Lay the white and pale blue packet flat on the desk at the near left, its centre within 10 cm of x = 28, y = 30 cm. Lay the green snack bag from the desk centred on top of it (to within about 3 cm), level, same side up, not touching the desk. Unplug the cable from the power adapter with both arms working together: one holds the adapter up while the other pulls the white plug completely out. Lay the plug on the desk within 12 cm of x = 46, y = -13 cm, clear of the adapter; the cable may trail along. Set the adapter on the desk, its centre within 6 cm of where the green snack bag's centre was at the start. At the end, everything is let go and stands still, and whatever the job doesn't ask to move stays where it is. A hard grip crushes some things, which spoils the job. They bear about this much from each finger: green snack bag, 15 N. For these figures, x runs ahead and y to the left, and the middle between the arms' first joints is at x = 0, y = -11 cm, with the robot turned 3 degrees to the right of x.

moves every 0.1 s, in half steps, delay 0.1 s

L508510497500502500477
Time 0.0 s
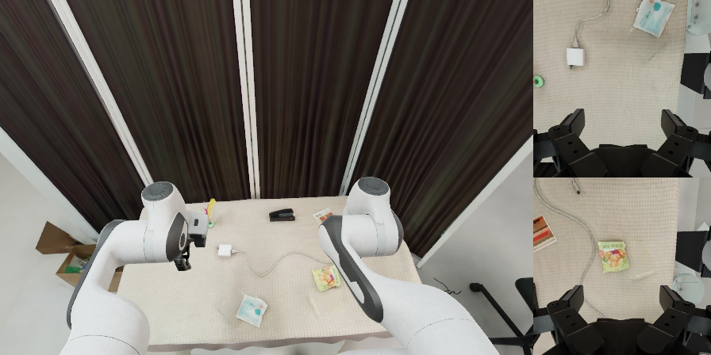C549 R561710355499600501506501400085e569626237 L438708351501600502503502400085e444627231

L517518494500506500477
L531536487500510500480
L540546484500510500490
L544550480500512500500
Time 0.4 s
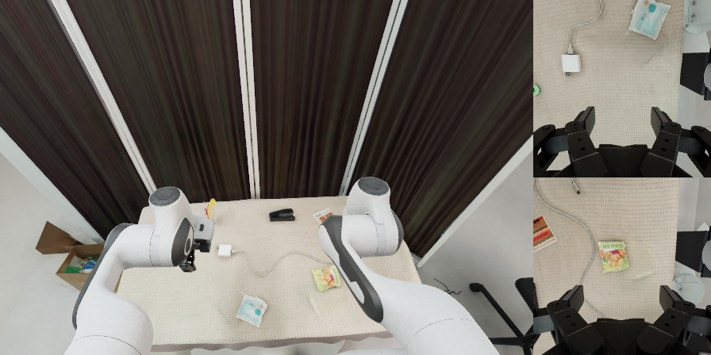C549 R561710355499600501506501400085e569626237 L441712349500600501499501400063e443627230

L544548482502512500500
L544546482502512498500
L544548482500512498500
L542550484500512500500
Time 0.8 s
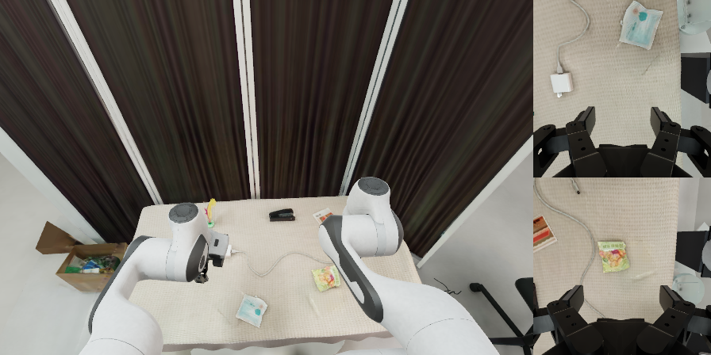C549 R561710355499600501506501400085e569626237 L451724345501600501489501401062e441628229

L544548486500512500500
L544550484500510500500
L544550484500510500500
L544550484500512500500
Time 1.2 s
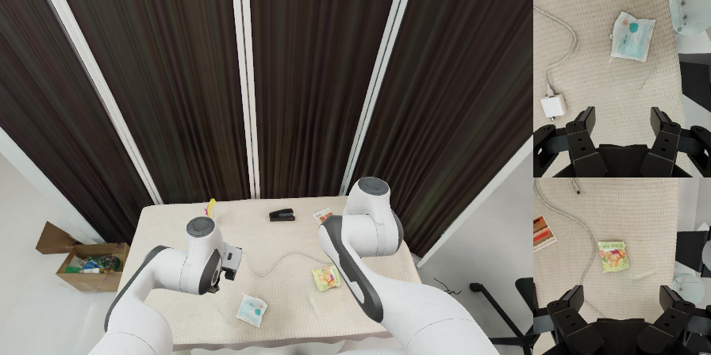C549 R561710355499600501506501400085e569626237 L460734341500600501480501402062e439626232

L546550484500512500500
L544548484500512500500
L544548484500512500500
L544550484500512498500
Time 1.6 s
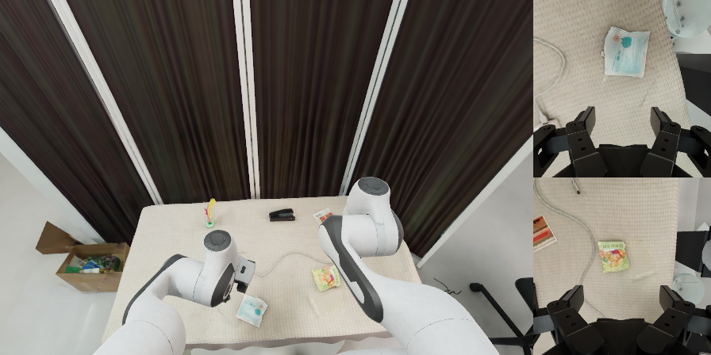C549 R561710355499600501506501400085e569626237 L469744337500600500470500405062e439624238

L544550484500510498500
L544550482500510500500
L540544486500510500500
L527528491500506500500
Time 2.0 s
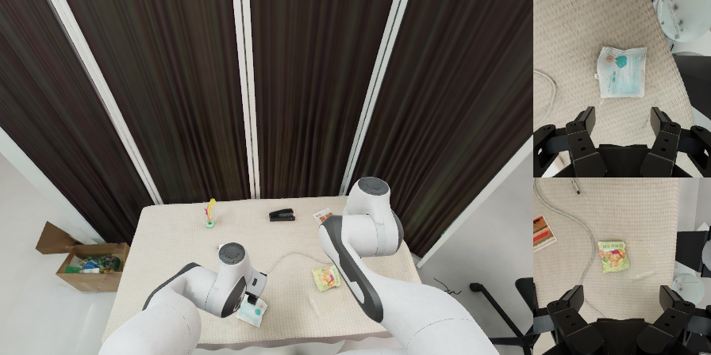C549 R561710355499600501506501400085e569626237 L478754333500600500462500408062e440621247

L519522494500506500500
L521520494500506500500
L523526492500506500500
L519522494
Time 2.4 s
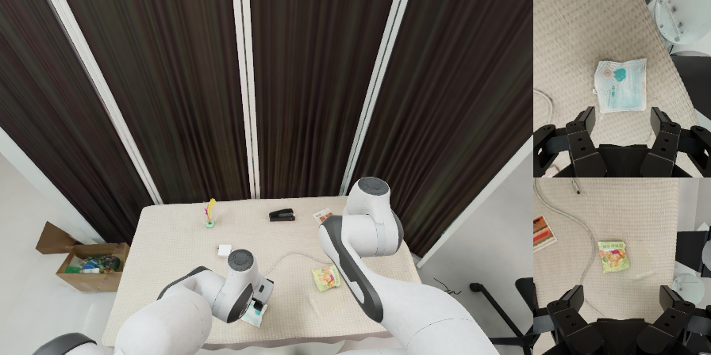C549 R561710355499600501506501400085e569626237 L482759331500600500457500410062e443619253

L514514497500502498500
L510506499
L508508499
L508508497500502500500
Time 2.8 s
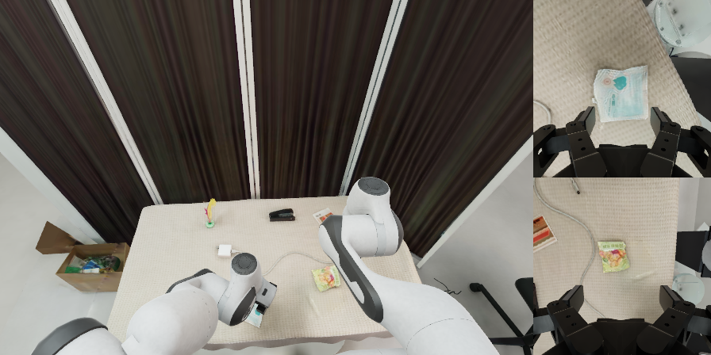C549 R561710355499600501506501400085e569626237 L485762331501600500456500410062e444619257

L513512495
L512512497500504500500
L510510499
L504504500
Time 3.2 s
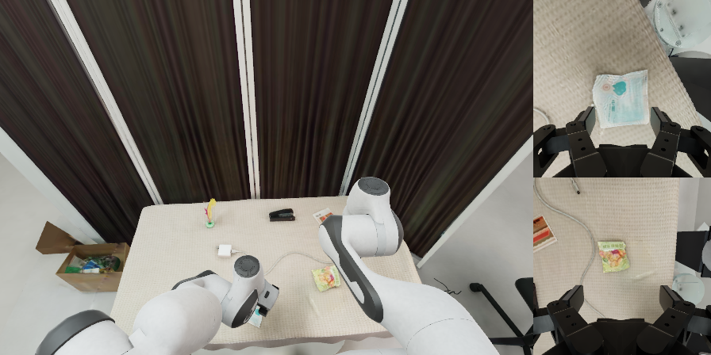C549 R561710355499600501506501400085e569626237 L486764330500600500454500411062e446619260

hold
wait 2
L510508497
L519514492500498500500
L536530483500496500500
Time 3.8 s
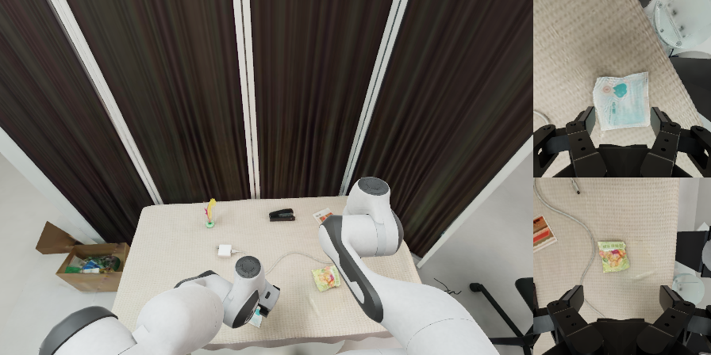C549 R561710355499600501506501400085e569626237 L488765329500600500454500411062e447619262

L544540480500494500500
L548544479
L542538484500496500500
L527524493
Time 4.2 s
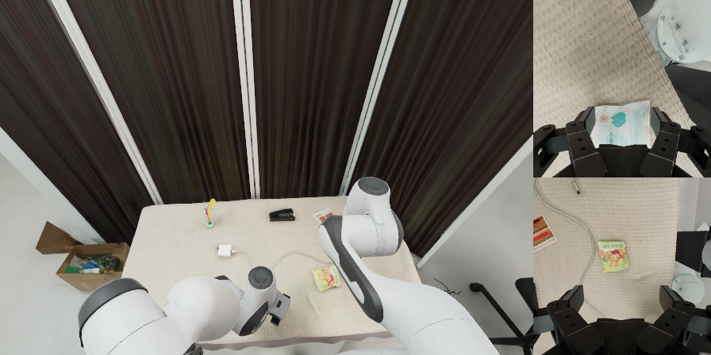C549 R561710355499600501506501400085e569626237 L496773325500600500457500410062e453619272

L517524496
L513526495
L515528493500498500500
L508514499
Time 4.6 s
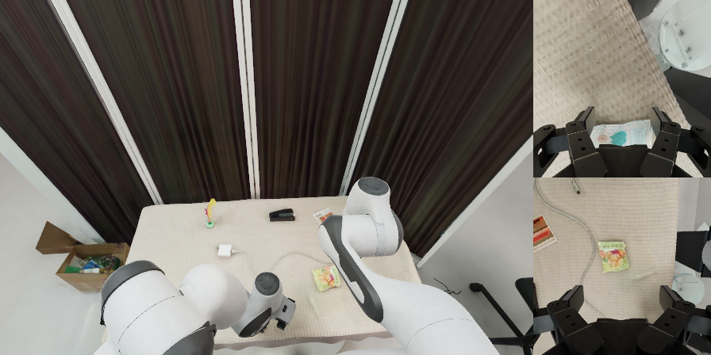C549 R561710355499600501506501400085e569626237 L499777323500600500458500409062e456621280

L502510502
L498512502
L500516500
L502514502
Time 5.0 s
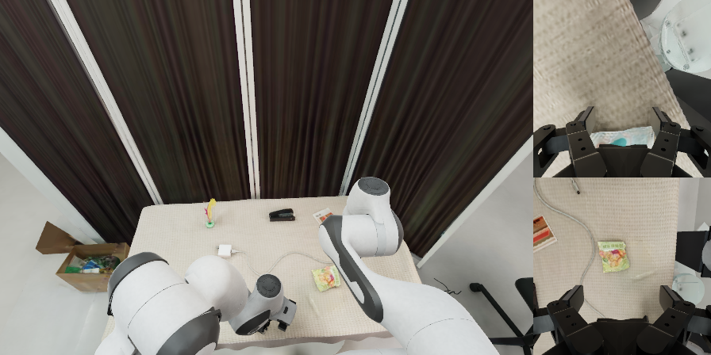C549 R561710355499600501506501400085e569626237 L500780323500600500458500409062e458622285

L502510502
L500508500
L500508498
L502506500
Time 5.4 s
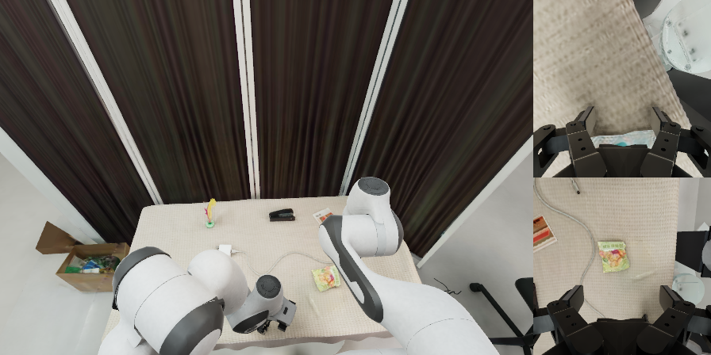C549 R561710355499600501506501400085e569626237 L500782323500600500458500409062e458623289

L502506500
L502506500
L502506500
L502506500
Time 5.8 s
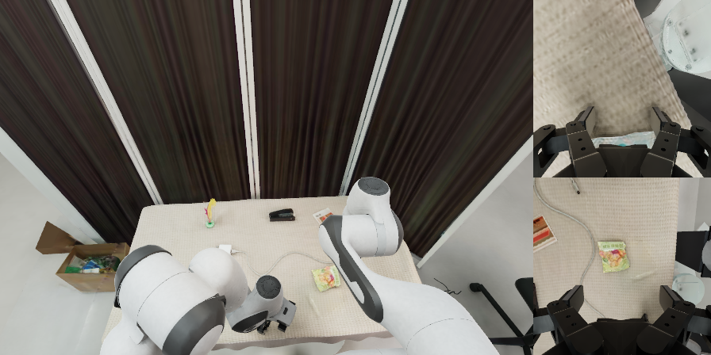C549 R561710355499600501506501400085e569626237 L500783323500600500458500409062e459623290

L502506500
L502506500
L502506500
L502504500
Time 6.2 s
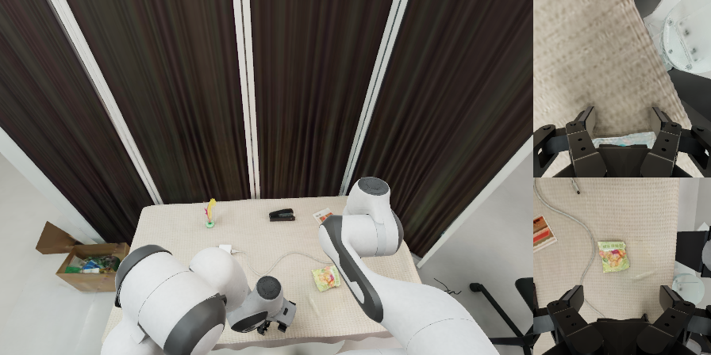C549 R561710355499600501506501400085e569626237 L500783323500600501458501409062e459623290

L502504500
L502504500
L502506500
L502506500
L502504500
L502500500
L502496500
L494496503
L483496506
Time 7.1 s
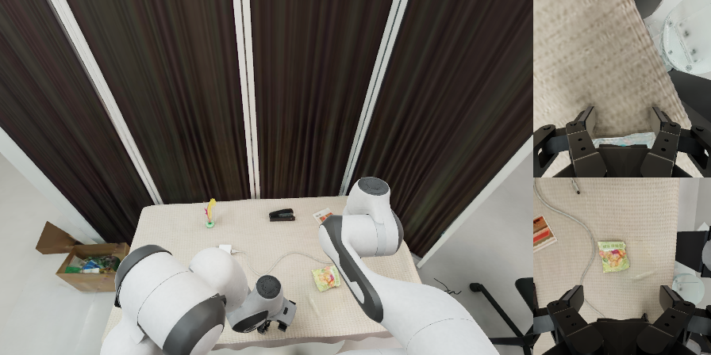C549 R561710355499600501506501400085e569626237 L500782323500600500459500409062e458623290

L473498511
L473500511500498500500
L462500520500486498500
L451500527500478498500
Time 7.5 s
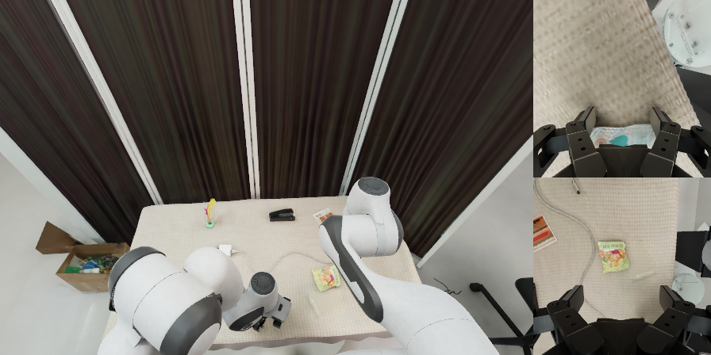C549 R561710355499600501506501400085e569626237 L495782326500600500461500408062e456623290

L441500532500478500500
L443500529500480500500
L441500524500482500500
L437500524500484500500
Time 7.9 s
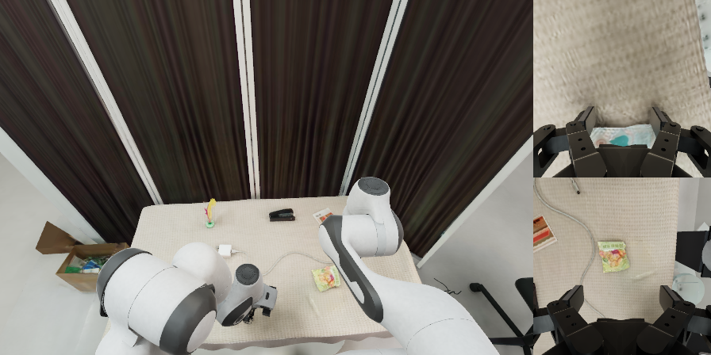C549 R561710355499600501506501400085e569626237 L485782332500600500475500403062e454623290

L436500520500486500500
L438500518500486500500
L436498514500486500500
L436498514500488500500
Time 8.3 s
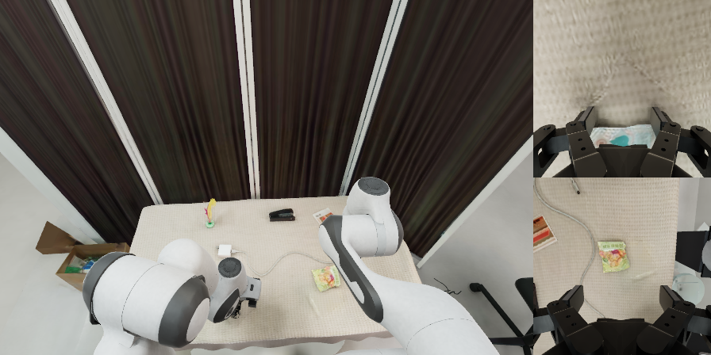C549 R561710355499600501506501400085e569626237 L470782337500600500489500401062e449622291

L435500510500488500500
L435502508500488500500
L435500506502490500500
L435498506502490500500
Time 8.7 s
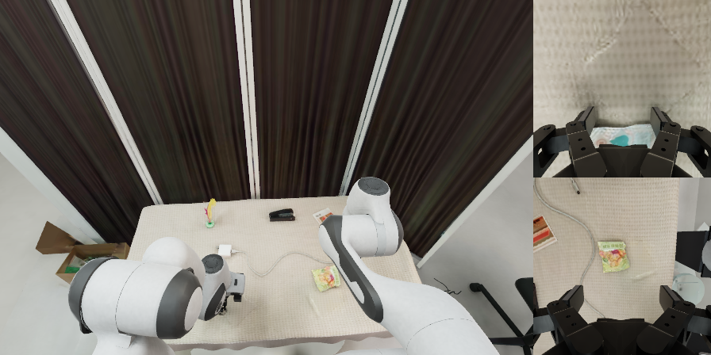C549 R561710355499600501506501400085e569626237 L456782339500600500498500400062e445622290

L433500504500492500500
L433500504500492500500
L434500502500492500500
L436500500500494500500
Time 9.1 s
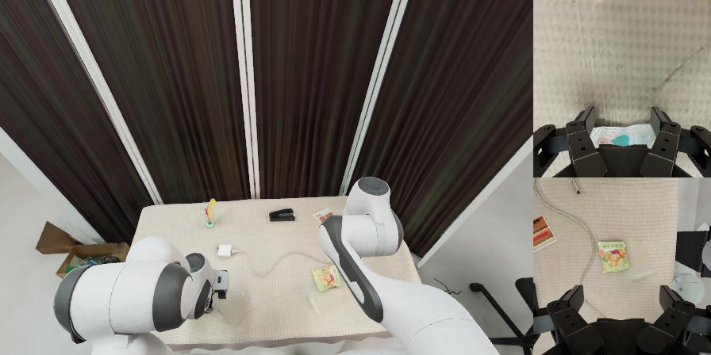C549 R561710355499600501506501400085e569626237 L442782340500600500506500400062e441622290

L434500498500494500500
L440500498500494500500
L462502498
L472502499
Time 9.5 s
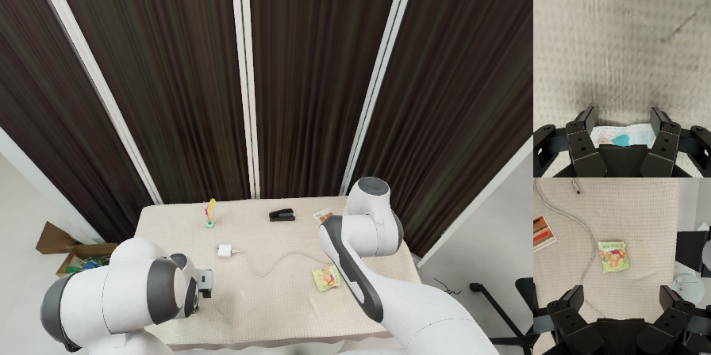C549 R561710355499600501506501400085e569626237 L430782340500600501510501401062e438622290

L472502499498498498500
L466502499
L474502497500498500500
L486502499
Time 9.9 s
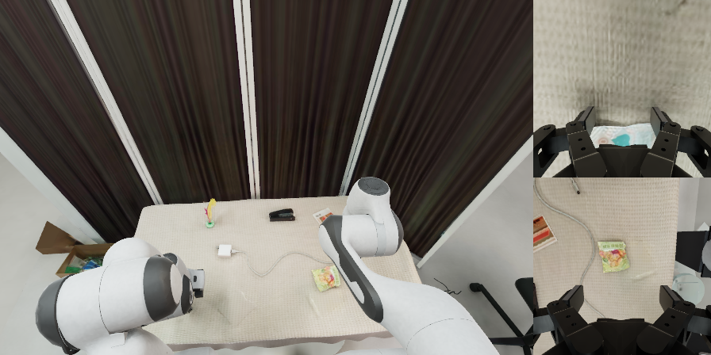C549 R561710355499600501506501400085e569626237 L423782339501600500512500401062e436622290

L492502499
L490502499
L488502499
L482502498500498500500
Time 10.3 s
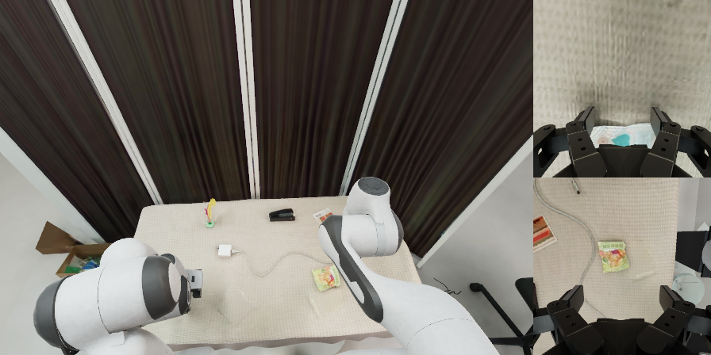C549 R561710355499600501506501400085e569626237 L422782339500600501512501401062e435622290

L484504498
L488504501
L494502501
hold
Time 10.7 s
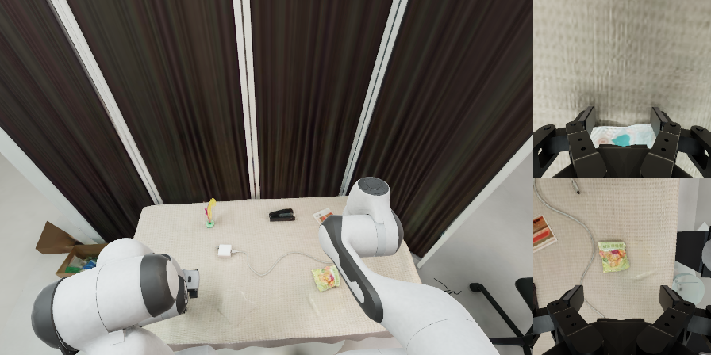C549 R561710355499600501506501400085e569626237 L419782339500600501513501401062e435622290

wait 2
L502488498
L504474500
L523458506500498498460
L541456510498498498460
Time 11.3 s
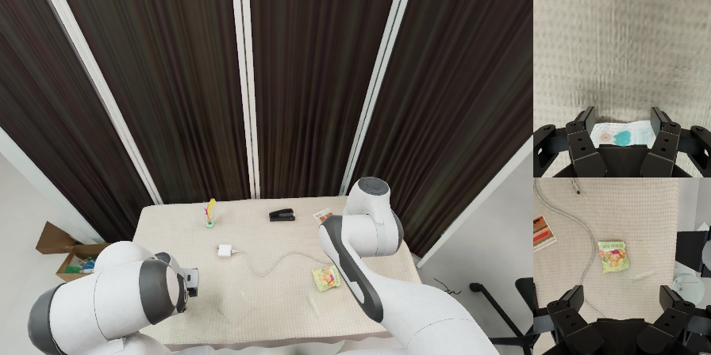C549 R561710355499600501506501400085e569626237 L419780339500600501513501401062e435621287

L559462516498498498460
L559468518500498498465
L559470518500498498474
L559470518500496498484
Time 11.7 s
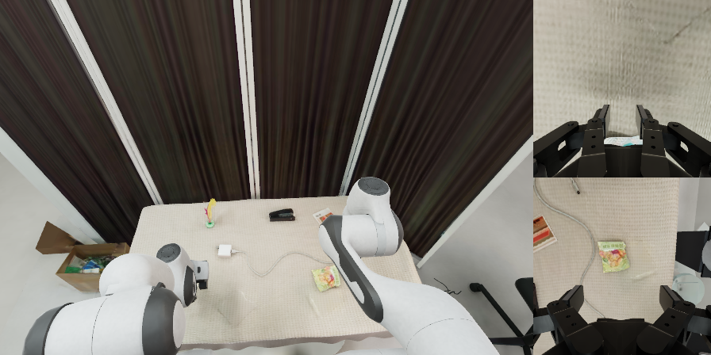C549 R561710355499600501506501400085e569626237 L430771343502600501514501401026e442619275

R502512502502492502460 L558470520500496498493
R506524503504484502460 L561472518
R509540507505474507460 L561476516500498498500
R511548507505468507460 L563476516500496498500
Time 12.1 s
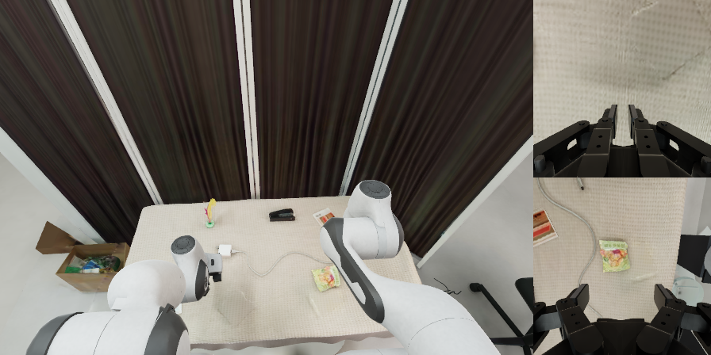C549 R561714356498600502515502401069e570626238 L443765347503600501516501401014e445618269

R513550509505466507460 L563480514
R513550509505466507460 L565482514498498498500
R511548509507466507460 L565484514500496496500
R513550509507466507462 L565486512
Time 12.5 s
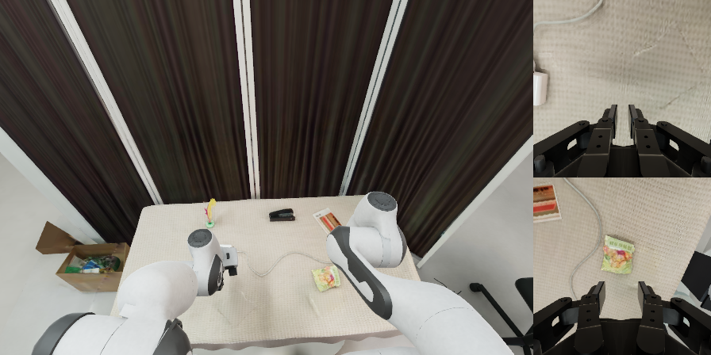C549 R564724357492600505540508409034e574625241 L456761350505600502518501402014e447618267

R513550509505466507471 L565492510500496498500
R513550509505466509480 L567494513
R513548511505468509489 L567496515498498498500
R511550509507468509500 L567496513500496498500
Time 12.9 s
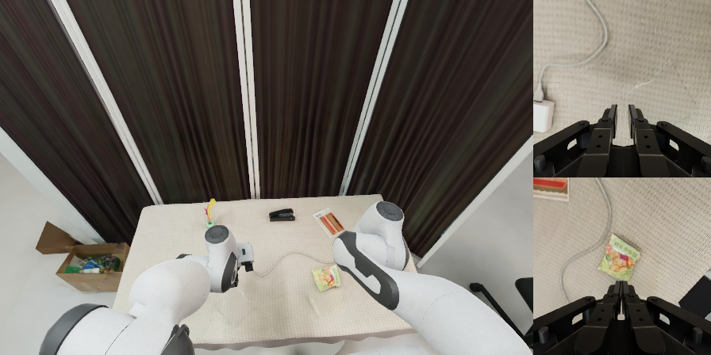C549 R567734359485599506561514422002e578623247 L470759353506600502520501402014e448619268

R509550509507466507500 L567498511500496496500
R509548509507466507500 L567500509
R509548509505466509500 L567502511500496498500
R511548511505468509499 L567500513
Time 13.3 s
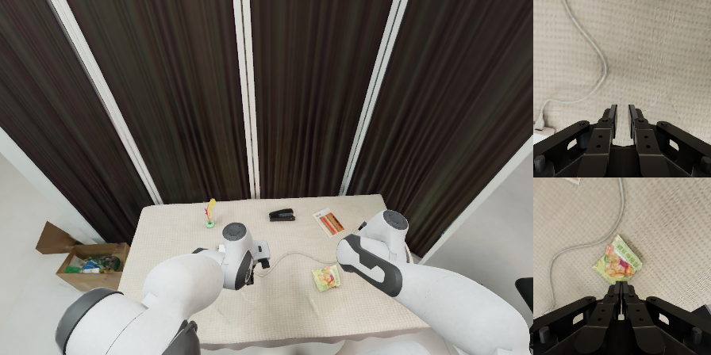C549 R569744360479598506578520441001e581621256 L484758355508600502522500402014e450619272

R513550511505468509499 L565502510500498498500
R511548511505466507499 L565504510500496498500
R511548511505466509499 L565508510
R513548513507468509499 L567508509500498498500
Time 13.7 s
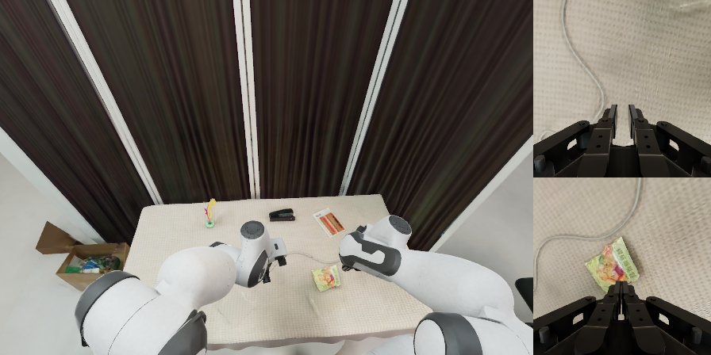C549 R571753361473596504588526461001e583620268 L497758357510599503524500403014e452620277

R513550511507468509499 L567508509500496496500
R513550509507466507499 L565510508
R511550511505466507499 L565514508
R513548513505468507499 L567516509
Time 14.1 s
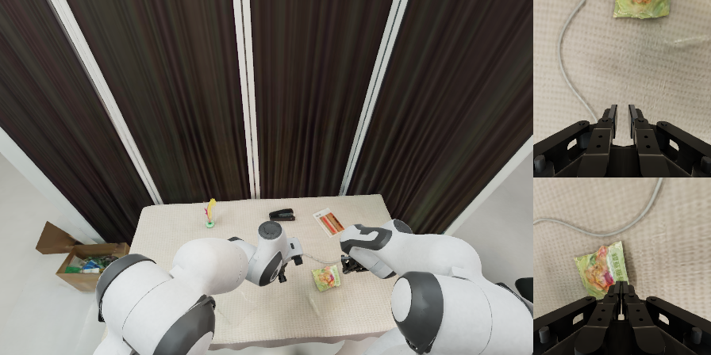C549 R573764363467595501594532486001e579620283 L511760358512599503526500403014e454621285

R511540511505474507499 L566520506
R507530509504480504499 L564522504
R504514504502490504499 L560528504
R502502504 L552530503
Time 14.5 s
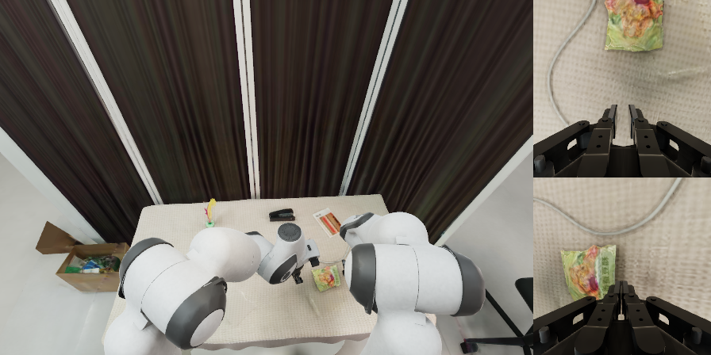C549 R576773364464593496593536507001e563623300 L526764359512599503526500403014e458626296

L532522503
L526516503
L524514502
L530518499
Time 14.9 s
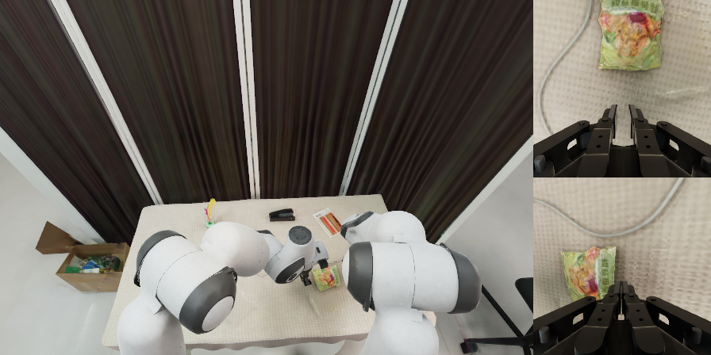C549 R576773365463593496593537507001e563624301 L533768359511599503526500403014e462629302

L524516500
L514510505
L508506505
L510506501
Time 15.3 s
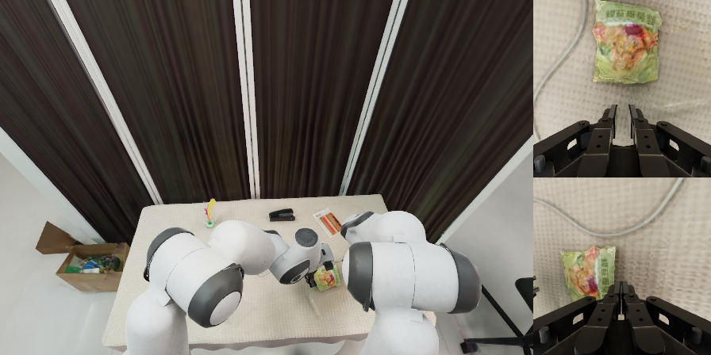C549 R576773365463593496593537507001e563624301 L538771359511599503526500403014e465631305

L512506501
L514508501
L512510501
L510508501
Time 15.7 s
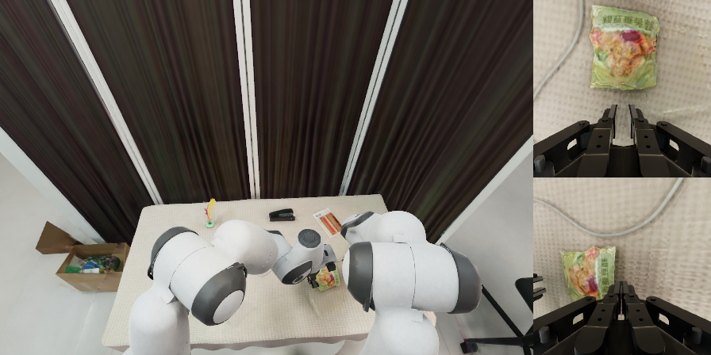C549 R576773365463593496593537507001e563624301 L540772358511599503526500403014e466632306

L506504503
hold
hold
hold
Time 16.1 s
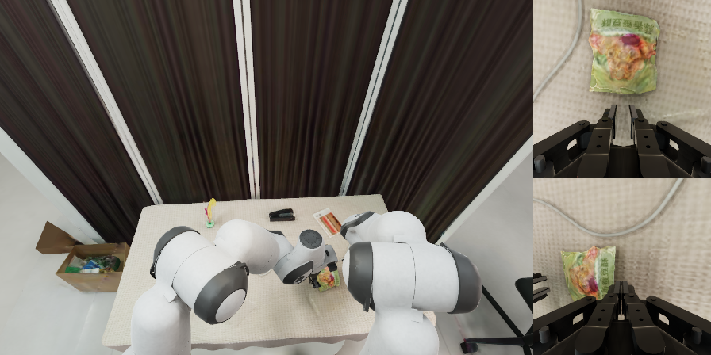C549 R576773365463593496593537507001e563624301 L541773359511599503526500403014e467633307

hold
hold
hold
hold
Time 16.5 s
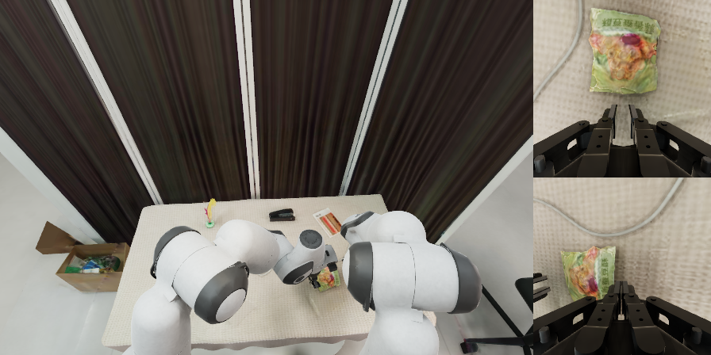C549 R576773365463593496593537507001e563624301 L541773359511599503526500403014e467633307

hold
R498506500 L500506500
R498512500 L502512500
R498512500 L502510500
R498512502 L502510502
R498512504 L502510502
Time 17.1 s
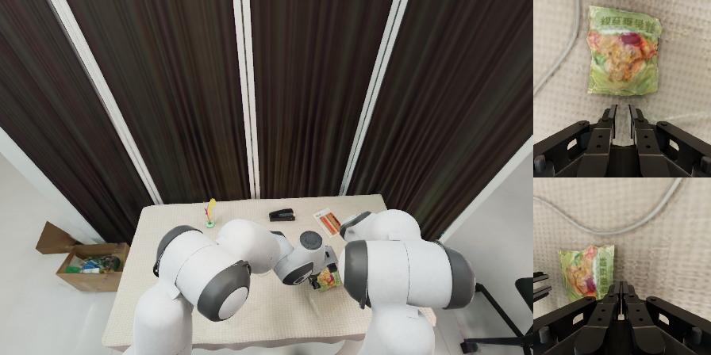C549 R575774364464593496593537507001e561625303 L541775359511599503526500403014e468634308

R500512502 L502512500
R498514502 L504512500
R496512504 L502510502
R498514502 L502510502
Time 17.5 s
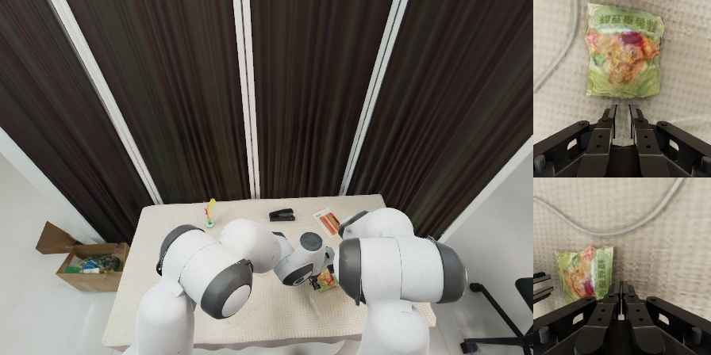C549 R575777364464593496593537507001e559626306 L542777359511599503526500403014e469636309

R498514500 L502512500
R496512502502502500499 L502512502
R498510502 L502510502
R500508502 L502506502
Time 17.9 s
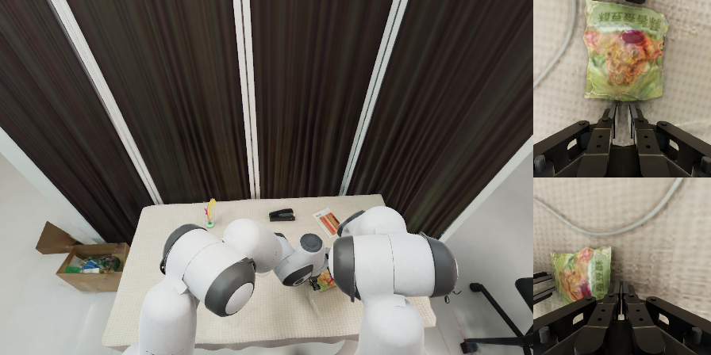C549 R574779364464593497593537507001e558627308 L542780359511599503526500403014e470637311

R500506502 L500502500
R500504502
R500504502 L500502500
R500506502 L500504500
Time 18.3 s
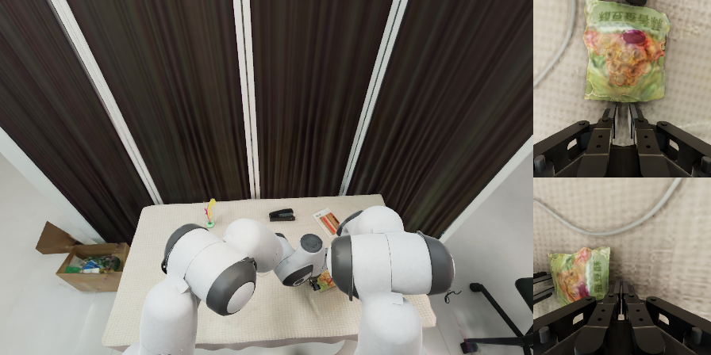C549 R574780364464593497593536507001e557628309 L542780359511599503526500403014e470637311

R500506502 L500506500
R500500500 L500500500
R500500500
hold
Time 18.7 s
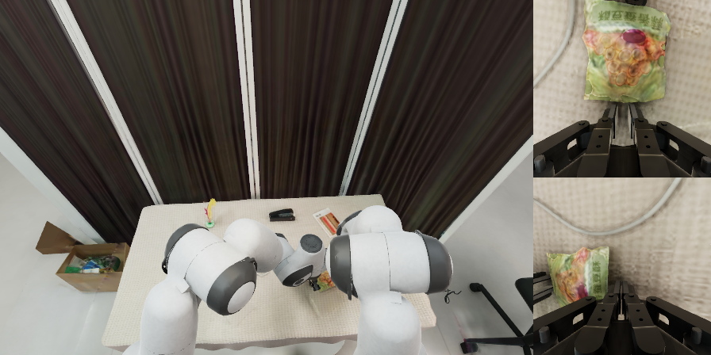C549 R574780364464593497593536507001e557628309 L542781359511599503526500404014e470638311

hold
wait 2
R500502500
R500504502
R500504502
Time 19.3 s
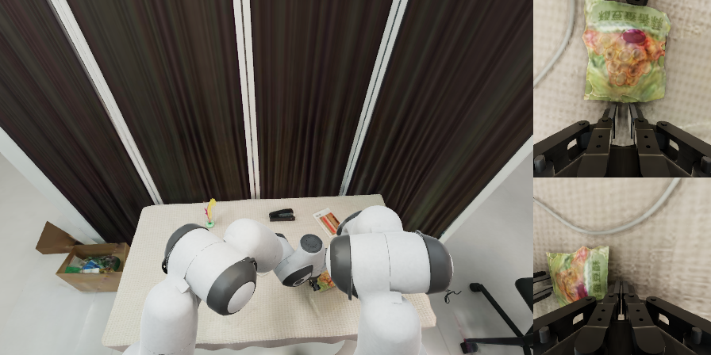C549 R574781364464593497593536507001e557628309 L542781359511599503526500404014e470638311

R500500500
hold
R500498500
R500496498
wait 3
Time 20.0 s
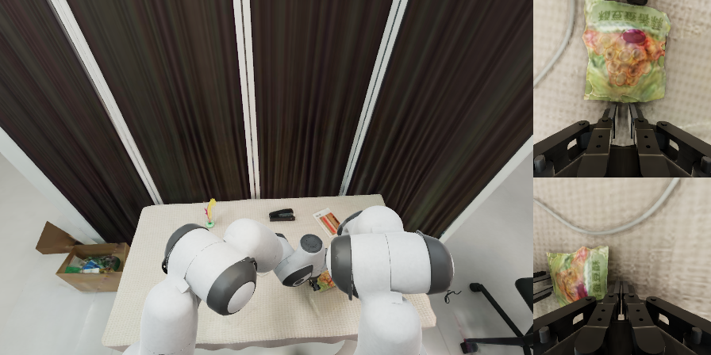C549 R574780364464593497593537507001e557628309 L542781359511599503526500404014e470638311

hold
hold
L504498500
R500502500 L508496501
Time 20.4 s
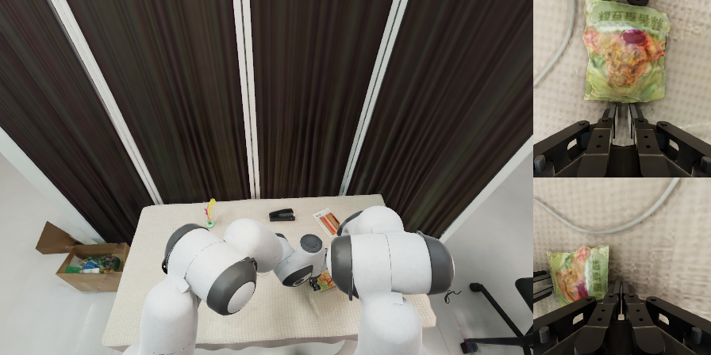C549 R574780363464593497593536507001e557628309 L542781359511599503526500404014e470638311

L514496499
L516500500
L516502500
L516500502
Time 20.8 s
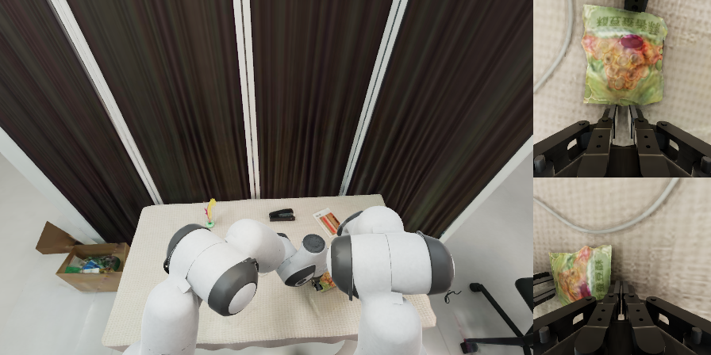C549 R574780363464593497593536507001e557628309 L544780359512599503526500403014e471638311

L518498502
L520498502
R496496500 L520494502
R492494499 L520492500
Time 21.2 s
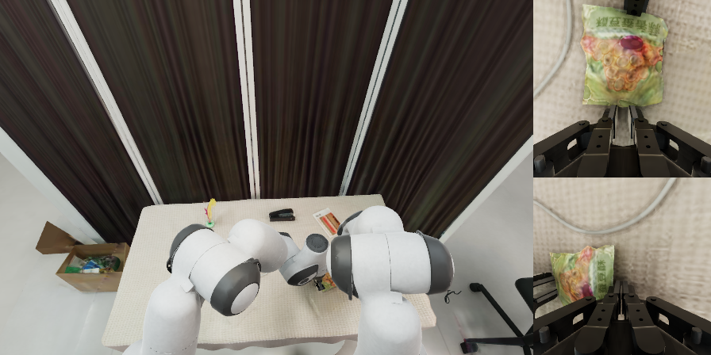C549 R575780364464593497593536507001e557628309 L546781359511599503526500404014e472639312

R490484499499498506499 L516482500503502494500
R488476497499500512499 L516474500503502488500
R486470497496500516499 L514468499504500484500
R488470497497500514499 L514468497503500486500
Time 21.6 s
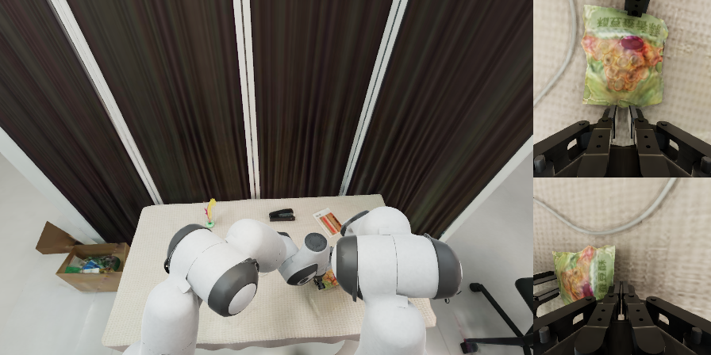C549 R576777364461592498592539507001e559627307 L547778360514599504526500403014e471638311

R488484499497498508499 L515478495503502492500
R488494497 L514486497
R488500497 L514494497
R488500499 L514494497
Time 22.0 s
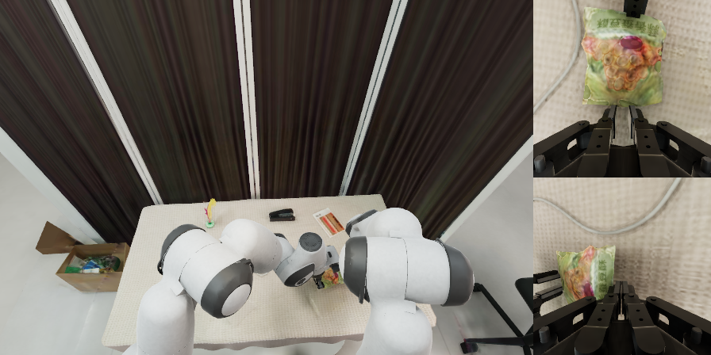C549 R575775364457590497590543507001e562625305 L547775360518598505526500403014e468636310

R488500499 L514494497
R490498499 L514494497
R490498499 L514494499
R490498499 L514494499
R484492498 L510486499
R480484498 L504480496
R466466495 L490462495
R457454490 L481448490
R449448491 L471442491
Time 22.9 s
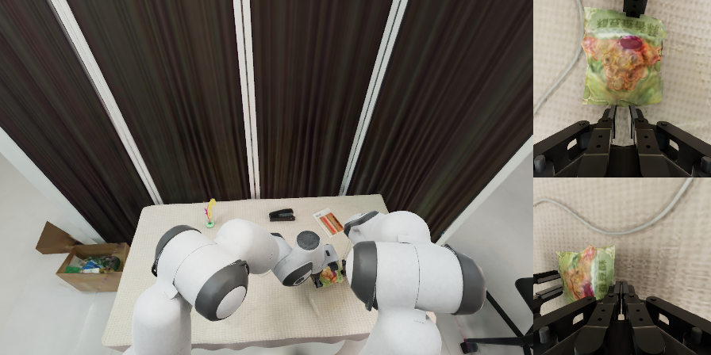C549 R572771364457590496590543507001e566623299 L544771359518598505526500403014e466633307

R447450491 L471444491
R442460492 L465456493
R434468496 L456462494
R428482497 L450476497
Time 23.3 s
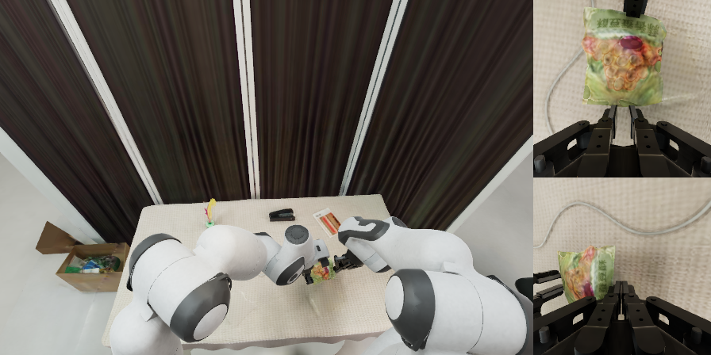C549 R563761363456590497590544507001e577620285 L534762359518598505526500403014e459626297

R428490501 L450484499500498498500
R425496503 L450490501
R425496503500498502499 L449490503
R425498503 L449490503
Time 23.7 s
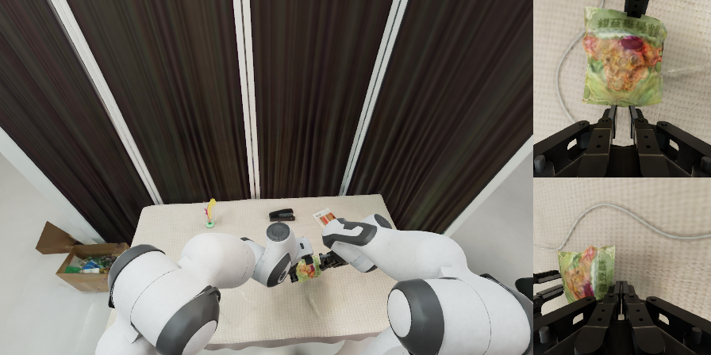C549 R549759364457590496590543507001e576620284 L520760359518598505527500404014e456623290

R427498503 L450492501
R425498505 L449492503500500498500
R425498505500498500499 L449492503
R425498505 L449490503500498498500
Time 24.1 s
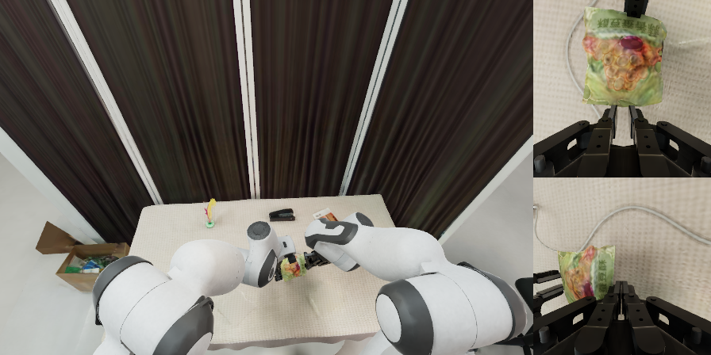C549 R537759364456590496590544508001e572620286 L508760360518598505527500404014e454621284

R425496503 L449490503
R425496503 L449492503
R426498501498498502499 L450494501
R424500499 L450494499
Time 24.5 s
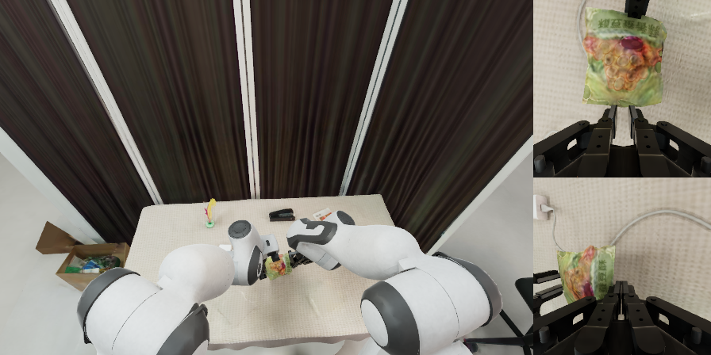C549 R523759366457590496590543509001e566620288 L494759361519598506529500404014e452620279

R424500499 L448494497
R424498497 L450494497500498498500
R426500495500498500499 L450496495
R424500493 L450496493
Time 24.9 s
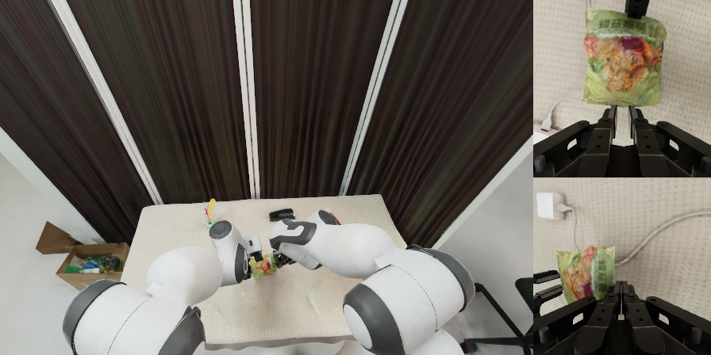C549 R509759366457590495589544509001e559621291 L481759360519598506530500405014e451619276

R425500491 L449496491
R425500491 L451496491
R427502489500498502499 L451498489
R427502489 L451500487500500500500
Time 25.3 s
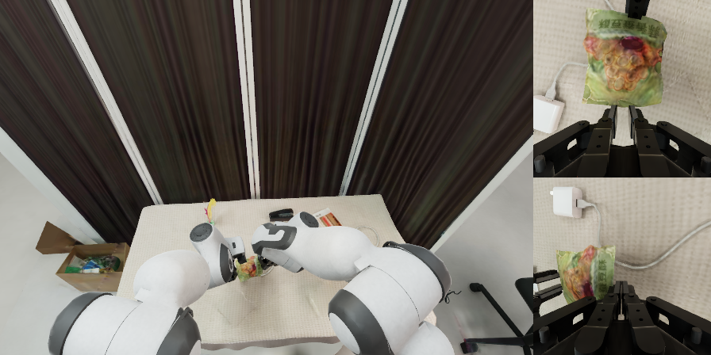C549 R494760364457590494590543511001e551622292 L465760358519598506530500405014e449619272

R425502487 L451500487
R425502485 L451500485500500498500
R425504485500498500499 L449500485
R425504483 L451502483
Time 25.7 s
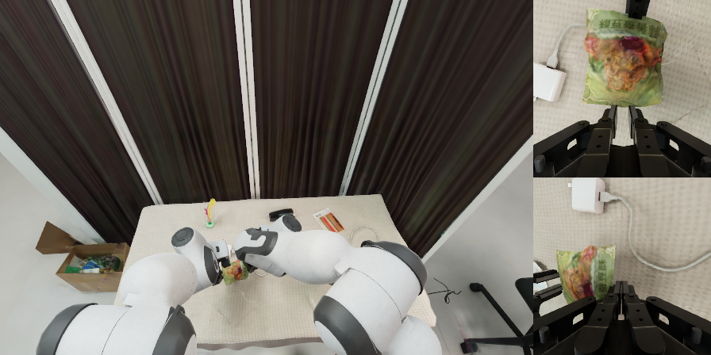C549 R482761361457590494589543511001e545624292 L453761356518598507531501405014e447619271

R427504483 L454502481500500500500
R428504479 L454502479
R426504479500498502499 L452504479
R426504479 L452504479498500498500
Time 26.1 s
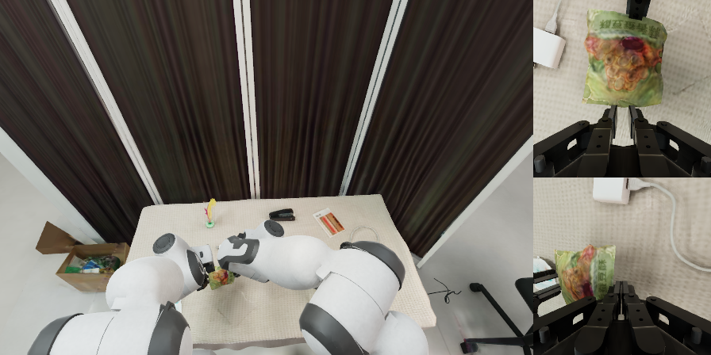C549 R469763358458590494590543512001e538626293 L441762352518598507532501405014e446618269

R426504479 L452506477
R428504477 L454506477
R428506475 L454508475
R428506475500498502499 L454508475
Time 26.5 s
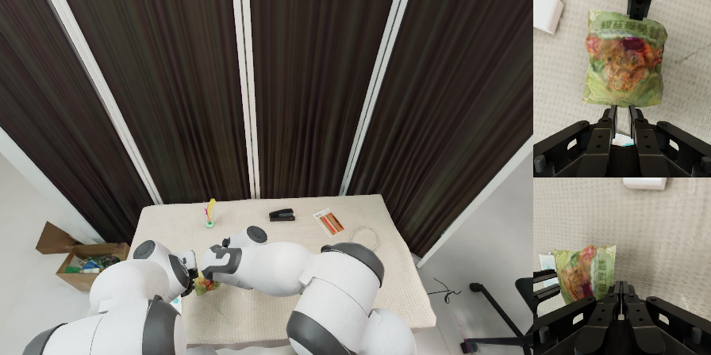C549 R454765352458590493589543513001e531630292 L426764346518598508533501406014e443618269

R428506477 L454508475498500498500
R428504479 L454508475
R428504477 L454510477
R428504477 L452510477
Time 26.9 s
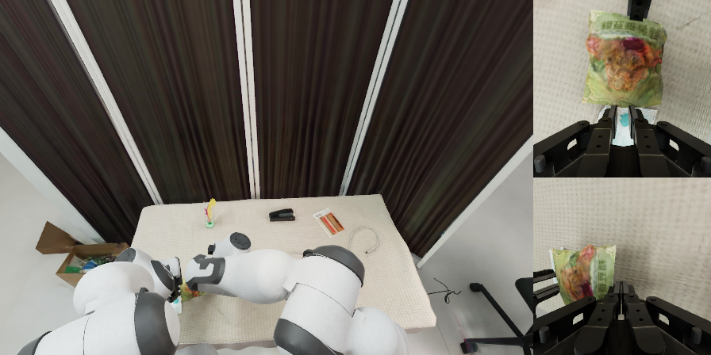C549 R442767347457590492589543513001e524633292 L413766341518598508534501406014e440618270

R426504477502498502499 L452510477498500498500
R428502479 L454510475
R430504479 L456510478
R453500487 L479506488
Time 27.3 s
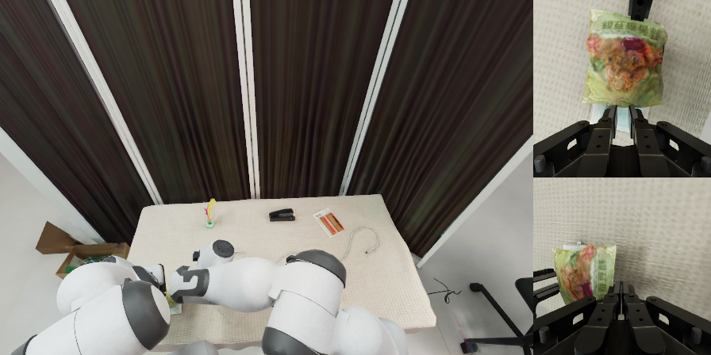C549 R429769342457590492589544514001e518637291 L401768336518598508535502406014e436619273

R459502492 L485508490
R461502490500498500499 L487510491
R461502490 L487510489498500498500
R469506493 L495512493
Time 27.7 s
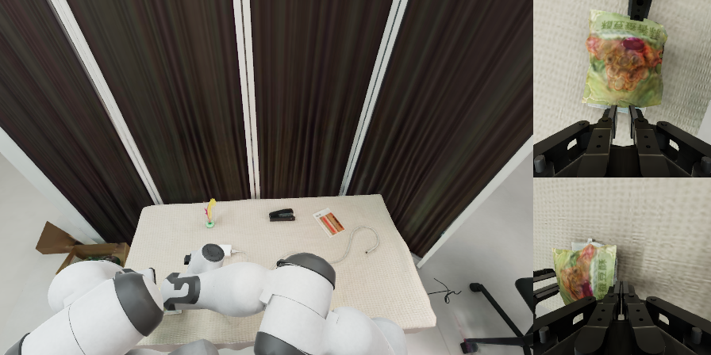C549 R423770340457590492589543515001e515640291 L395769333517598508534502406014e434619275

R476506498 L502514498
R476504498 L502512498
R478506500 L504512500
R482504502 L508512503
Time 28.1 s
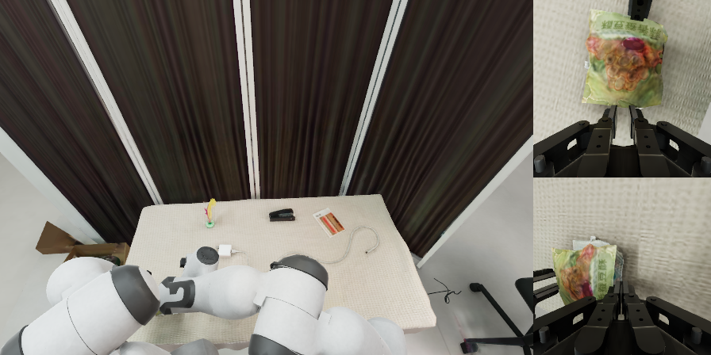C549 R419773338458590492589543515001e512643291 L391772332517598508535501406014e431620279

R482508500 L508516501
R482504500 L508514501
R482502500 L508510501
R482504500 L508510503
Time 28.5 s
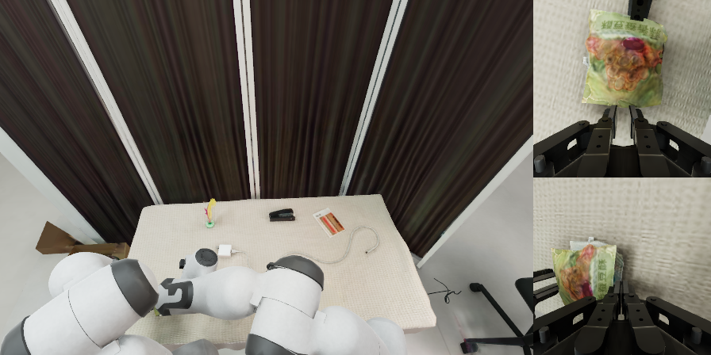C549 R418776338458590492589543515001e510645291 L390775332517598508535501406014e429621282

R482504500 L508512501
R486500501 L512508503
R488494501 L514502503
R490492501 L514500503
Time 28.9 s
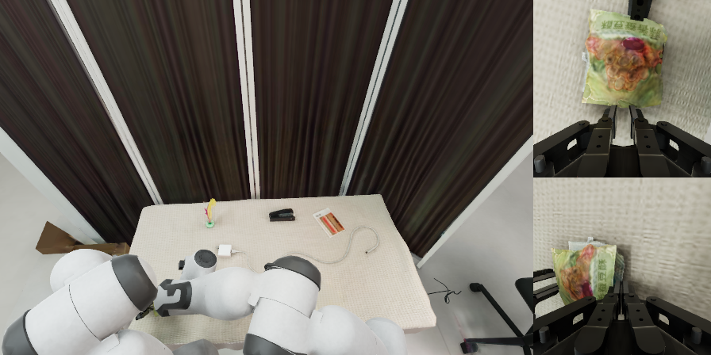C549 R417777338458590492589543515001e509646292 L389776332517598508535501406014e428621284

R488492501 L514500501
R488492501 L514500501
R488492501 L514500501
R490492501 L516500504
R490492501 L516500504
R496492504 L510500501
R500492504 L504500498
R506490505500502502499 L498496498
R510486505498504502499 L492492497
R513468507494518499499 L490472497498504496500
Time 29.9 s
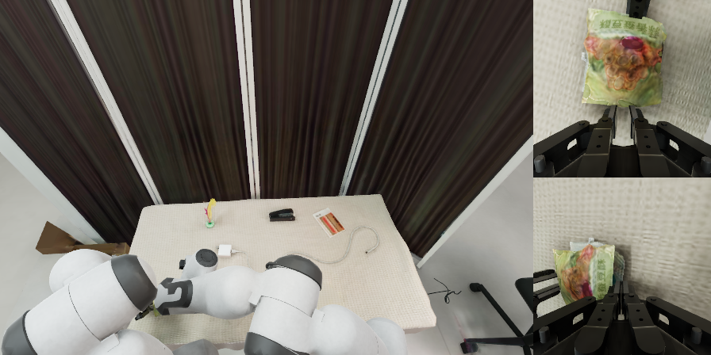C549 R418776338457590492589544514001e510645292 L388776331518598507534501406014e428621283

R513452507488528499499 L492454497501508494500
R515448510488530499533 L500446504501508492540
R521456514488532497533 L509454507501506494540
R529470529488530497530 L530468525498508496540
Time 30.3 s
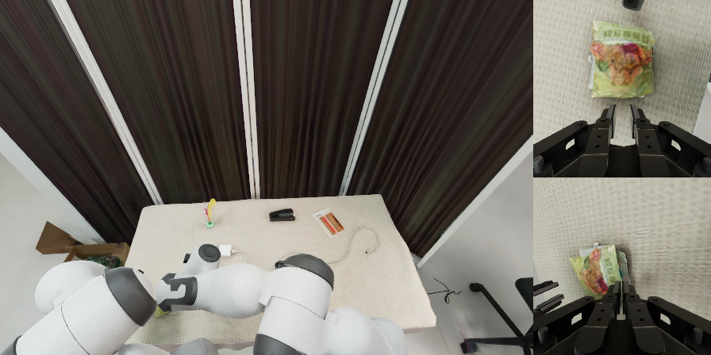C549 R420768339455589493589544491008e515640290 L387768332522597507530501405022e431620276

R533474533488528497522 L542474538498508496540
R537478538488526499514 L552480545499506494539
R537480538488526499505 L548482543501504494530
R535480536488526499500 L548482543500506496521
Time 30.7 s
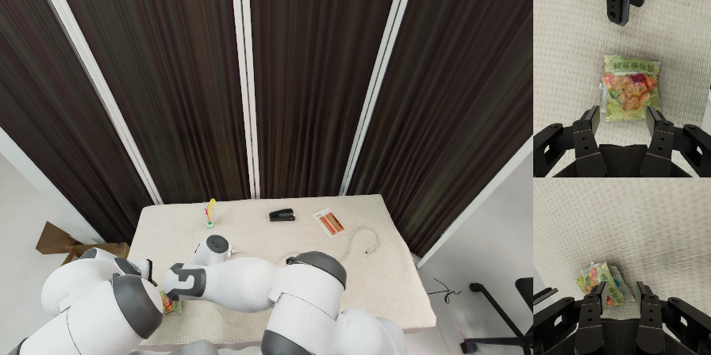C549 R426763346455589494586541468034e519637290 L396763339525597506525499403057e434619274

R537480538490526497500 L550482543500506496512
R537482536490526497500 L550482545501506494500
R537482536488526497500 L548484543501506494500
R539484538488528499500 L548486543500506496500
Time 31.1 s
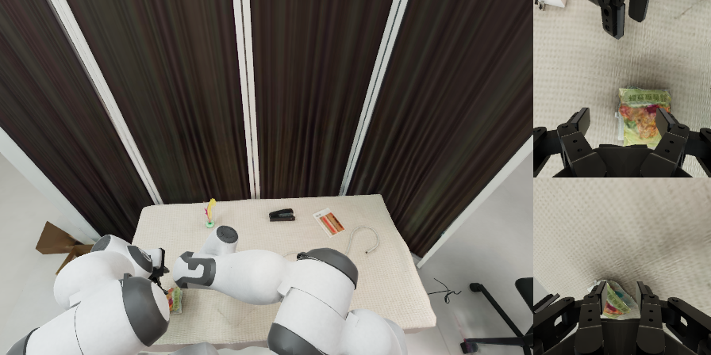C549 R433759353455589496577536448034e523634291 L406760349529596505520500402074e436619275

R540484540488528499500 L550490545500506496500
R540488538488528499500 L550496545499506494500
R539490538488528499500 L548498545499506494500
R540492540488528497500 L548500547500506496500
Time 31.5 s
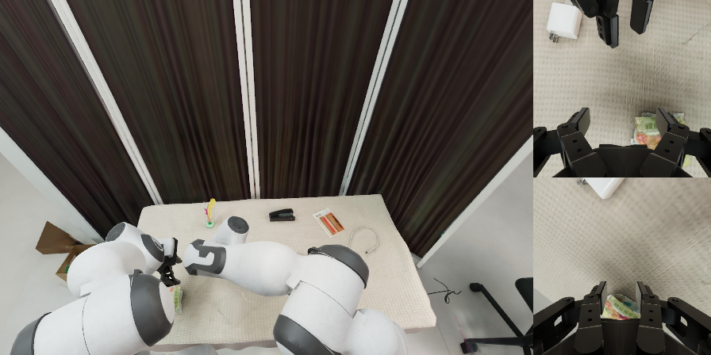C549 R440757361455589497564530429034e526632293 L416758358532595504515499401074e437619278

R542494540488526497500 L550500547500506496500
R542494540488526499500 L548506547500506496500
R544498540488528499500 L547510549501506494500
R544500540488528499500 L548514547501506494500
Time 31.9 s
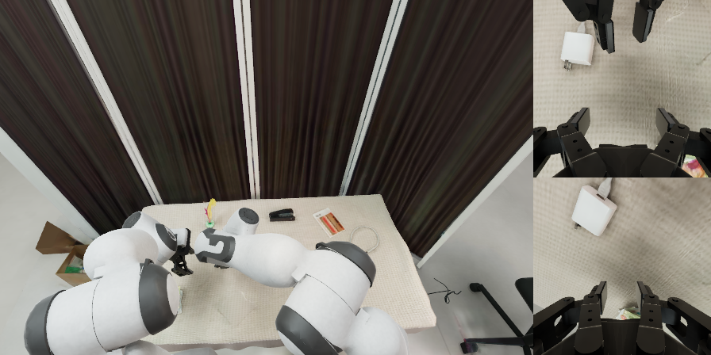C549 R448756368456590498550523416034e528632295 L425758366534594503510500401074e437620283

R542502540488528499500 L546514547500506496500
R542504540488528499500 L544516546500506496500
R544508542488528497500 L546518547500506496500
R542508542488528497500 L546520547501506494500
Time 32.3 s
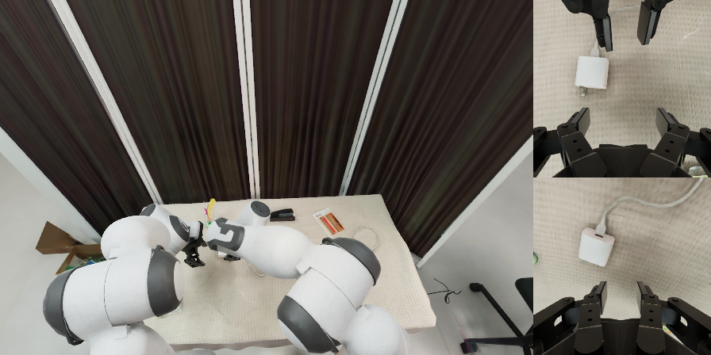C549 R457757376456590499530514406034e529632297 L435761376538593502506500400074e437623293

R539506538490524499500 L540518542500506496500
R526502525494514499500 L525512529
R520502520494512499500 L520508522500502498500
R518502520494514499500 L520506518500504496500
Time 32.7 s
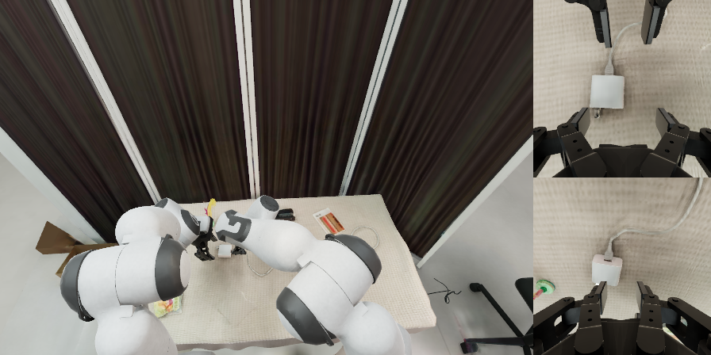C549 R464759383457590500513506401034e530633300 L444765384540592501501500400074e437626302

R522504522496512498500 L522508522
R520500520496510500500 L518508518
R513500513496508500500 L515504513
R509500511 L509502507500502500500
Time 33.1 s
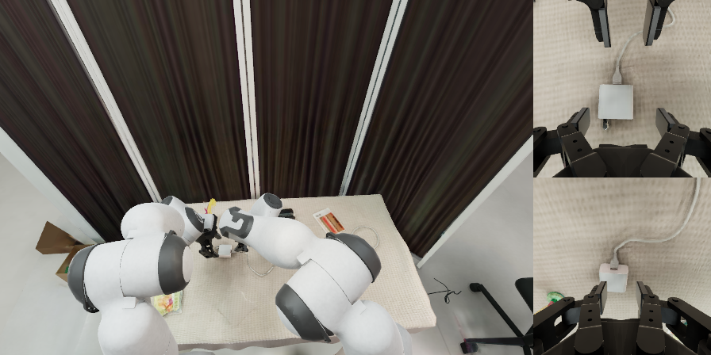C549 R467759387457590500504502400034e529633301 L447767388542591500500500400074e437628305

R509500511498504500500 L507502509
R509500511498506500500 L507504509
R513502513498506498500 L511504511498502498500
R513500513498506498500 L513504511
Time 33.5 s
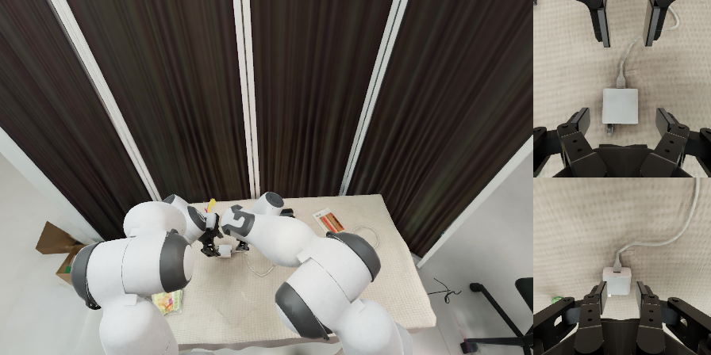C549 R469760388457590500501501400034e529634302 L449768389542591500499501400074e437629306

R509500509 L509502509
R508498505 L504500502
R506498505
R506498505
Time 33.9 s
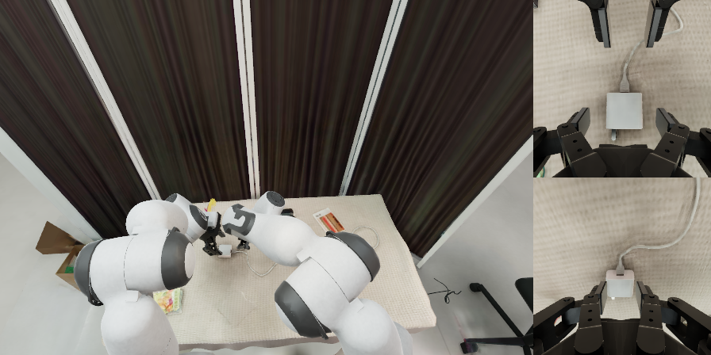C549 R470760389458591501498500400034e529634302 L450768391542591499498500400074e437630308

R506498505
R506498505
hold
hold
hold
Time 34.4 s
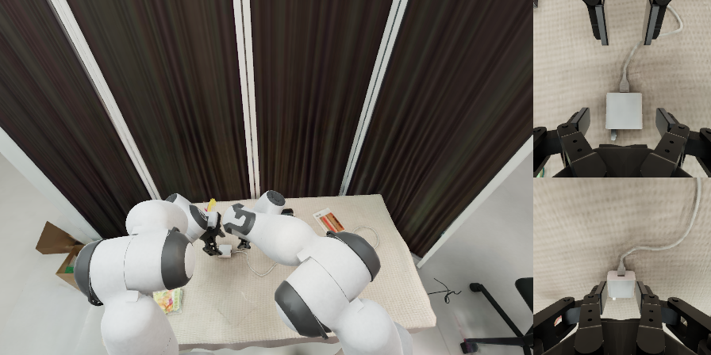C549 R470760390458591501498500400034e529634302 L450768391543590499498500400074e437630309

hold
L502508500
L502518498
L502534498
L502540500
L502538502
L500532504
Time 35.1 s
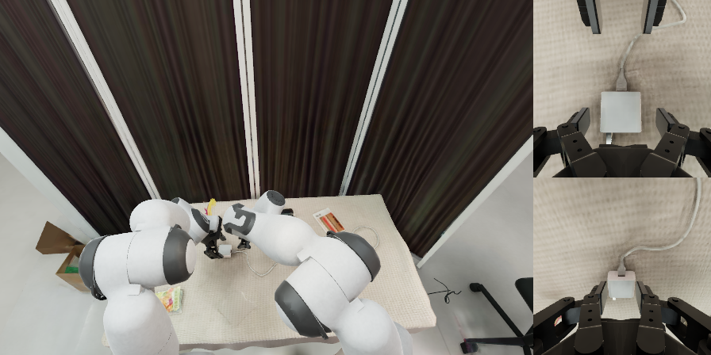C549 R470760390458591501498500400034e529634302 L451775390542591498498499400074e437632312

L499526506
L500524504
L502514504502500500460
L502506504502500500460
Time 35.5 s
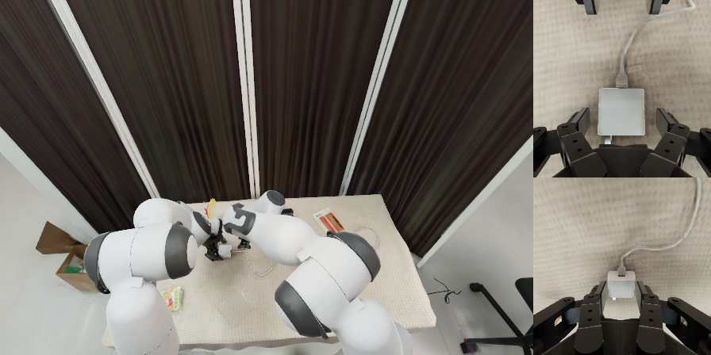C549 R470760390458591501498500400034e529634302 L451779390542591499498499400072e436634315

L500502504502500500460
L500502502502500500460
L500502502500500500460
L500502500500500500460
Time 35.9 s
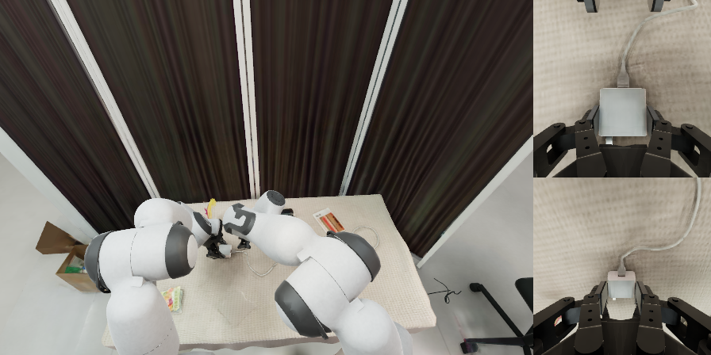C549 R470760390458591501498500400034e529634302 L451780390542591499498500400049e436635315

L500490500500500500460
L502478500500500500460
L508452501
L514436497
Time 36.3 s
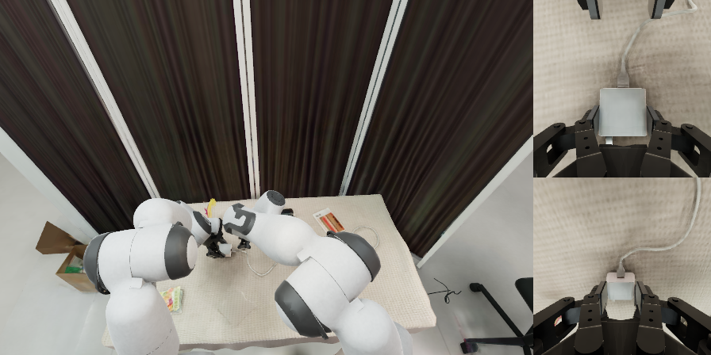C549 R470760390458591501498500400034e529634302 L451777391542591499498500400049e436633314

L515446495
L511466495
L502490496
L498496498
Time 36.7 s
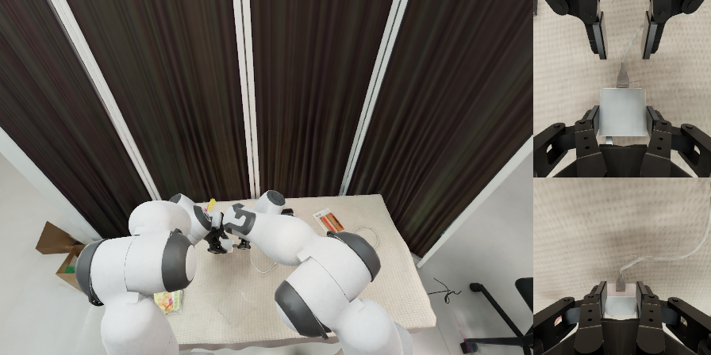C549 R470760390458591501498500400034e529634302 L454768390542591499498500400049e438629308

L498498498
hold
hold
hold
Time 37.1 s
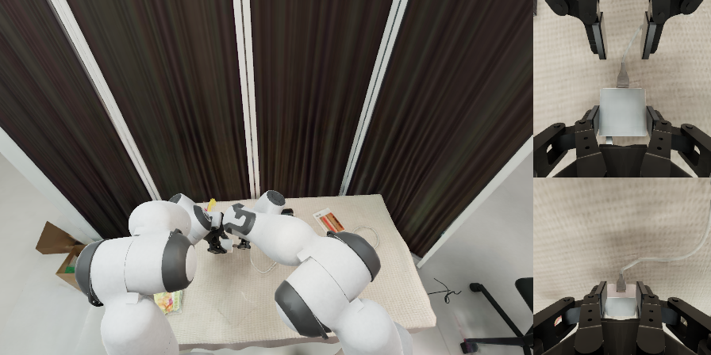C549 R470760390458591501498500400034e529634303 L454768390542591499498500400049e438629307

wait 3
R494510499
R486520499
R480532500
R478536504
R483530504
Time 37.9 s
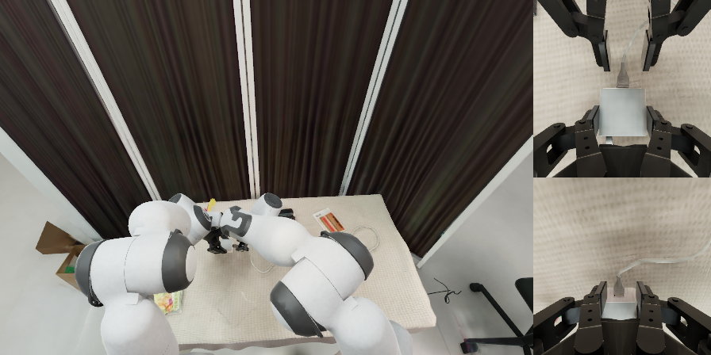C549 R468764389458591500498500400034e527636304 L454767390542591499498500400049e438629307

R487522505
R492510503500502502466
R496504504500502502466
R498502502500500500469
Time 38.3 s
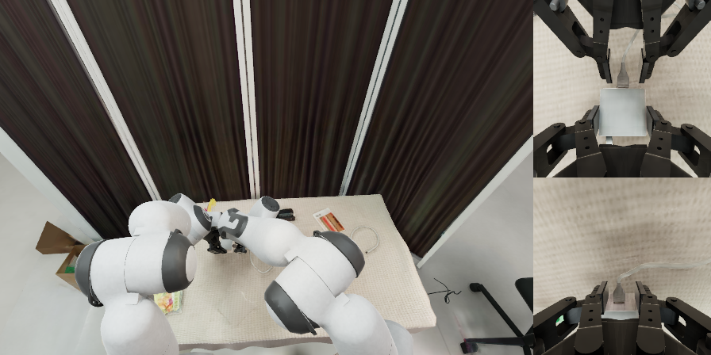C549 R466768389458591500498499400027e524639305 L454767390542591499498500400049e438629307

R498502502500500500478
R496502500500500500486
R498502500500500500486
R506502499500500500486
R516502498
R526502499
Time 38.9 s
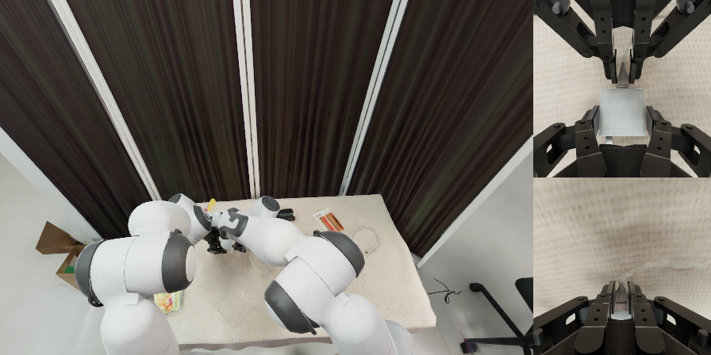C549 R466768390458591501498500400014e524639305 L454767390542591499498500400049e438629307

R532502497 L496500502
R544504498 L490500503
R557504497 L486500503
R557512493
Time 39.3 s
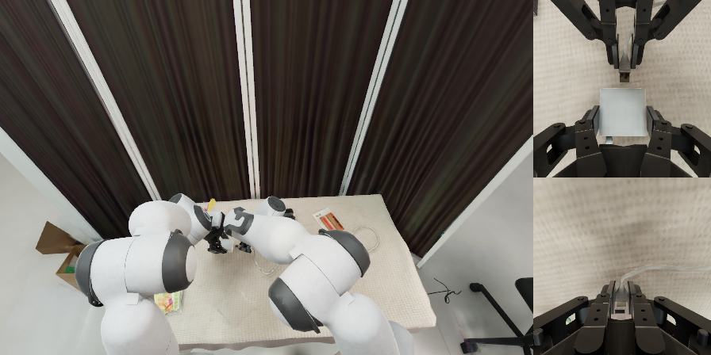C549 R473769389458591500498499400014e527637306 L453767391542591500498500400049e438629307

R549516493 L506502497
R533516495
R526516499
R520514498
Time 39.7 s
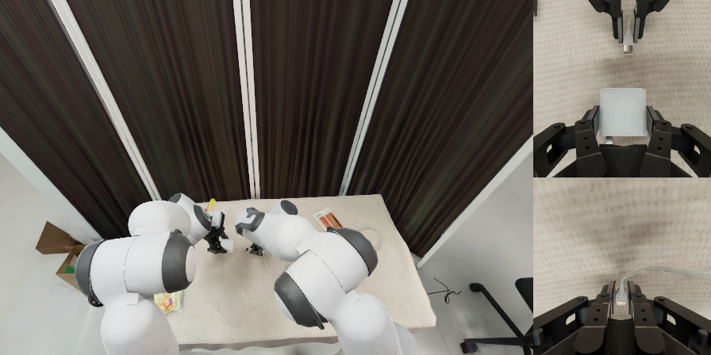C549 R482772388458591500498499400014e529636307 L454767390542591499498500400049e438629307

R529520495
R522512500
R510510503
R504514500
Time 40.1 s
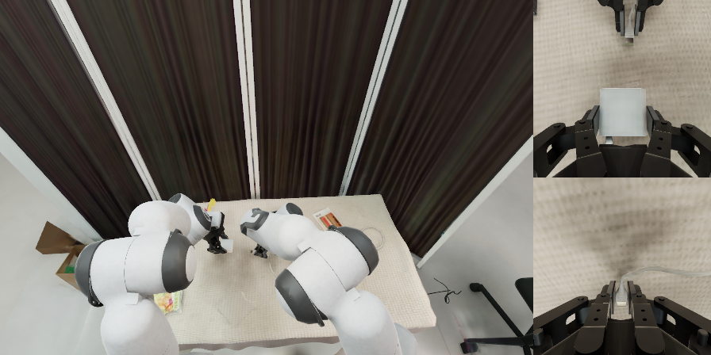C549 R487775387458591500498499400014e530637308 L454767390542591499498500400049e438629307

R506518501
R506510503
R502508504
R500510504
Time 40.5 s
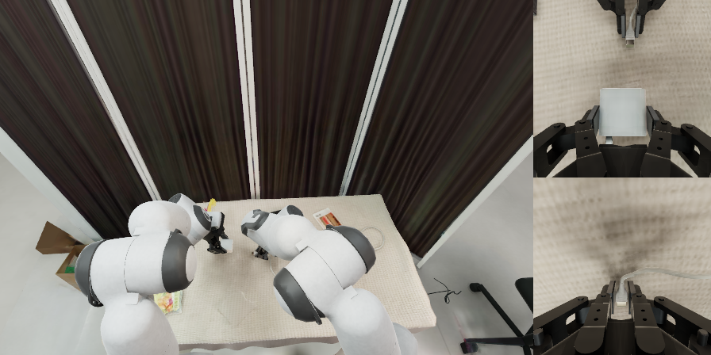C549 R487778387458591500498499400014e529638309 L454767390542591499498500400049e438629307

R502516504
R502510504
R502502504
R500498504
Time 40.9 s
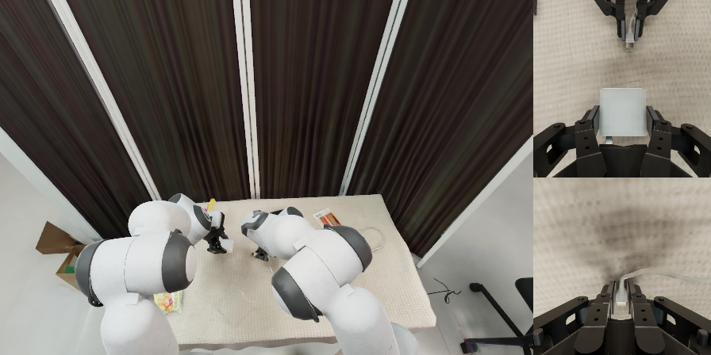C549 R487780387458591500498499400014e528639310 L454767390542591499498500400049e438629307

hold
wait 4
R500498500500500500521
R500498500500500500521
R504486500500500500521 L502494498
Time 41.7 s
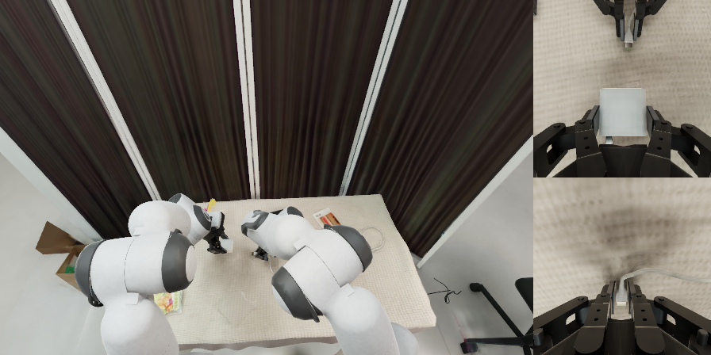C549 R487780387458591501498500400017e529639310 L454767390542591499498500400049e438629307

R510476499500500500513 L506488499
R518452498 L513478495
R522440498 L517470492
R524434496 L517468490
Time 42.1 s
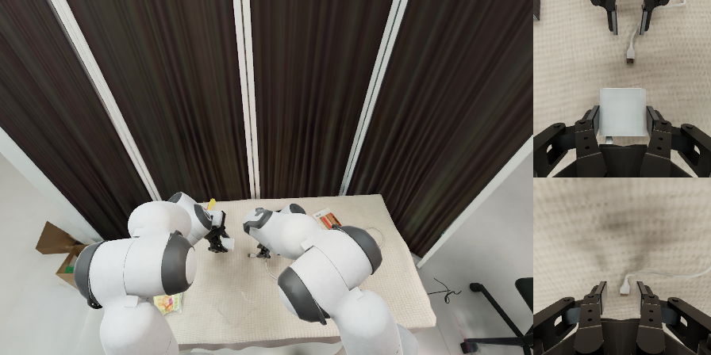C549 R490773388458591501497500400034e533635308 L455765390542591499498500400049e439628305

R525438494 L517470490
R533444491 L525474486
R539446492 L532476485
R551460489 L546480480
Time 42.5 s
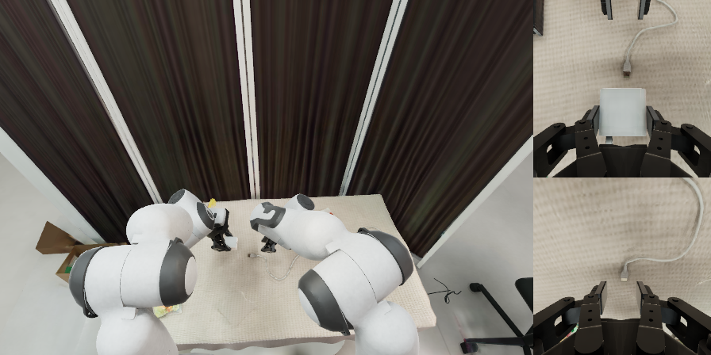C549 R495760387458591501497500400034e542628301 L460759389542591499498500400049e441626300

R558470486 L556484477
R562484484 L565490476
R562488486498498498500 L562494478
R562490486 L560494478
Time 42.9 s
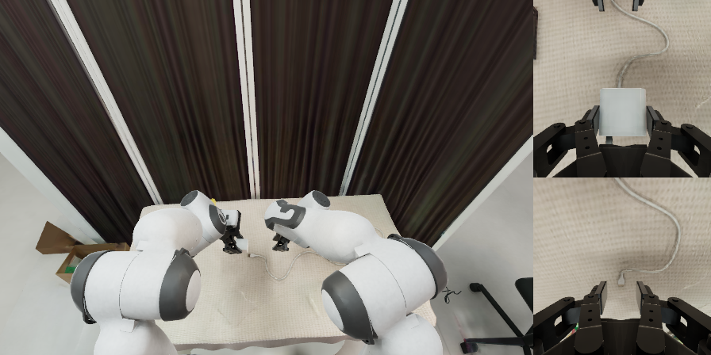C549 R507754385458591501498500400034e552624297 L472757385542591499497500400049e444624296

R562490486 L560494478
R560488484 L563494476
R562490484500498498500 L562494478
R562492484 L560494478
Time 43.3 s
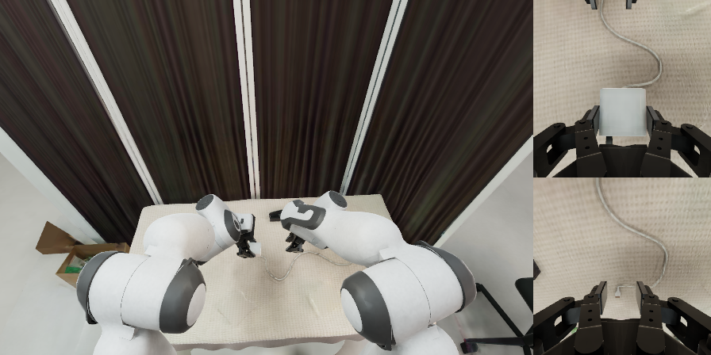C549 R519752383458591501498500400034e559622294 L484756381542591499497500400049e447623294

R562490484 L560494478
R562490484 L560494478
R562490486498500498500 L560496478
R560492486 L562494478
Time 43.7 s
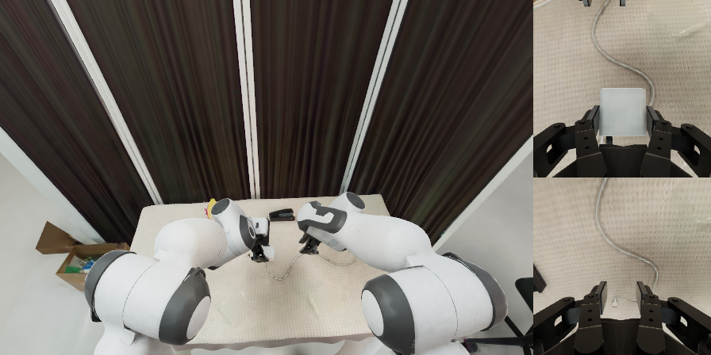C549 R533750380459591501498501400034e568620288 L499755376542591499497500400049e450623291

R558490484 L560496478
R560490484 L560500478
R562490484498498498500 L560502480
R560492486 L562508480
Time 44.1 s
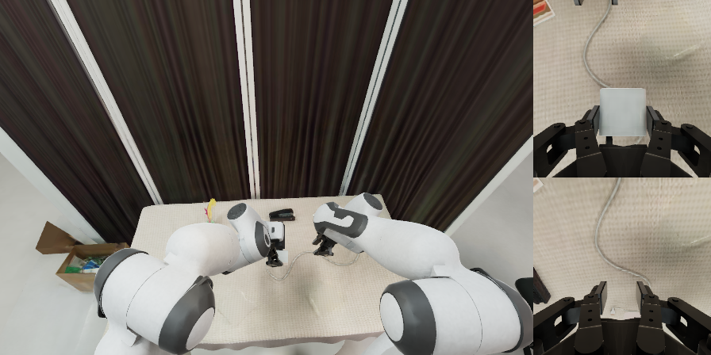C549 R546748378460592501498501400034e574619283 L512754371542591499497500400049e453623291

R558490486 L564510482
R560490486 L562514482
R562490484 L560516482
R558492486 L558520482
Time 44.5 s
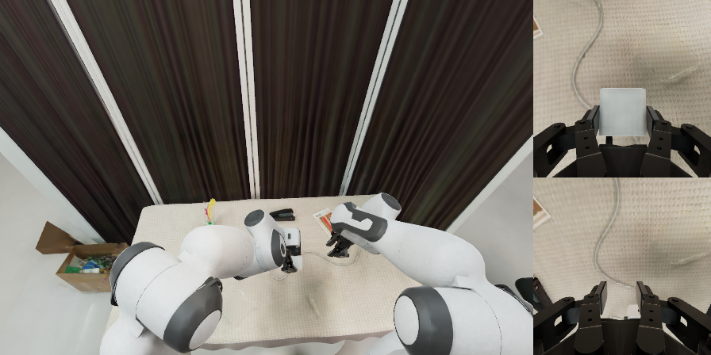C549 R559745375461592501499500400034e579619279 L526757367542591499497500400049e457624294

R556492485498498498500 L558524484
R554492487 L558530484
R551490489 L556534485
R549492489 L554536485
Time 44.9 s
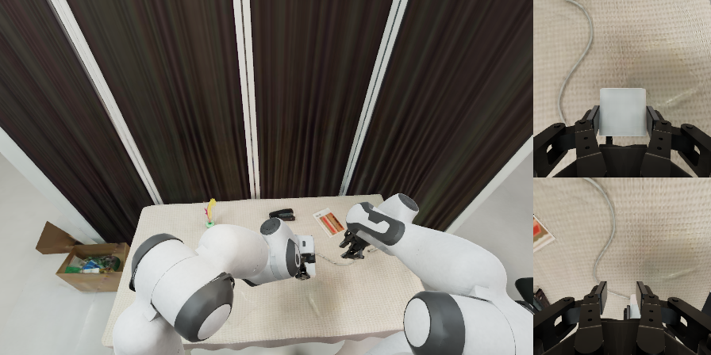C549 R570744373462592501499500400034e581620275 L538762363542591499497500400049e462628299

R549492489 L554534485
R541492490498498498500 L550532487
R533494491 L541530488
R521496494 L527522495
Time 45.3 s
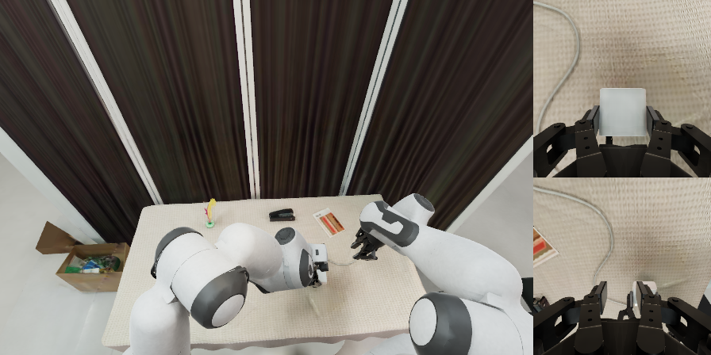C549 R580742371462593500500500400034e583620273 L549770359542591499498500400049e467633306

R523498494 L518520498
R525496494 L514518497
R519498494 L510516497
R511500495 L506514499
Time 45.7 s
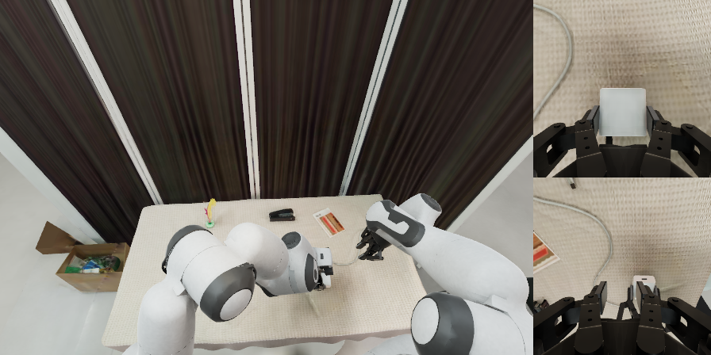C549 R584741371462593500500500400034e583620273 L552773358542591499498500400049e470636309

R506500497 L504512500
R508500499 L502514500
R508500499 L504512500
R506500497 L502510500
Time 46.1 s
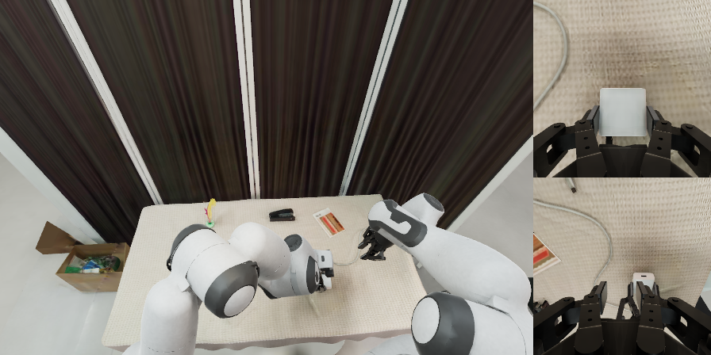C549 R586741371462593500500500400034e583620272 L553777358542591499498500400049e472638311

R504500496 L502510500
R506500497 L502514500
R504500498 L502508502
hold
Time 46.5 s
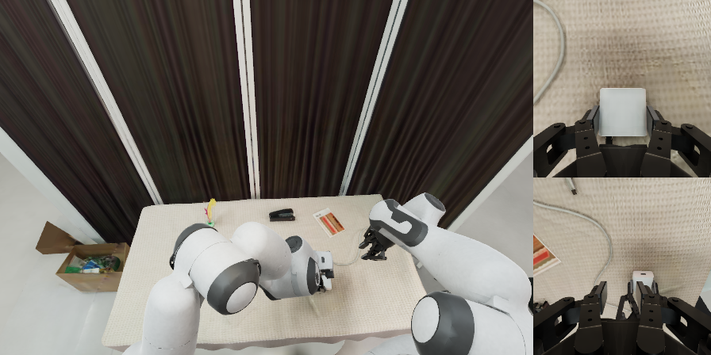C549 R586741371462593500500500400034e583620273 L554779358542591499498500400049e472640313

hold
hold
hold
hold
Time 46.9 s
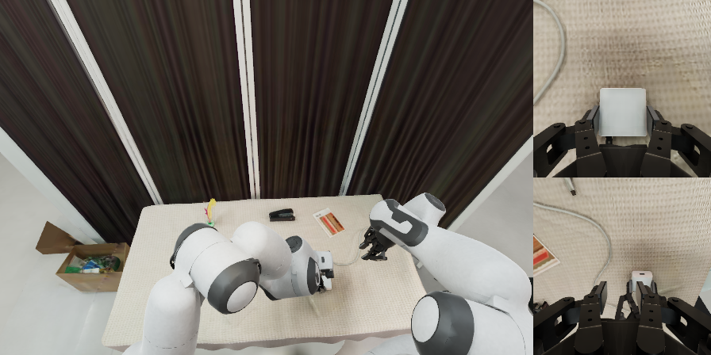C549 R587741370462593500500500400034e583620273 L554779358542591499498500400049e472640313

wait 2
L500500500500500500527
L500500500500500500527
L500500498500500500527
L500502500500500500520
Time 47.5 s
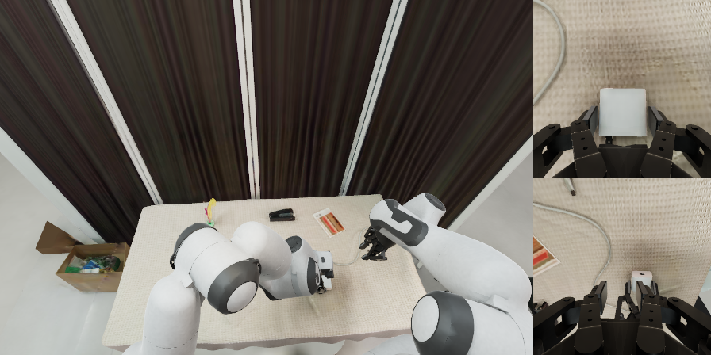C549 R587741370462593499500500400034e583620273 L554779358542591499498500400060e472640313

L496492500500500500511
L492482501
L484460498
L476446496
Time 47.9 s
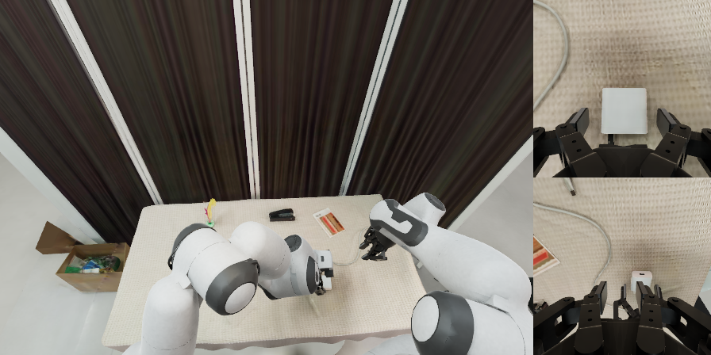C549 R587741370462593499500499400034e583620273 L553777358542591500498500400076e471638311

L468444495
L464450495
L464454497
L464452495
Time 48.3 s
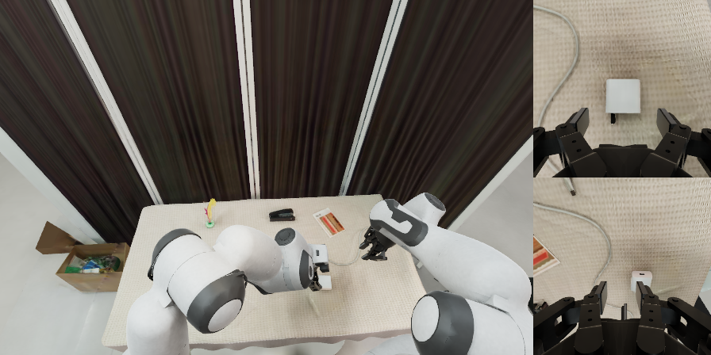C549 R587741370462593499500499400034e583620273 L548767358542591500498500400076e466631303

L462450494
L460452494
L470466495
L480478496
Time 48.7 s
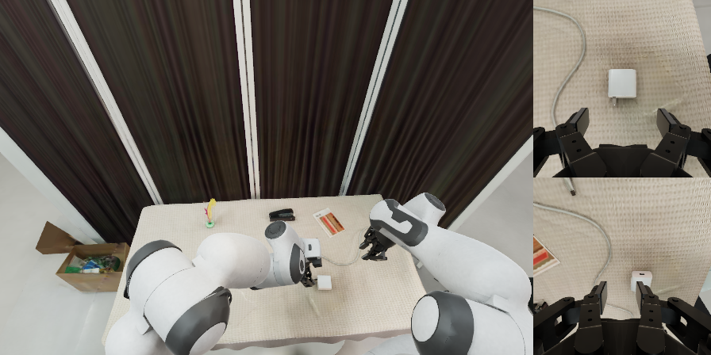C549 R587741370462593499500499400034e583620273 L540755358542591500498500400076e460625292

L492494497
L496498498
hold
hold
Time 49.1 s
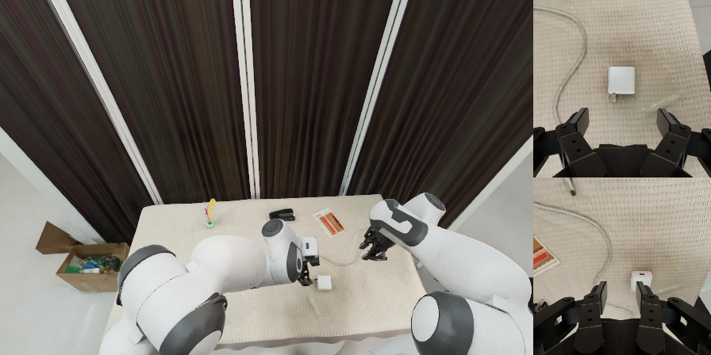C549 R587741370462593499500499400034e583620273 L538754357542591499498500400076e459623289

hold
hold
hold
hold
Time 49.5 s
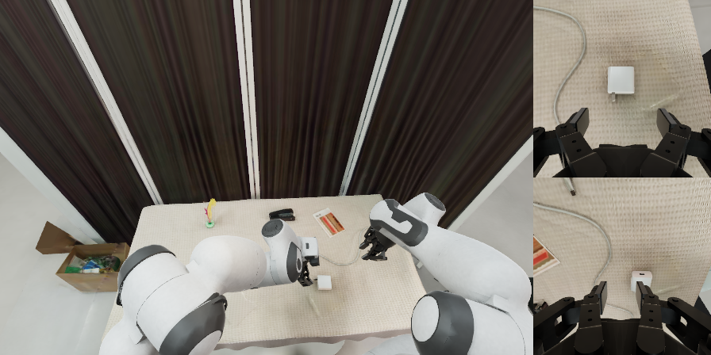C549 R587741370462593499500499400034e583620273 L538754357542591499498500400076e459623289

hold
hold
hold
hold
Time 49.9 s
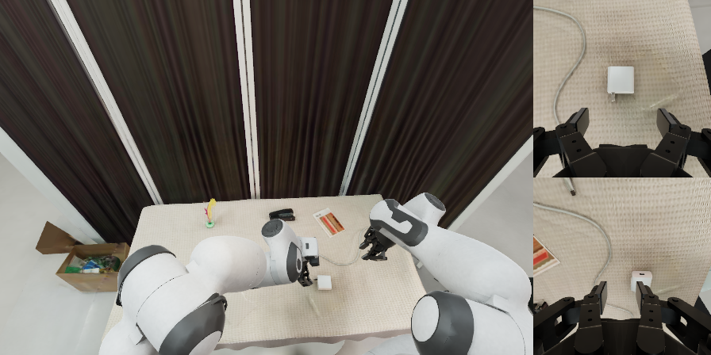C549 R587741370462593499500499400034e583620273 L538754357542591499498500400076e459623289

hold
hold
hold
hold
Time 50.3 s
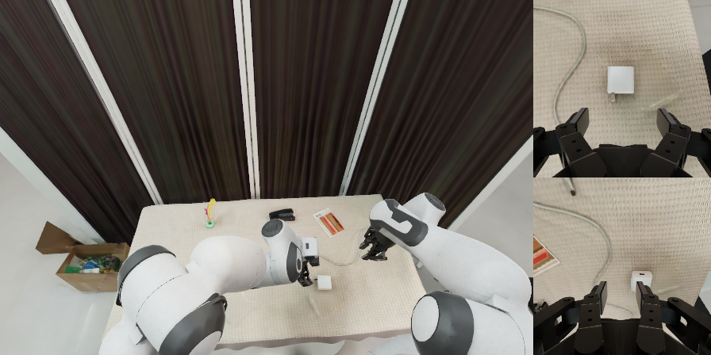C549 R587741370462593499500499400034e583620273 L538754357542591499498500400076e459623289

done
